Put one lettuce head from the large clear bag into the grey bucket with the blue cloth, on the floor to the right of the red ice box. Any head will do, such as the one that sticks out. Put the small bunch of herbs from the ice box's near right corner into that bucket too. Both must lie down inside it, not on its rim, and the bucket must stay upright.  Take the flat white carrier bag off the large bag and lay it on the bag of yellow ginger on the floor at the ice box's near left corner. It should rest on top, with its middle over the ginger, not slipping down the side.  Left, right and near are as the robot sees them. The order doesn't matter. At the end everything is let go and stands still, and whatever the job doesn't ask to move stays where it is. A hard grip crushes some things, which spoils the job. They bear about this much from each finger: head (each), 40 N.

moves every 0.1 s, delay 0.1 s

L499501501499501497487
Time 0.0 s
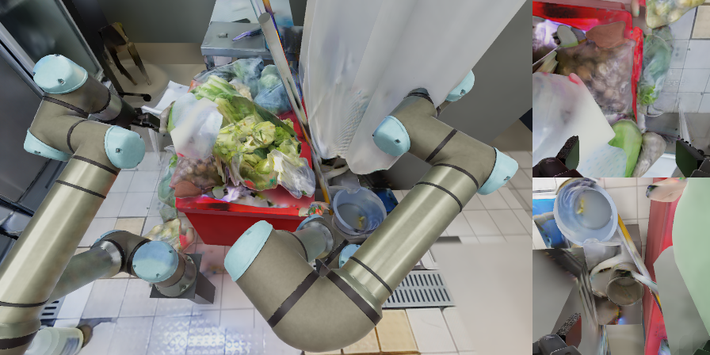C555 R593634385503588547400502503088 L404635385501589546400502499087

L497503502498502495487
L494506506496505488488
L492508509494507482500
L487510513492510475500
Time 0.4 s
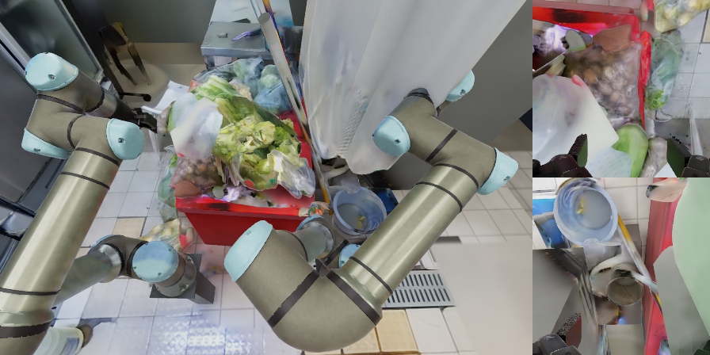C555 R593634385503588547400502503088 L403637387515590541401515504074

L486512514490511471500
L485514515490512469500
L487514515490512468500
L489513515490513468500
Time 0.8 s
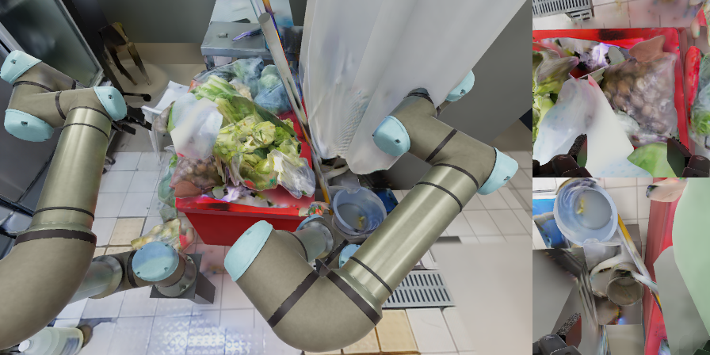C555 R593634385503588547400502503088 L398642392552582523415551513074

L491513516489513468500
L494513516489513469500
L496514516490512469500
L499515517490512468500
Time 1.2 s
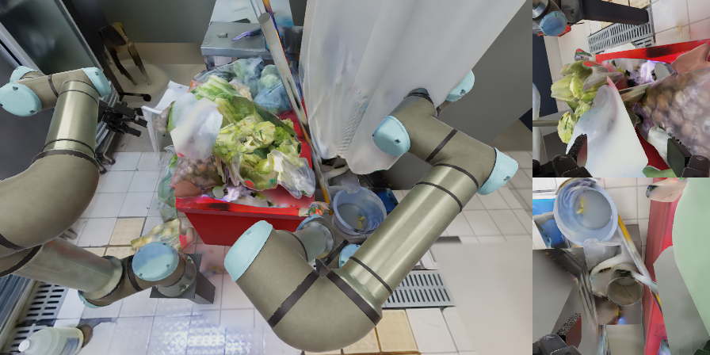C555 R593634385503588547400502503088 L396647397580560503440579514074

L500516518490512468500
L503515517490512470500
L505514516491511472500
L507512513492509477500
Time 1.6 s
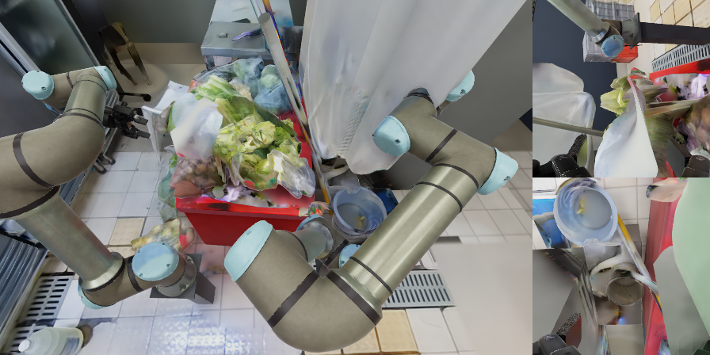C555 R593634385503588547400502503088 L397653403596520481481598506074

L507511512494507481500
L505507507496505488500
L503505505498503492500
L501502502499502497500
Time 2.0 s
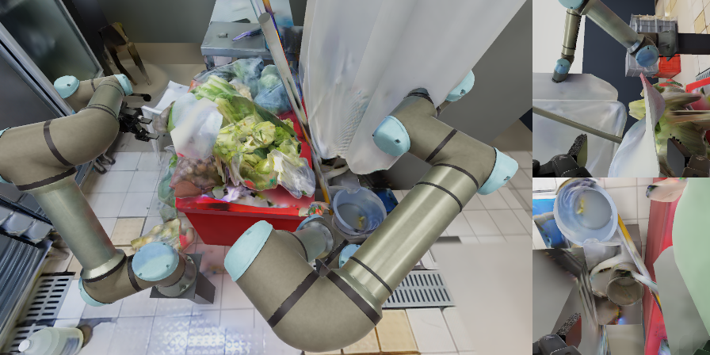C555 R593634385503588547400502503088 L399656406596501474499600500074

hold
hold
hold
hold
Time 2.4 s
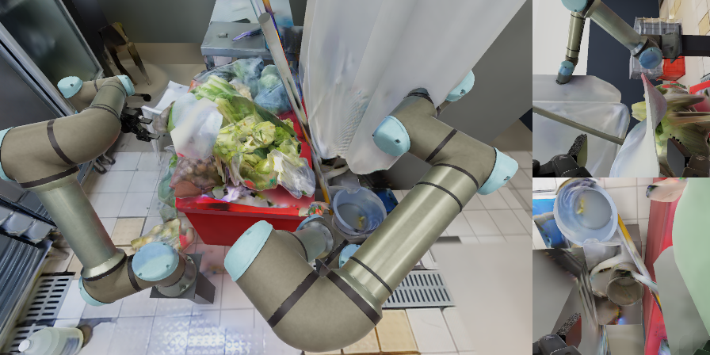C555 R593634385503588547400502503088 L400656407596500473500600500074

L506500499
L513500497
L527500494
L536499491
L540499490
L538499491
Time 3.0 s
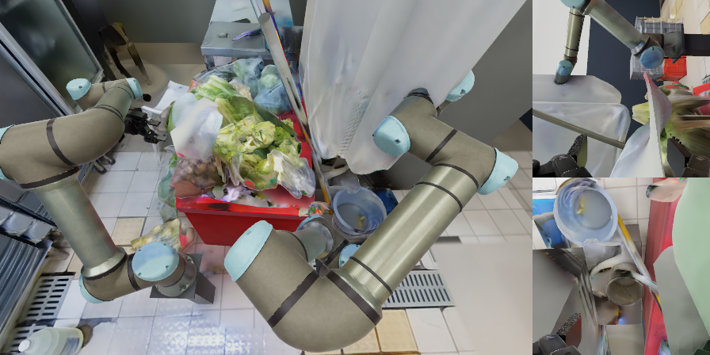C555 R593634385503588547400502503088 L411656403596500473500600499074

L530499493
L524499494
L517499496
L515499497
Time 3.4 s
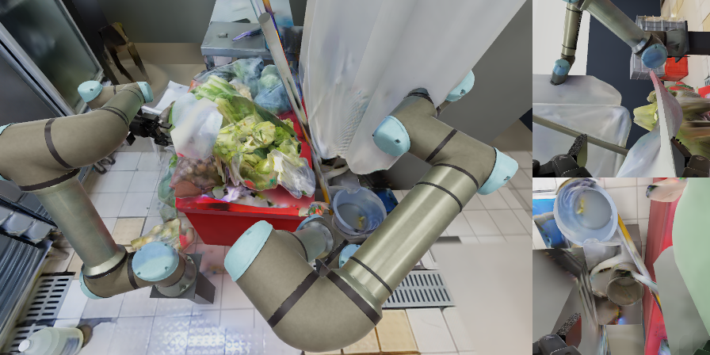C555 R593634385503588547400502503088 L421656401596500473500600499074

L508499498500500500460
L503499499500500500460
L500499500500499500460
L500499500501499500460
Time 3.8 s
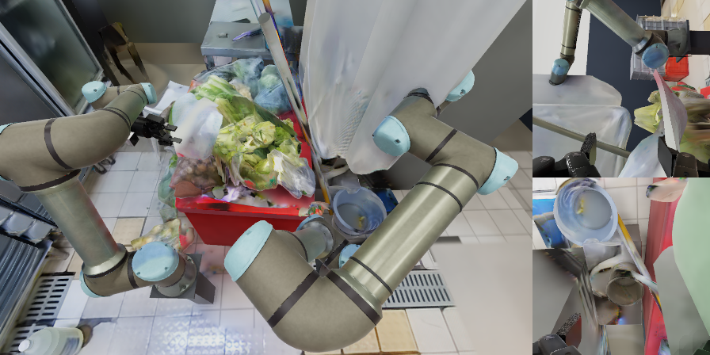C555 R593634385503588547400502503088 L423656400596500473500600499045

L500500500501500500460
L500500499501500500466
L500500499500500500480
L500500500500500500489
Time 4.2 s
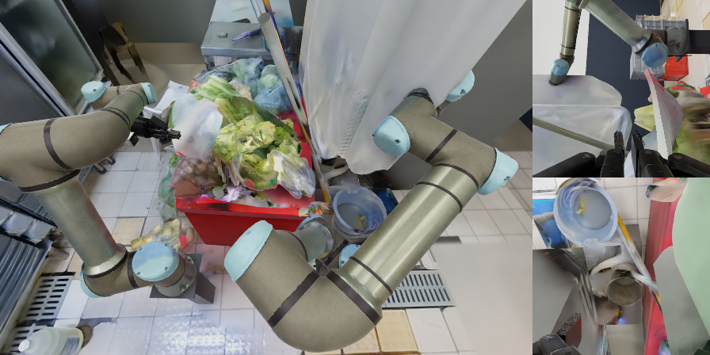C555 R593634385503588547400502503088 L423656400596500473500600500010

L500499501500500500489
L500499500500500500489
hold
hold
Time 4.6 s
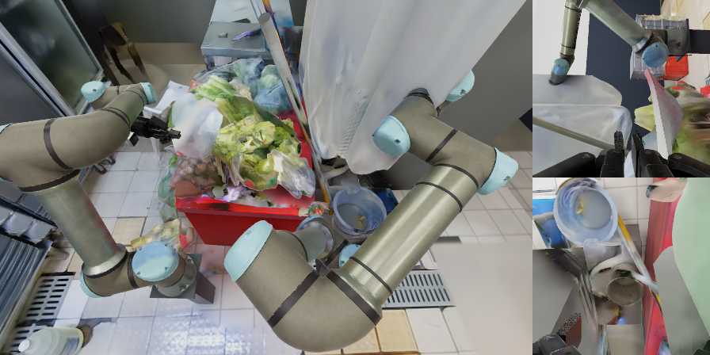C555 R593634385503588547400502503087 L423656400596500473500600500010

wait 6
L498495499
L496489498
L490479494
L485473491
L477476486
L473482483
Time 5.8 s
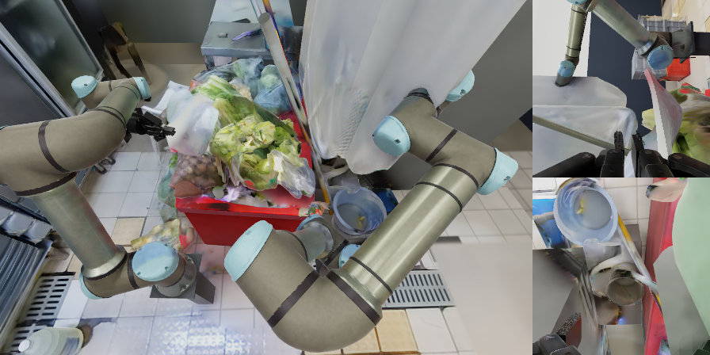C555 R593634385503588547400502503087 L418647398596500473500600500010

L462491476
L455495471
L445498465
L441499462
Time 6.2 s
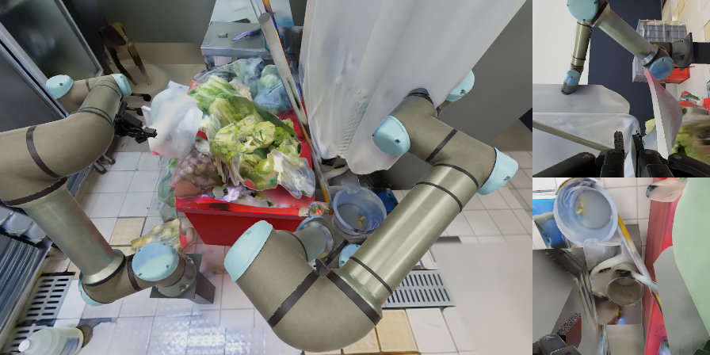C555 R593634385503588547400502503087 L404645390596500473500600500010

L439502459
L440505458
L443511456
L445516454
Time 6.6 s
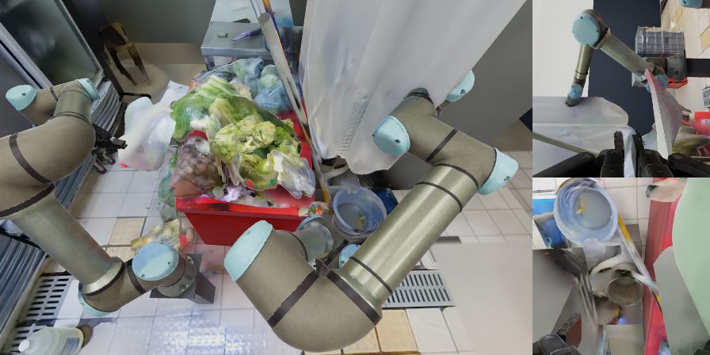C555 R593634385503588547400502503087 L379646374596500473500600500010

L451524452500497500490
L454528451500493500490
L460534450500491500490
L463538450499491500490
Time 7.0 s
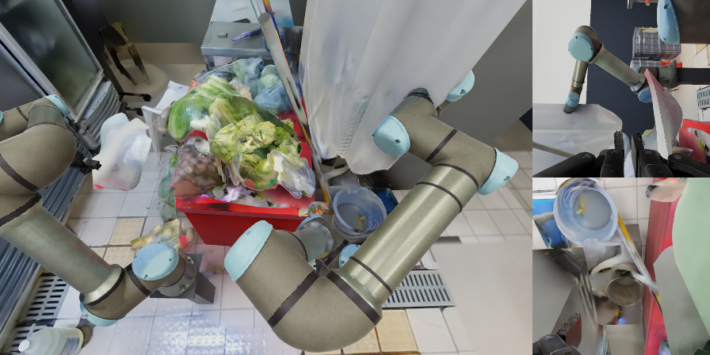C555 R593634385503588547400502503087 L361655357598500480500600500010

L469543450499492500490
L471546451499491499490
L475552454500491499490
L477556458500491499490
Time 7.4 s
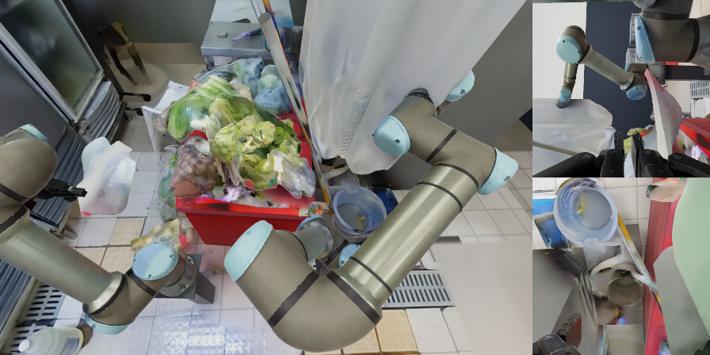C555 R593634385503588547400502503087 L350672339600500491500600500010

L481561464500492500490
L484564468500493500490
L488568475500496500490
L491570478
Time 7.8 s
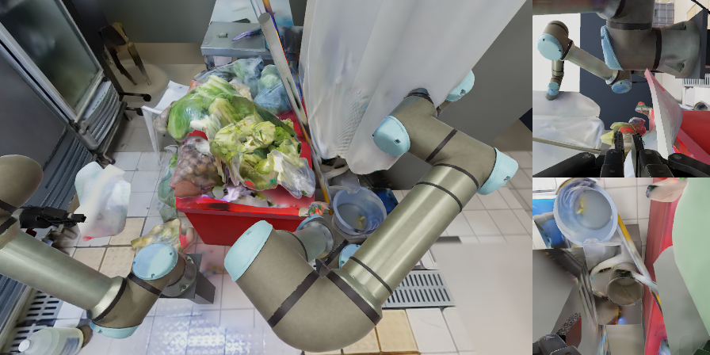C555 R593634385503588547400502503087 L344692329600500500500600500010

L494571485
L497572488
L500573494
L501574496
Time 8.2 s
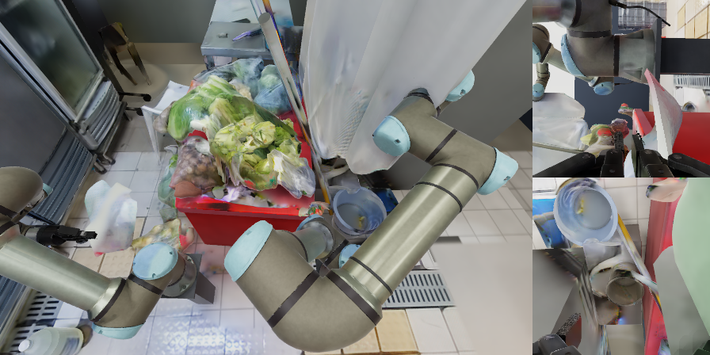C555 R593634385503588547400502503087 L341721323600500500500600500010

L502574499
L503574499
L506574500
L508574501
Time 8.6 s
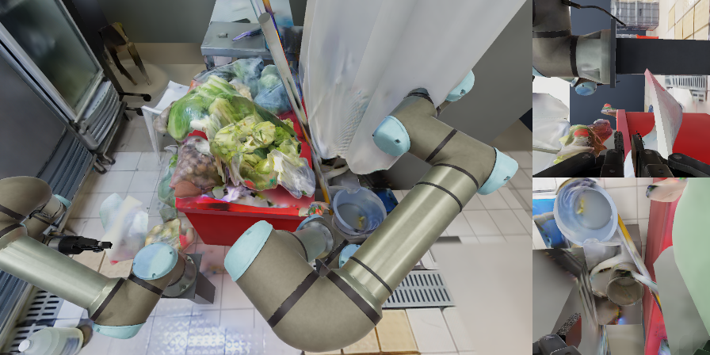C555 R593634385503588547400502503087 L342744323600500500500600500010

L512573504
L514572505
L519571506
L521571506
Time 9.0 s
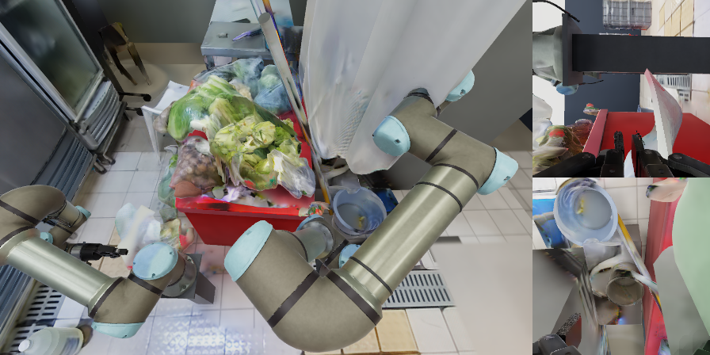C555 R593634385503588547400502503087 L347774324600500500500600500010

L524565507
L524560508
L521548507
L518540505
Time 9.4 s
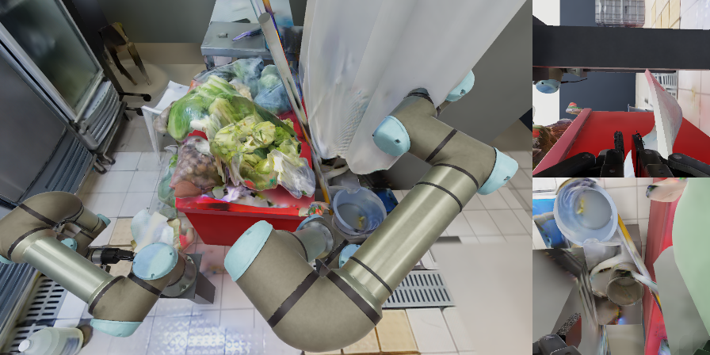C555 R593634385503588547400502503087 L355796327600500500500600500010

L512526503
L508518502
L503508501
L502504500
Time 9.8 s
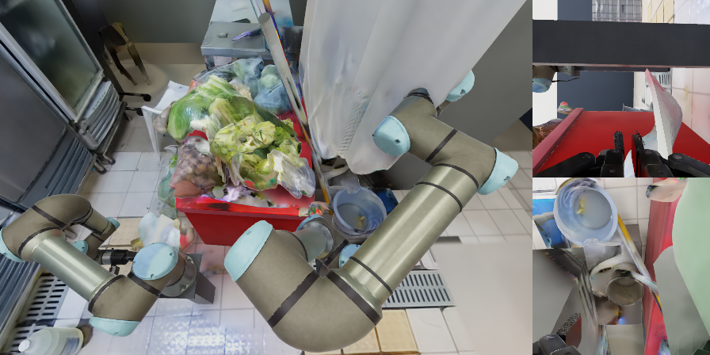C555 R593634385503588547400502503087 L358803328600500500500600500010

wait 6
L501504499
L502509499
L504520498
L505528497
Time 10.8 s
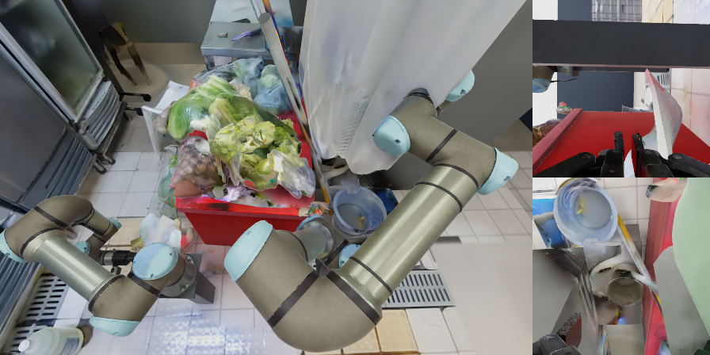C555 R593634385503588547400502503087 L359805327600500500500600500010

L505530497
L504527497
L503521498
L501519499
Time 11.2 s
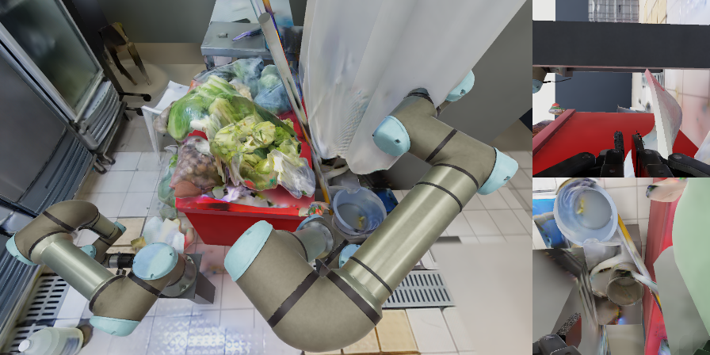C555 R593634385503588547400502503087 L361815326600500500500600500010

L500514499
L500512500
L500505499
L500502500
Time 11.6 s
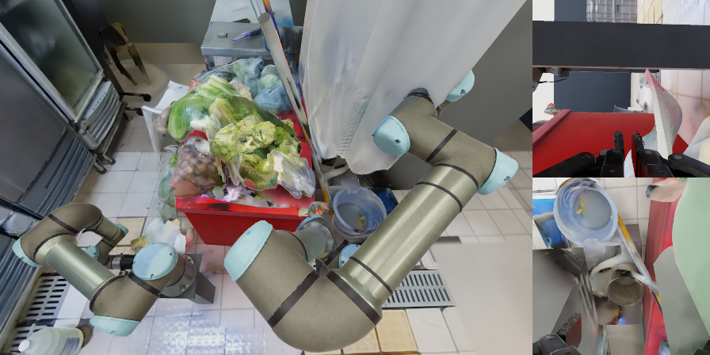C555 R593634385503588547400502503087 L361821326600500500500600500010

L499500500
hold
hold
hold
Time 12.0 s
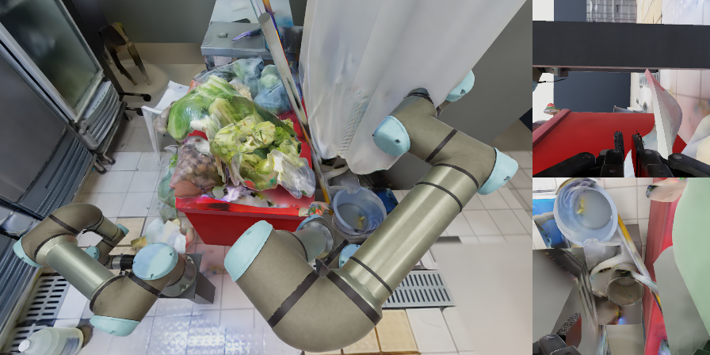C555 R593634385503588547400502503087 L361821326600500500500600500010

hold
L500500499500500500540
L500500498500500500540
L500500498500500500540
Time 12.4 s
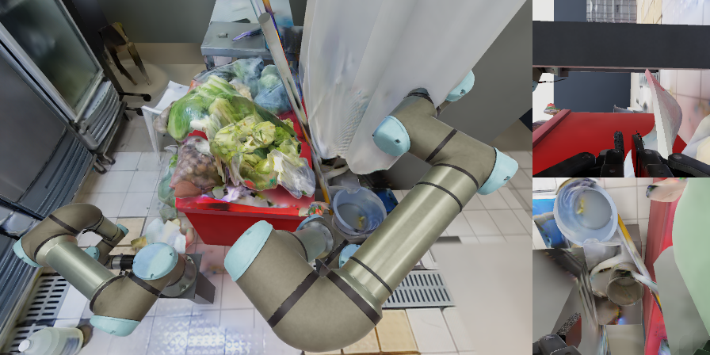C555 R593634385503588547400502503087 L361821326600500500500600500019

L500500499500500500540
L500500500500500500540
L500500500500500500532
L500500500500500500521
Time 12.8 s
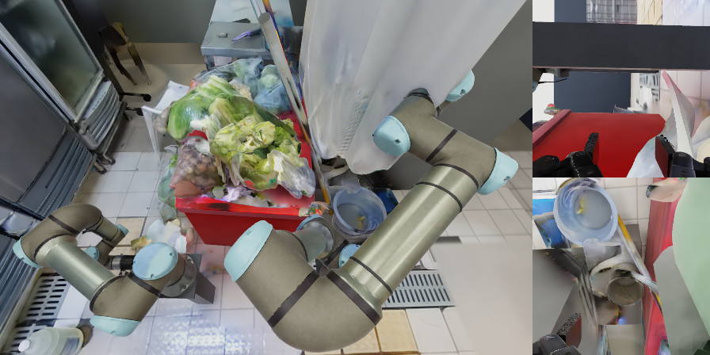C555 R593634385503588547400502503087 L361821326600500500500600500060

L500500500500500500509
hold
hold
L494500499
L488500498
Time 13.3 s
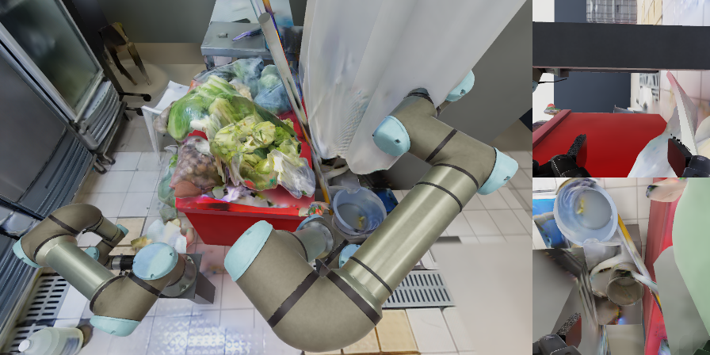C555 R593634385503588547400502503087 L361821326600500500500600500075

L473500495
L464500493
L457497490
L458493490
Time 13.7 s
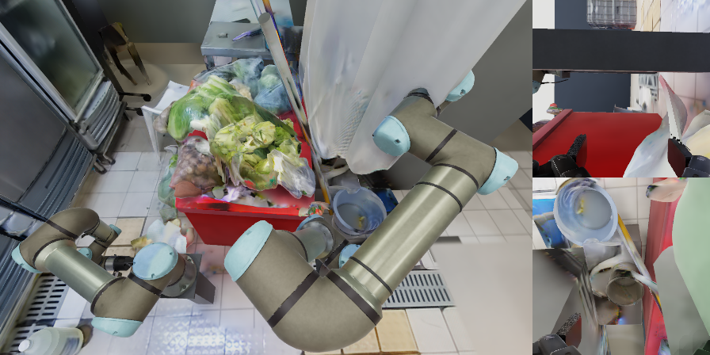C555 R593634385503588547400502503087 L349820324600500500500600500075

L458482487
L459474486
L464470485
L467472488
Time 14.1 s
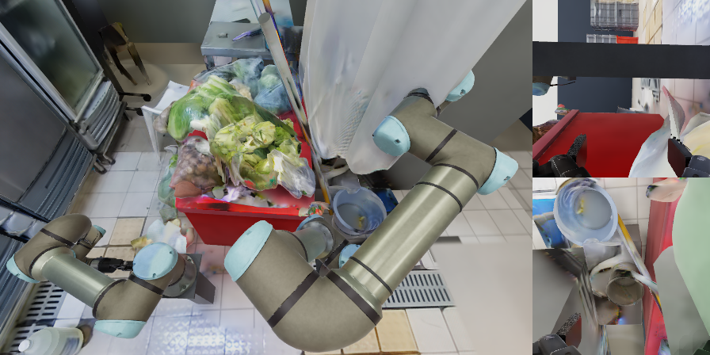C555 R593634385503588547400502503087 L336814320600499500501600500075

L477480492
L484486495
L493494498
L496497499
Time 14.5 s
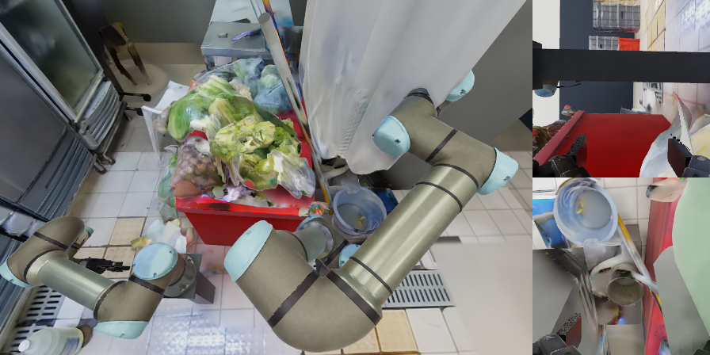C555 R593634385503588547400502503087 L328807317600500500500600500075

L498499500
L498499500
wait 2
R498506498499502501500
R495512497498505501500
R489528493495511503500
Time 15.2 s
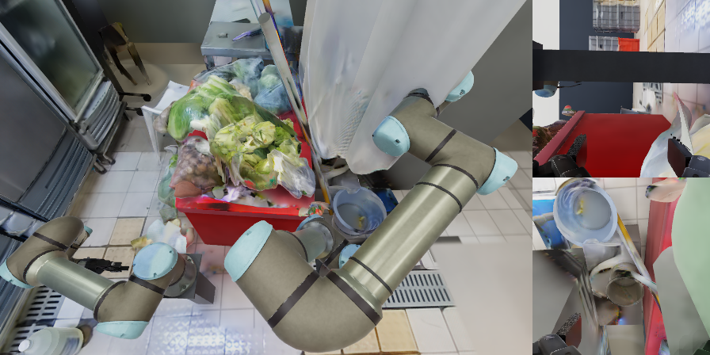C555 R593635385503588547400501504087 L328807317600500500500600500075

R484539490493516504500
R477555485490522506500
R474563482489526506500
R472569481488528507500
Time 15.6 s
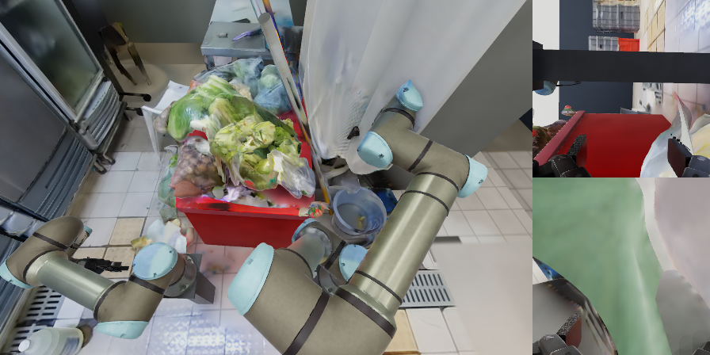C555 R585653380508593535405496530087 L328807317600500500500600500075

R472569481487528507500
R472569482487527508500
R471569481487528508500
R472569479488527507500
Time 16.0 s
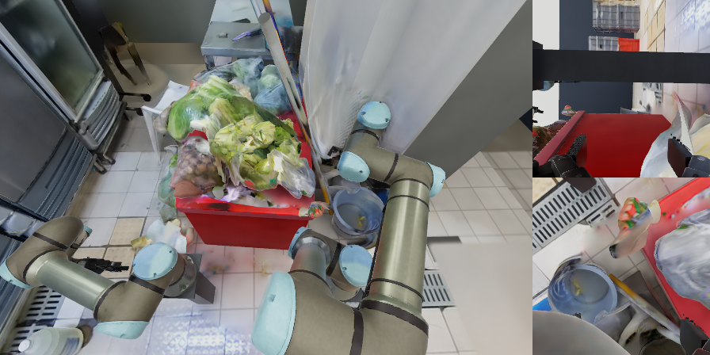C555 R574678374507598517422495562087 L328807317600500500500600500075

R472568477488527507500
R474564476491520505500
R476560476493516504500
R480549478496510503500
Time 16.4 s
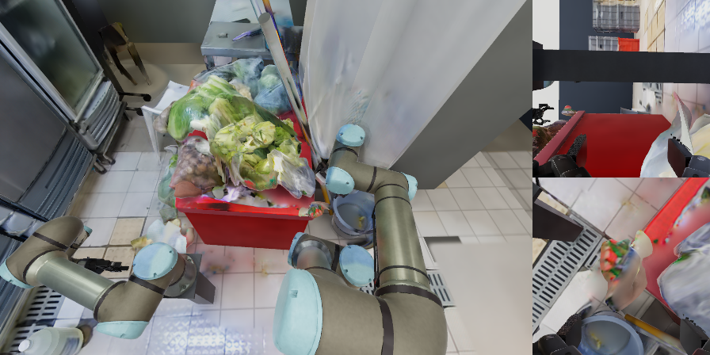C555 R564702366503600504442498582087 L328807317600500500500600500075

R484540481496509502500
R489525487497505502500
R492517491498503501500
R497508496
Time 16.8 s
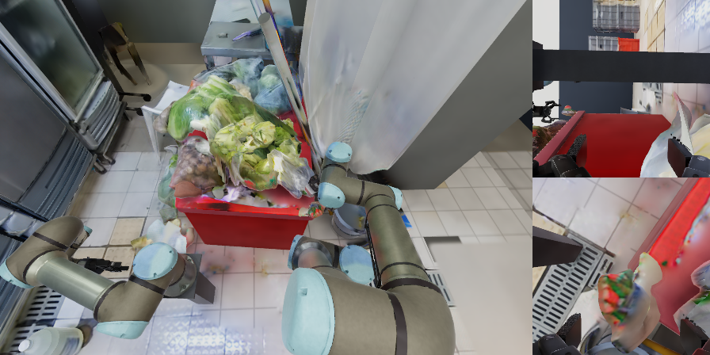C555 R560713360500600500449500586087 L328807317600500500500600500075

R499504499
hold
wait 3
R500505500
R500511500
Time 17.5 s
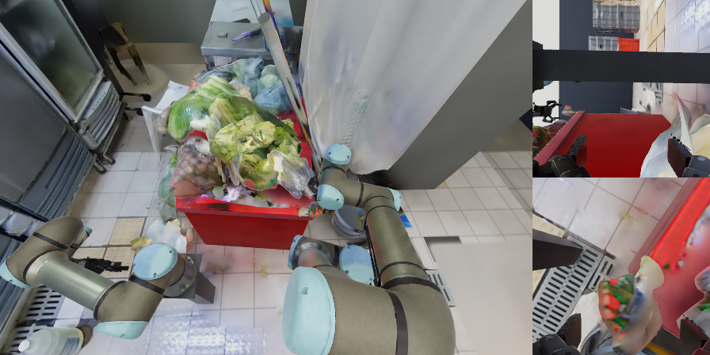C555 R559714360500600500450500586087 L328807317600500500500600500075

R500524500
R501533500
R501535500
R501531500
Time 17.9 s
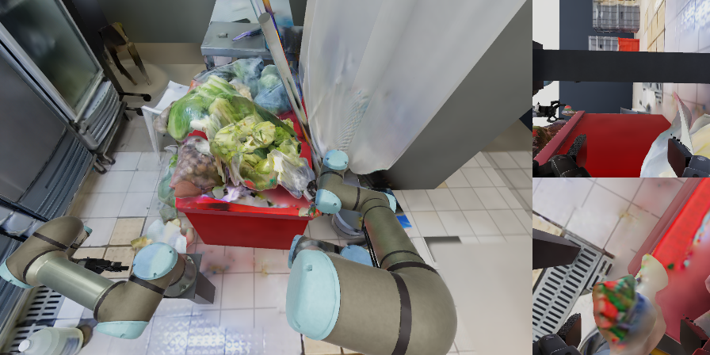C555 R560724361500600500450500586087 L328807317600500500500600500075

R500525500
R500522499
R500516499
R500513499
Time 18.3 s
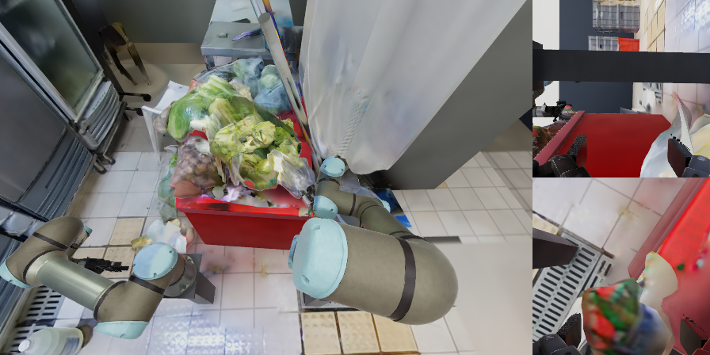C555 R560732361500600500450500586087 L328807317600500500500600500075

R500507499500499500460
R500504499500499500460
R500500499500499500460
R500500500500500500460
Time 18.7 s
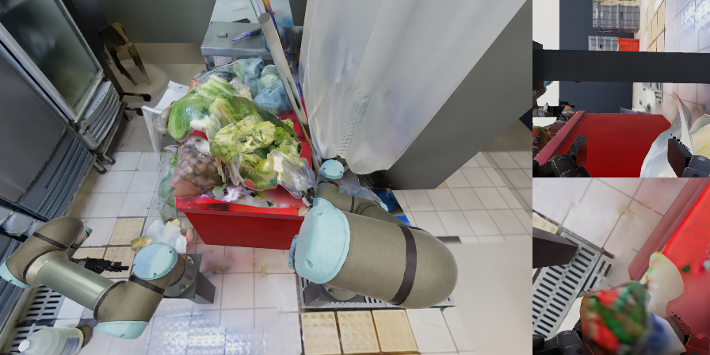C555 R560734361500600500449500586066 L328807317600500500500600500075

R499500499499500500460
R499500500500500500460
R500500500500500500460
hold
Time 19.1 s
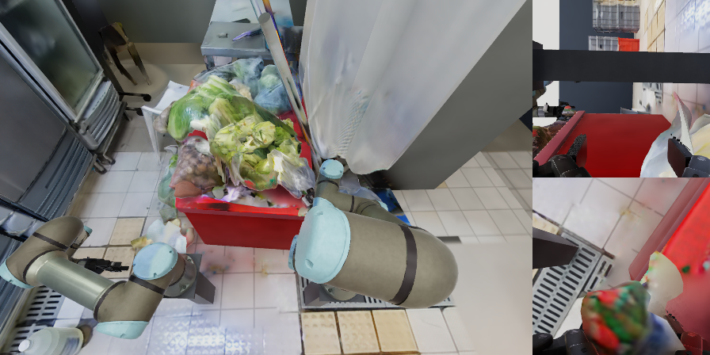C555 R560734361500600500449500586062 L328807317600500500500600500075

hold
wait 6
R501494500
R501488500
R506476503
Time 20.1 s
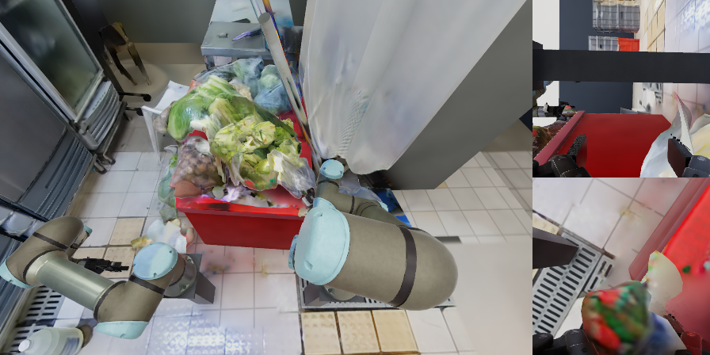C555 R560732360500600500449500586060 L328807317600500500500600500075

R510468506500500500460
R518468509501499500460
R523474510501498500460
R535484513501496500490
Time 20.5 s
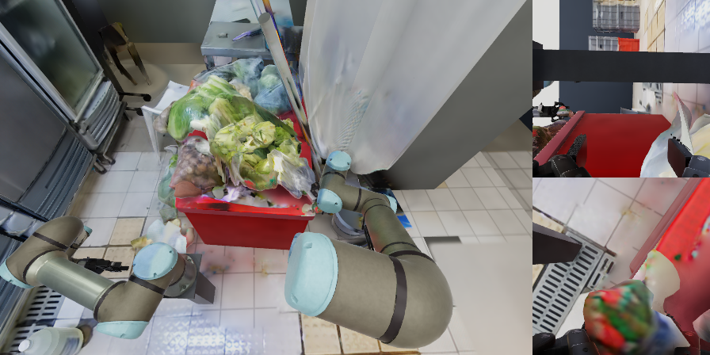C555 R564723362500600500448500586060 L328807317600500500500600500075

R543489516501495501490
R551498521501494501490
R554502523501494501490
R554512530501492501490
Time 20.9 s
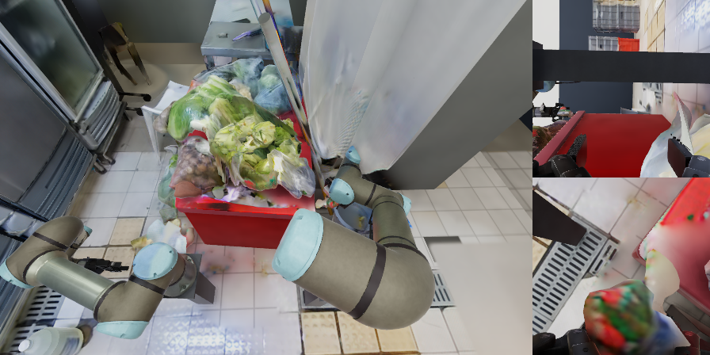C555 R580720367499600501443499582059 L328807317600500500500600500075

R552519533501491501490
R547532540502489502490
R544538542502489502490
R539545545502489502490
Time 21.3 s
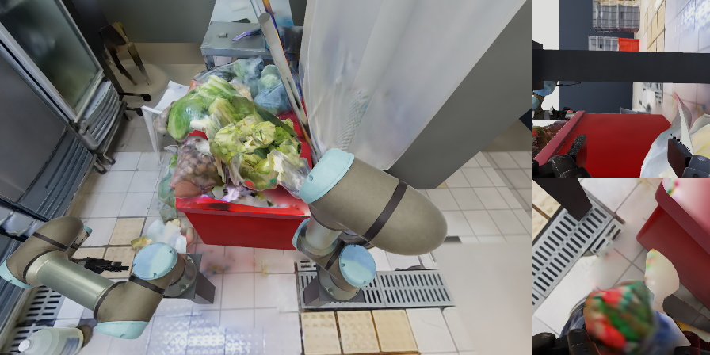C555 R601730380497600502432496573059 L328807317600500500500600500075

R536546545501489501490
R534548544501489501490
R535549544501489501490
R535552540502489502490
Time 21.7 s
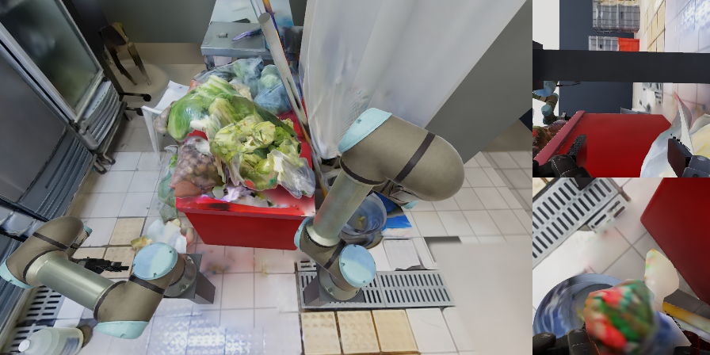C555 R613745394496600503424495565059 L328807317600500500500600500075

R534555537502489502490
R533559529502491502490
R532561526501493501490
R529560517501496500490
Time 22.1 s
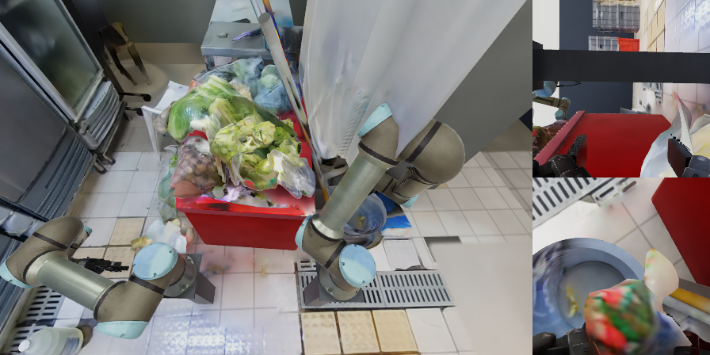C555 R625765406493600504416492554059 L328807317600500500500600500075

R526558513
R520549505500499500490
R517541503
R510526501
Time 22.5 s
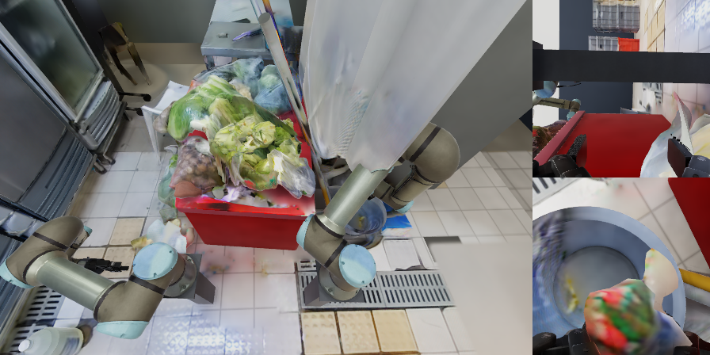C555 R634785409493600504415492552058 L328807317600500500500600500075

R508518501
R504507501
R503504500
hold
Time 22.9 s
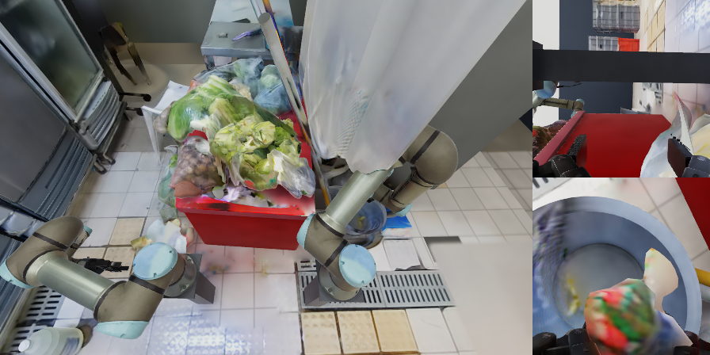C555 R636791409493600504415492551058 L328807317600500500500600500075

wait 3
R500506500
R500511501
R500527501
R500538502
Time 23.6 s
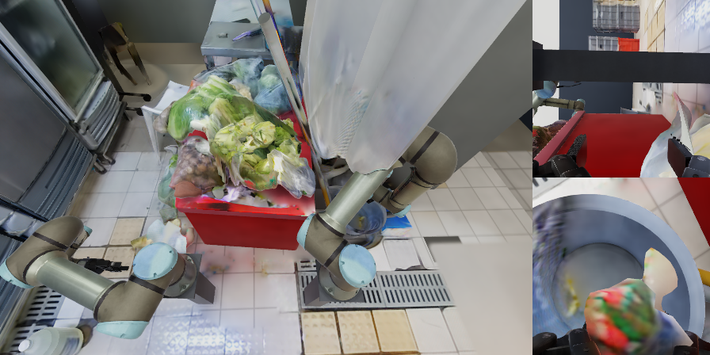C555 R637795409493600504415492551058 L328807317600500500500600500075

R499556501
R499564502
R499570502
R499569502
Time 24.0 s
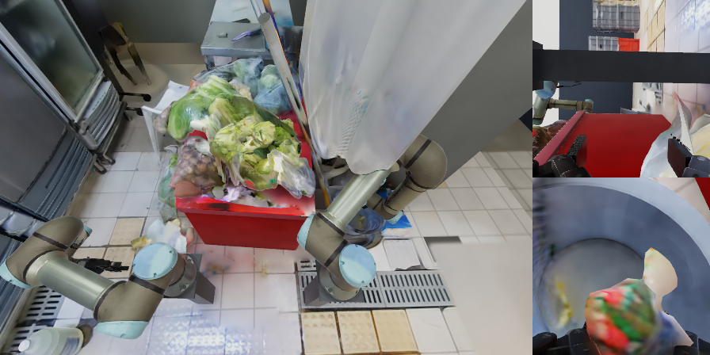C555 R637814410493600504415492551058 L328807317600500500500600500075

R499561501
R499554501
R499540501
R499532501
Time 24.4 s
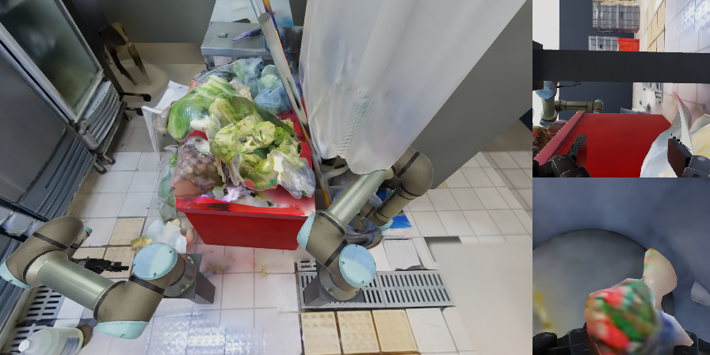C555 R637837410493600504415492551058 L328807317600500500500600500075

R499523501
R499520501
R499516501
R500513500
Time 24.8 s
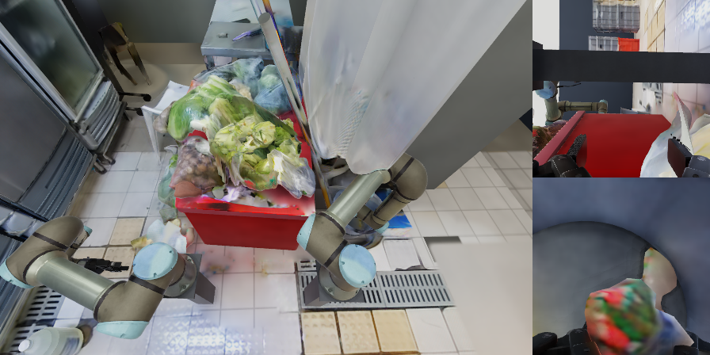C555 R637845410493600504415492551057 L328807317600500500500600500075

R499508500
R499503500
hold
hold
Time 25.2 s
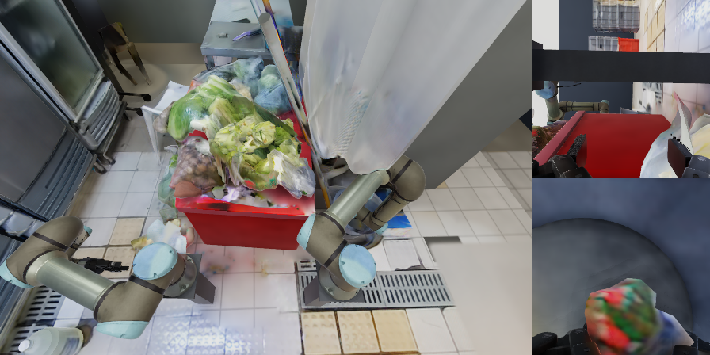C555 R637847410493600504415492551057 L328807317600500500500600500075

hold
R500499500500499500520
R500499500500499500521
R500499500500499500521
R500499500500500500514
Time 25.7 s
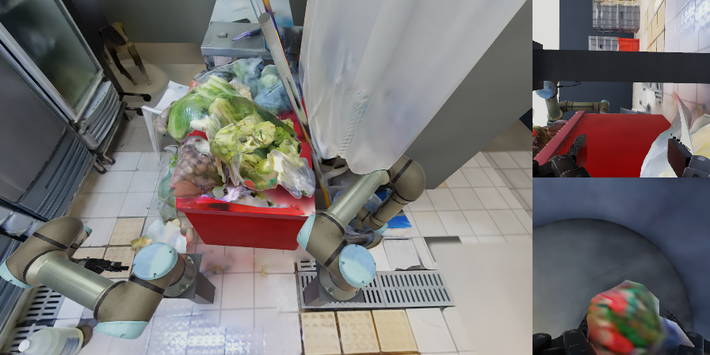C555 R636847410493600504414492551070 L328807317600500500500600500075

hold
hold
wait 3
R500494500
R500488500
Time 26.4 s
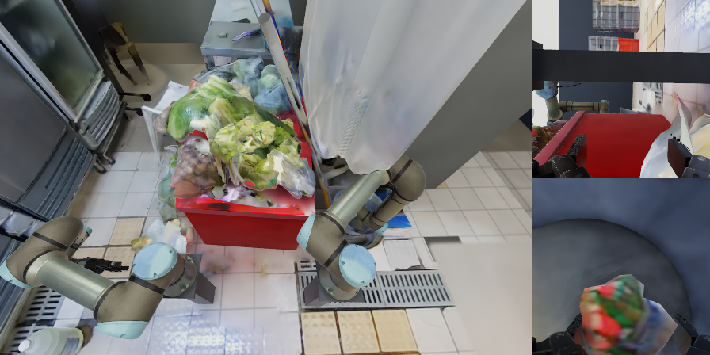C555 R636846410493600504414492551078 L328807317600500500500600500075

R500472500
R500461500
R500443501
R500435501
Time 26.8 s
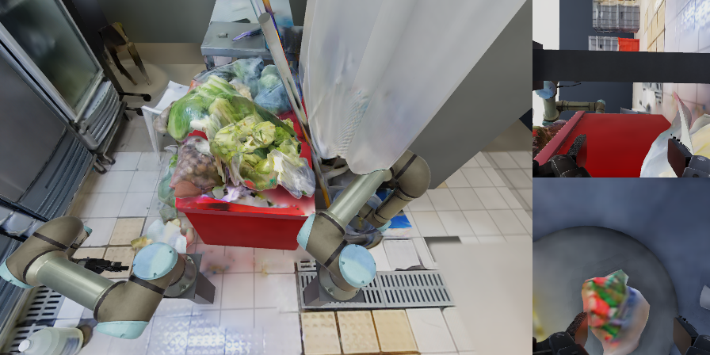C555 R636833410493600504414492551078 L328807317600500500500600500075

R500428501
R500428500
R500428500
R501428500
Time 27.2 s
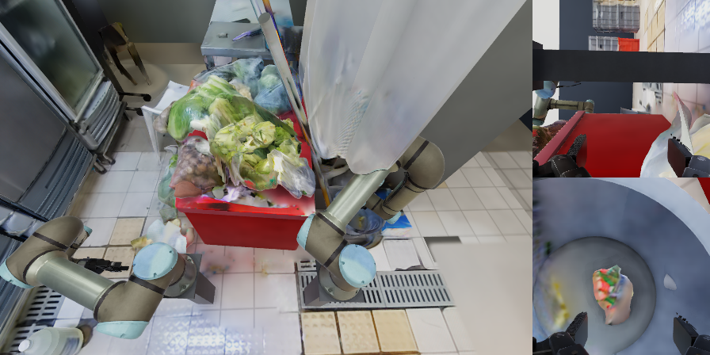C555 R636807410493600504414492551078 L328807317600500500500600500075

R498428499
R496428497
R488430492503500501510
R482432489505499502510
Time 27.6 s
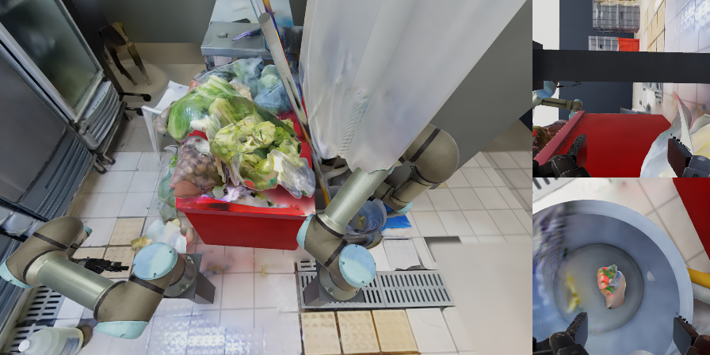C555 R635784410493600504414491551078 L328807317600500500500600500075

R475435484507499503509
R472436482506498503500
R470438479507499503500
R469438479507498503500
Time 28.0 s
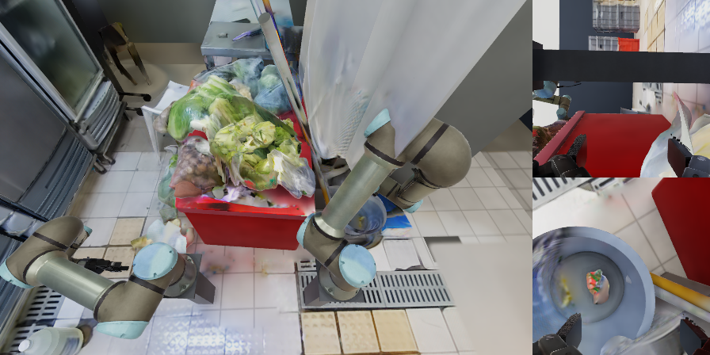C555 R624757403489599513414484548087 L328807317600500500500600500075

R469439479507499503500
R469438480507498503500
R469438480507499503500
R469438479507499503500
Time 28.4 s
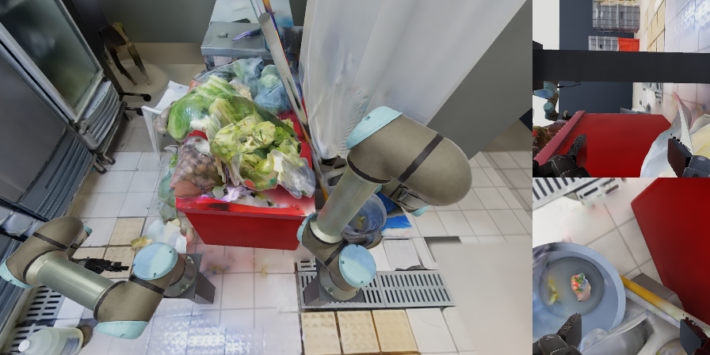C555 R614737397486597520413478545087 L328807317600500500500600500075

R468439480507499503500
R468439480507498503500
R465440482507498504500
R463441483507498504500
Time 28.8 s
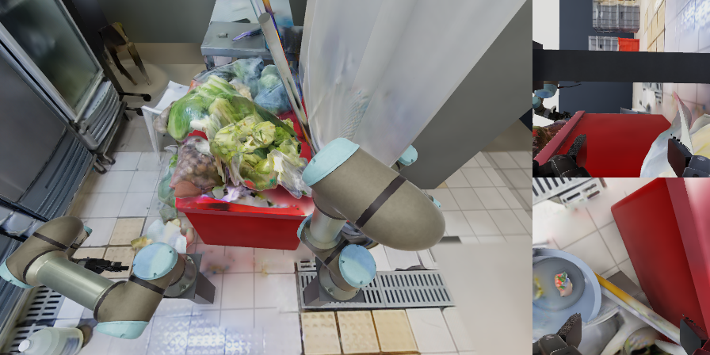C555 R600711389481594530413470540087 L328807317600500500500600500075

R459442486508499504500
R458442489509499503500
R454445492509498504500
R451447494509498504500
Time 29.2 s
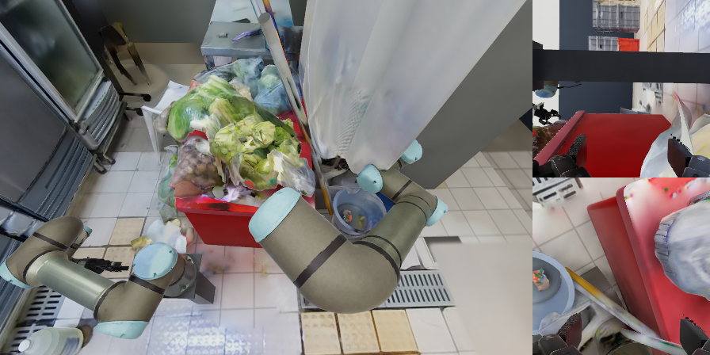C555 R584691385476589539414462535087 L328807317600500500500600500075

R447451498510498505500
R444453501511498504500
R440459506511497505500
R437463508511497505500
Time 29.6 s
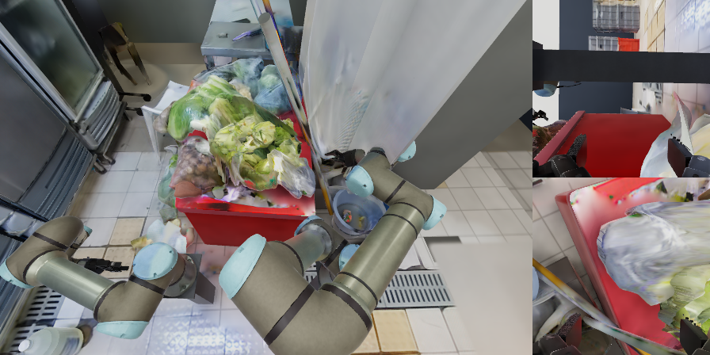C555 R564674386471582549415454527087 L328807317600500500500600500075

R436468512511498505500
R435470513511498505500
R435477516511497505500
R437482519510497506500
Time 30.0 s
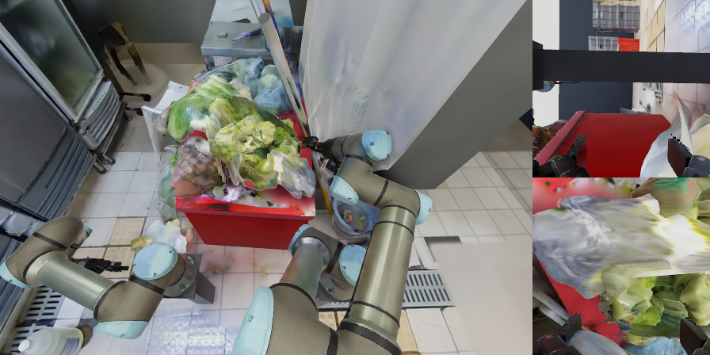C555 R540662391464572560418446516087 L328807317600500500500600500075

R441493524509498505500
R444500528508498505500
R450512532507498503500
R454517534506498503500
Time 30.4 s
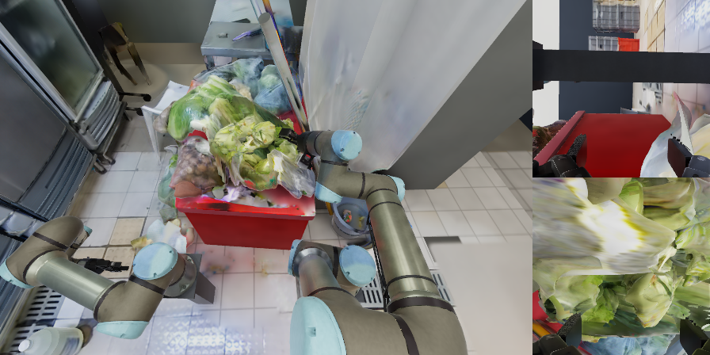C555 R522661400459563566420440508087 L328807317600500500500600500075

R465520531505499502500
R472517527504500502500
R483512518
R488508513501500501500
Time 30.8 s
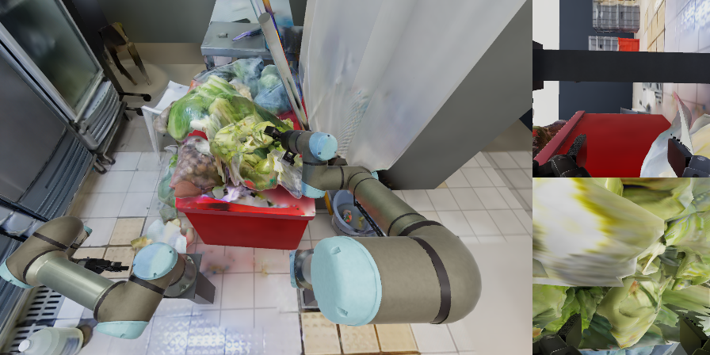C555 R510667411457558569421438503087 L328807317600500500500600500075

R495503506
R498501503
hold
hold
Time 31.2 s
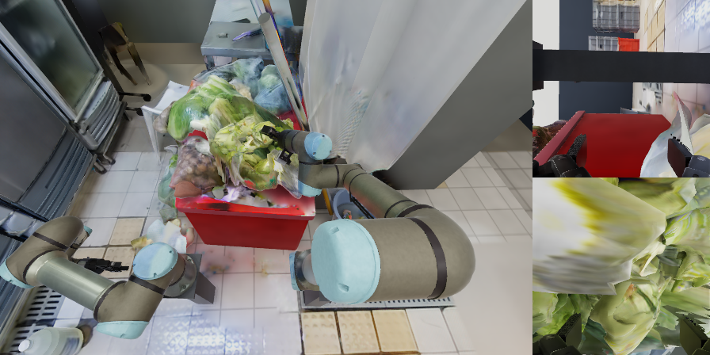C555 R508668413457557570422438502087 L328807317600500500500600500075

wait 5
R498504504
R495506507
R490512515501499500500
R486516521
R485518522
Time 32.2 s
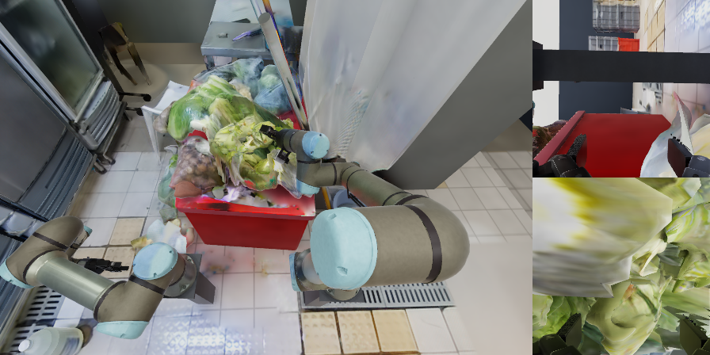C555 R505672418456557570422438501087 L328807317600500500500600500075

R487516519
R490513514
R491511513
R492508509
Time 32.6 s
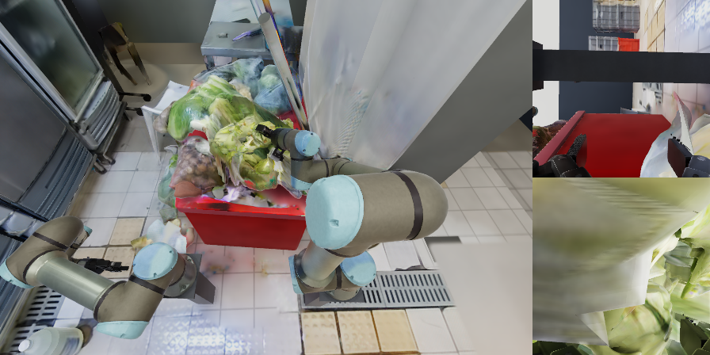C555 R501676424456557570422438501087 L328807317600500500500600500075

R494507508
R497504504500499500460
R499502502500499500460
R500500500500499500460
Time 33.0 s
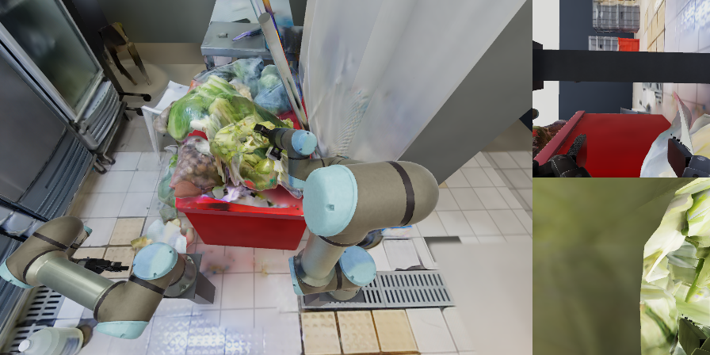C555 R500678427456557569422438501080 L328807317600500500500600500075

R500500500500500500460
R500500500500500500460
R500500500500500500460
hold
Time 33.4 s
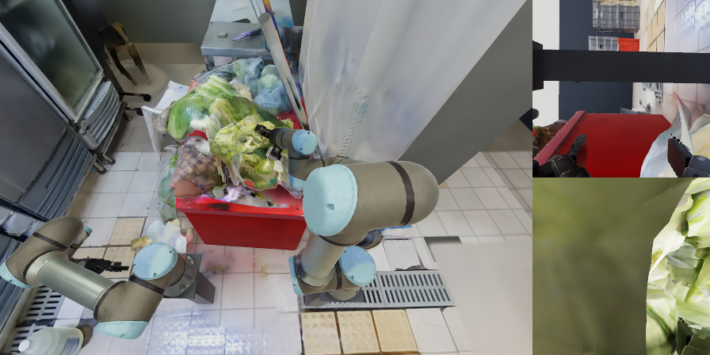C555 R500678427455557569422437501073 L328807317600500500500600500075

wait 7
R500495497
R500490494
R501479487
R501473483
R507471477499501500490
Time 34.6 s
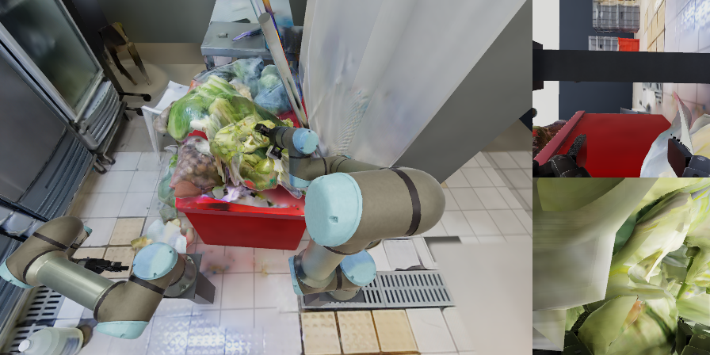C555 R500672423455557569422438501073 L328807317600500500500600500075

R511475475
R523477467497501498490
R530478461496501497490
R540477455495501497490
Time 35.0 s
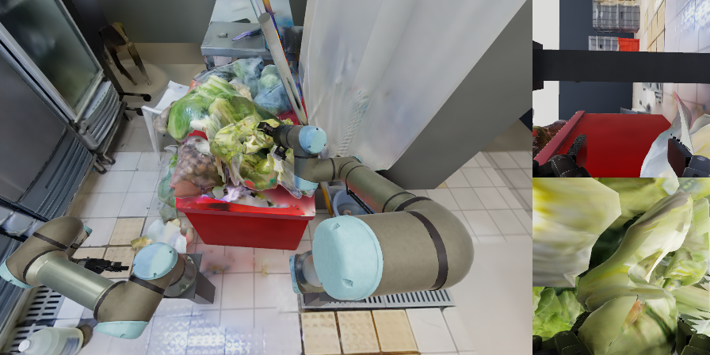C555 R506664412457560568421439504073 L328807317600500500500600500075

R543477453495501497490
R548483457495502497490
R550490462494502496490
R555503471492503495490
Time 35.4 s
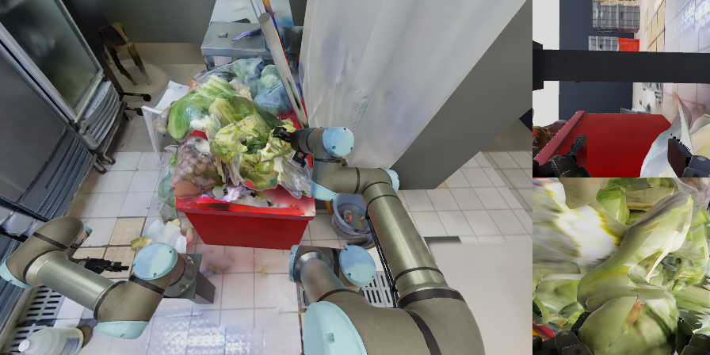C555 R523657395461566564419443510073 L328807317600500500500600500075

R558510476490503494490
R563519484489503493490
R566524487488503493490
R567528491488503492490
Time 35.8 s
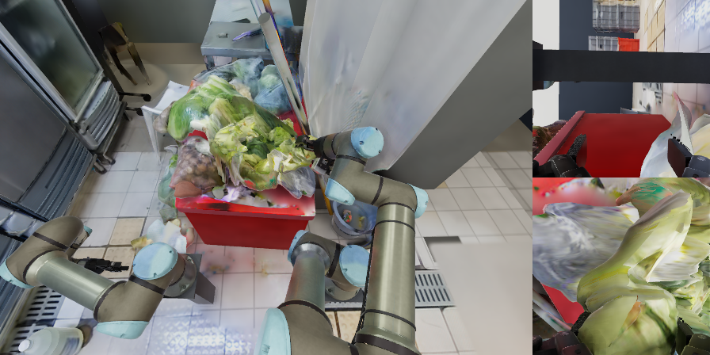C555 R545664387469578555415451521073 L328807317600500500500600500075

R567529492488504492490
R566533496489503493490
R565537498489503494490
R563542502489503494490
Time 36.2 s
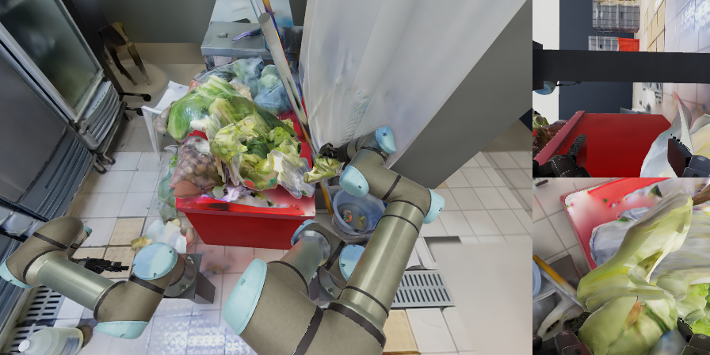C555 R569675384478587544412463531073 L328807317600500500500600500075

R561545504489504493490
R558547508490503494490
R556548510491503495490
R554551512491502496490
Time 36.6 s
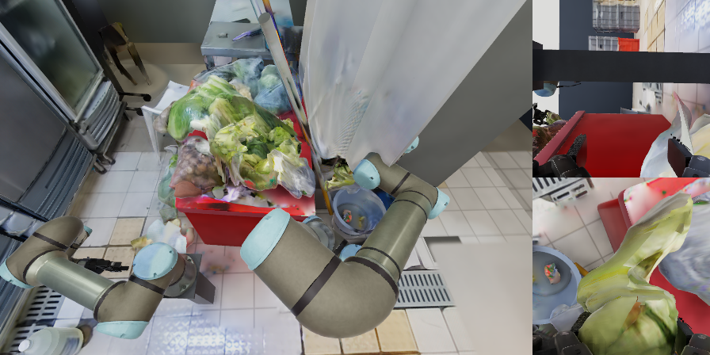C555 R591692386486594532411474538073 L328807317600500500500600500075

R553552514491502495490
R550553516492502495490
R550552518492502495490
R548553519493503496490
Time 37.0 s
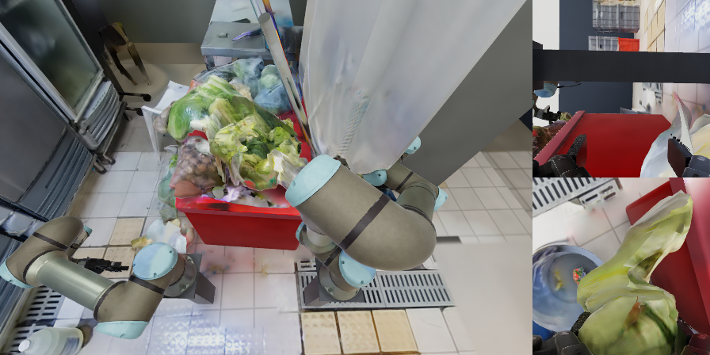C555 R610711391493597522411483543073 L328807317600500500500600500075

R548554520493502496490
R547554521493503496490
R547554521492502496490
R546554520492502495490
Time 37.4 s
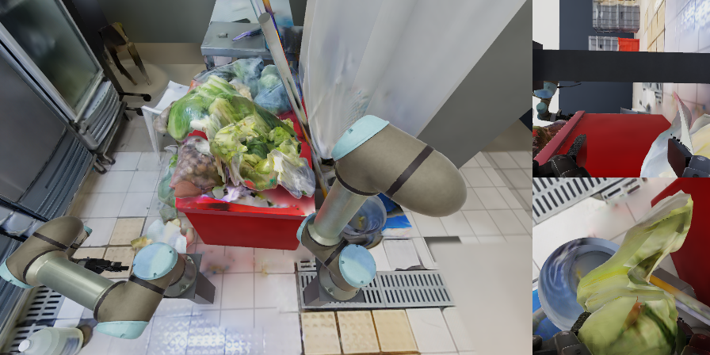C555 R626728397497599514412491546073 L328807317600500500500600500075

R545556519493502495490
R543558518493502495490
R541560516493502496490
R536563512494502497490
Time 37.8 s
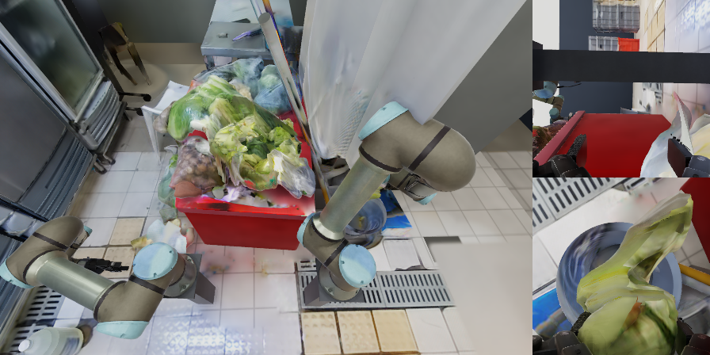C555 R644751404504600503413502549073 L328807317600500500500600500075

R533566510495502497490
R528564506496502498490
R524561504496501498490
R517551501
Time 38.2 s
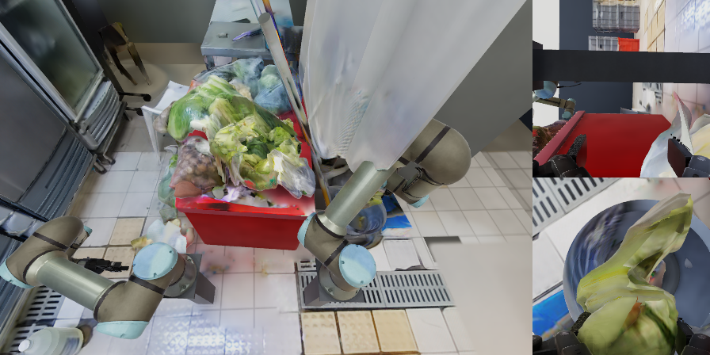C555 R654772406506600498414506550073 L328807317600500500500600500075

R513543501498500499490
R508528500
R505519499
R502508499
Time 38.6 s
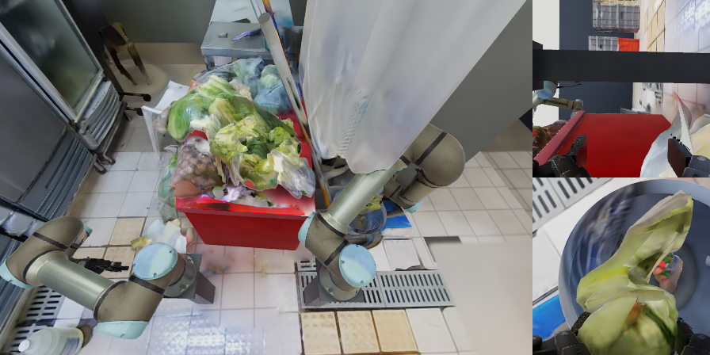C555 R658786406507600496414508550073 L328807317600500500500600500075

R501504499
hold
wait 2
R500507500
R500513500
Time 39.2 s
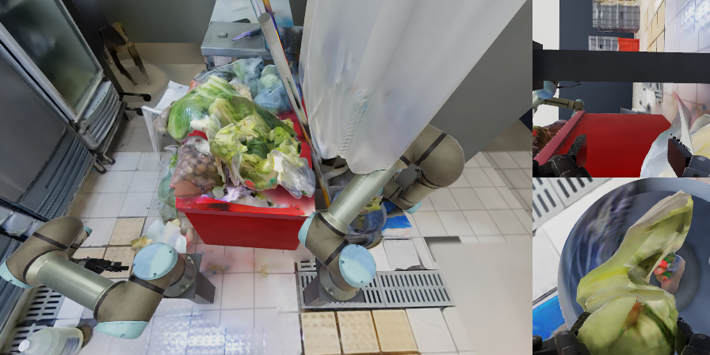C555 R659788406507600496414508550073 L328807317600500500500600500075

R500531500
R500543500
R500561500
R500569500
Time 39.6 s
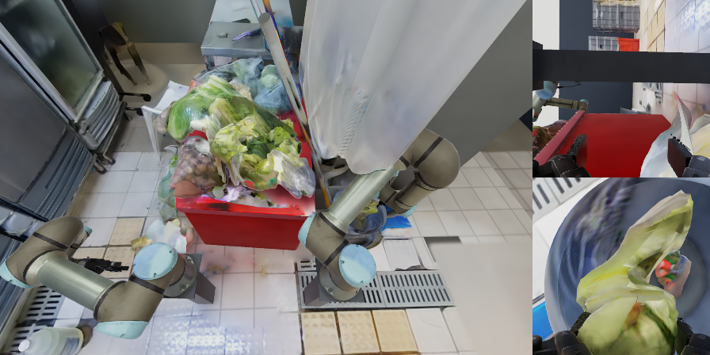C555 R659799406507600496414508550073 L328807317600500500500600500075

R499569500
R499562500
R500547500
R500538500
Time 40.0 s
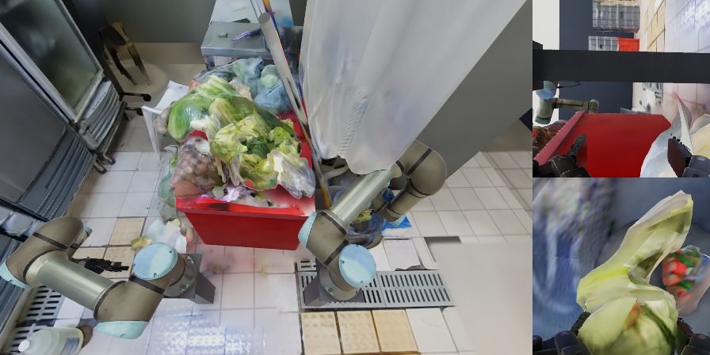C555 R659823406507600496414508550073 L328807317600500500500600500075

R500526500
R500523500
R500517500
R500515500
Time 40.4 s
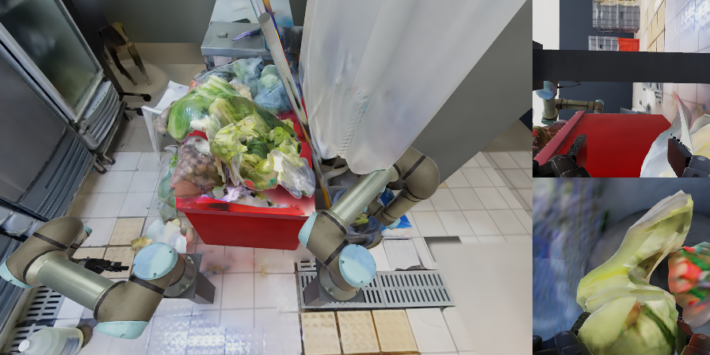C555 R658833406507600496414508550073 L328807317600500500500600500075

R500508500
R500504500
hold
hold
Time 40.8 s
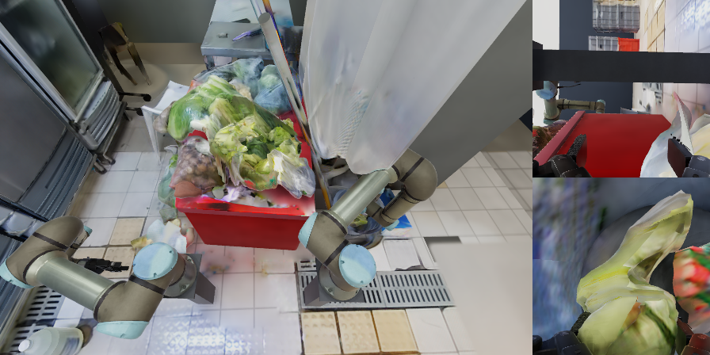C555 R658836406507600496414508550073 L328807317600500500500600500075

R500499500500500500515
R500498500500500500515
R500498500500500500515
R500498500500500499510
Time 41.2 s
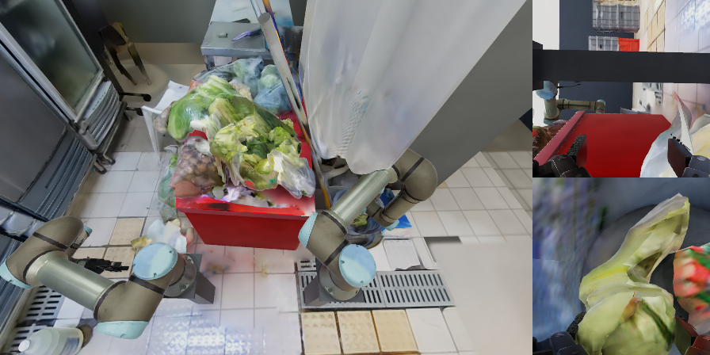C555 R658836406507600496414508550088 L328807317600500500500600500075

hold
hold
R500493501
R500487501
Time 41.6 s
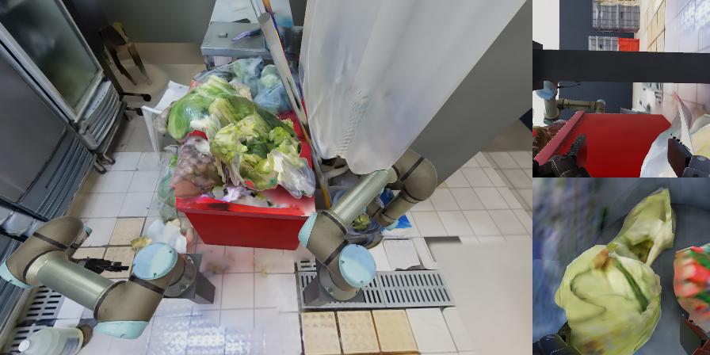C555 R659835406508600496414509550087 L328807317600500500500600500075

R500471501
R499459500
R499442500
R500433500
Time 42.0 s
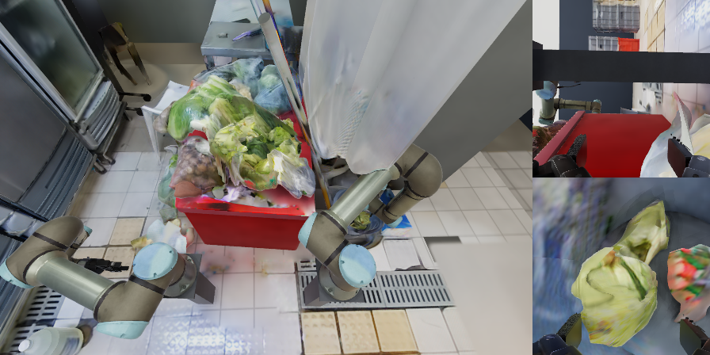C555 R658824406508600496414509550087 L328807317600500500500600500075

R500431501
R500435501
R500447501
R500456500
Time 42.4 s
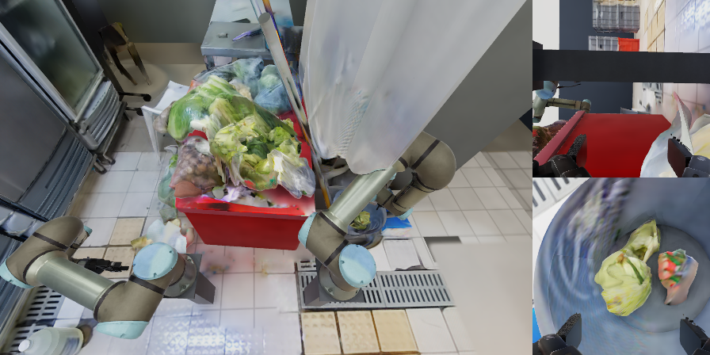C555 R658800406508600496414509550087 L328807317600500500500600500075

R500472500
R499481500
R500492500
R500497500
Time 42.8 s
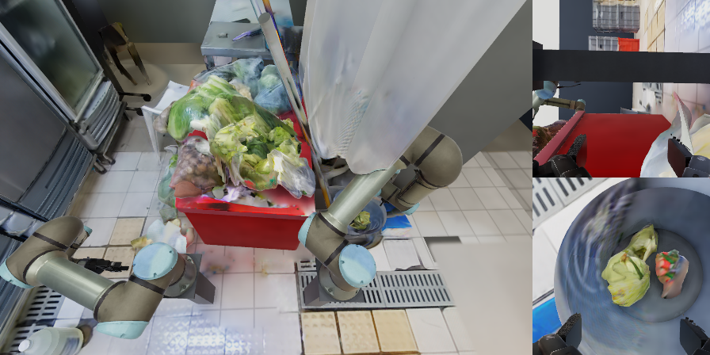C555 R659790406508600496414509550087 L328807317600500500500600500075

hold
hold
hold
hold
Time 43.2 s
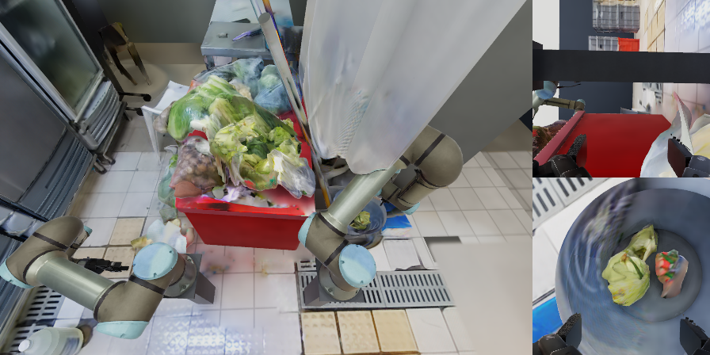C555 R659790406508600496414509550087 L328807317600500500500600500075

hold
hold
hold
hold
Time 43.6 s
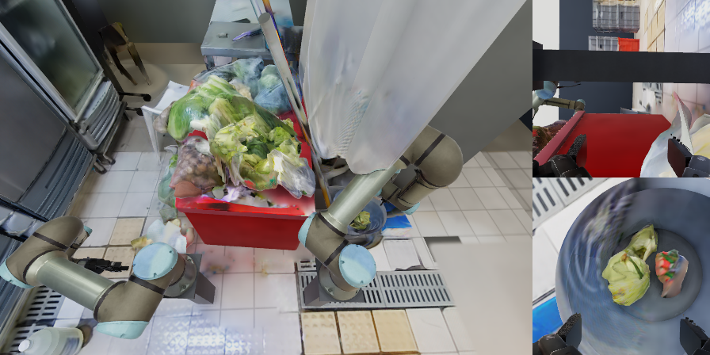C555 R659790406508600496414509551087 L328807317600500500500600500075

hold
hold
hold
hold
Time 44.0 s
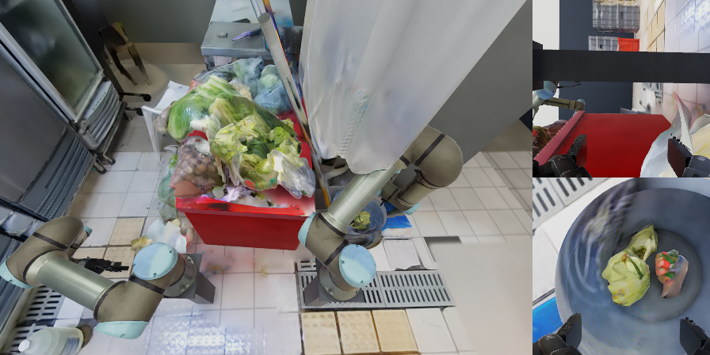C555 R659790406508600496414509550087 L328807317600500500500600500075

done
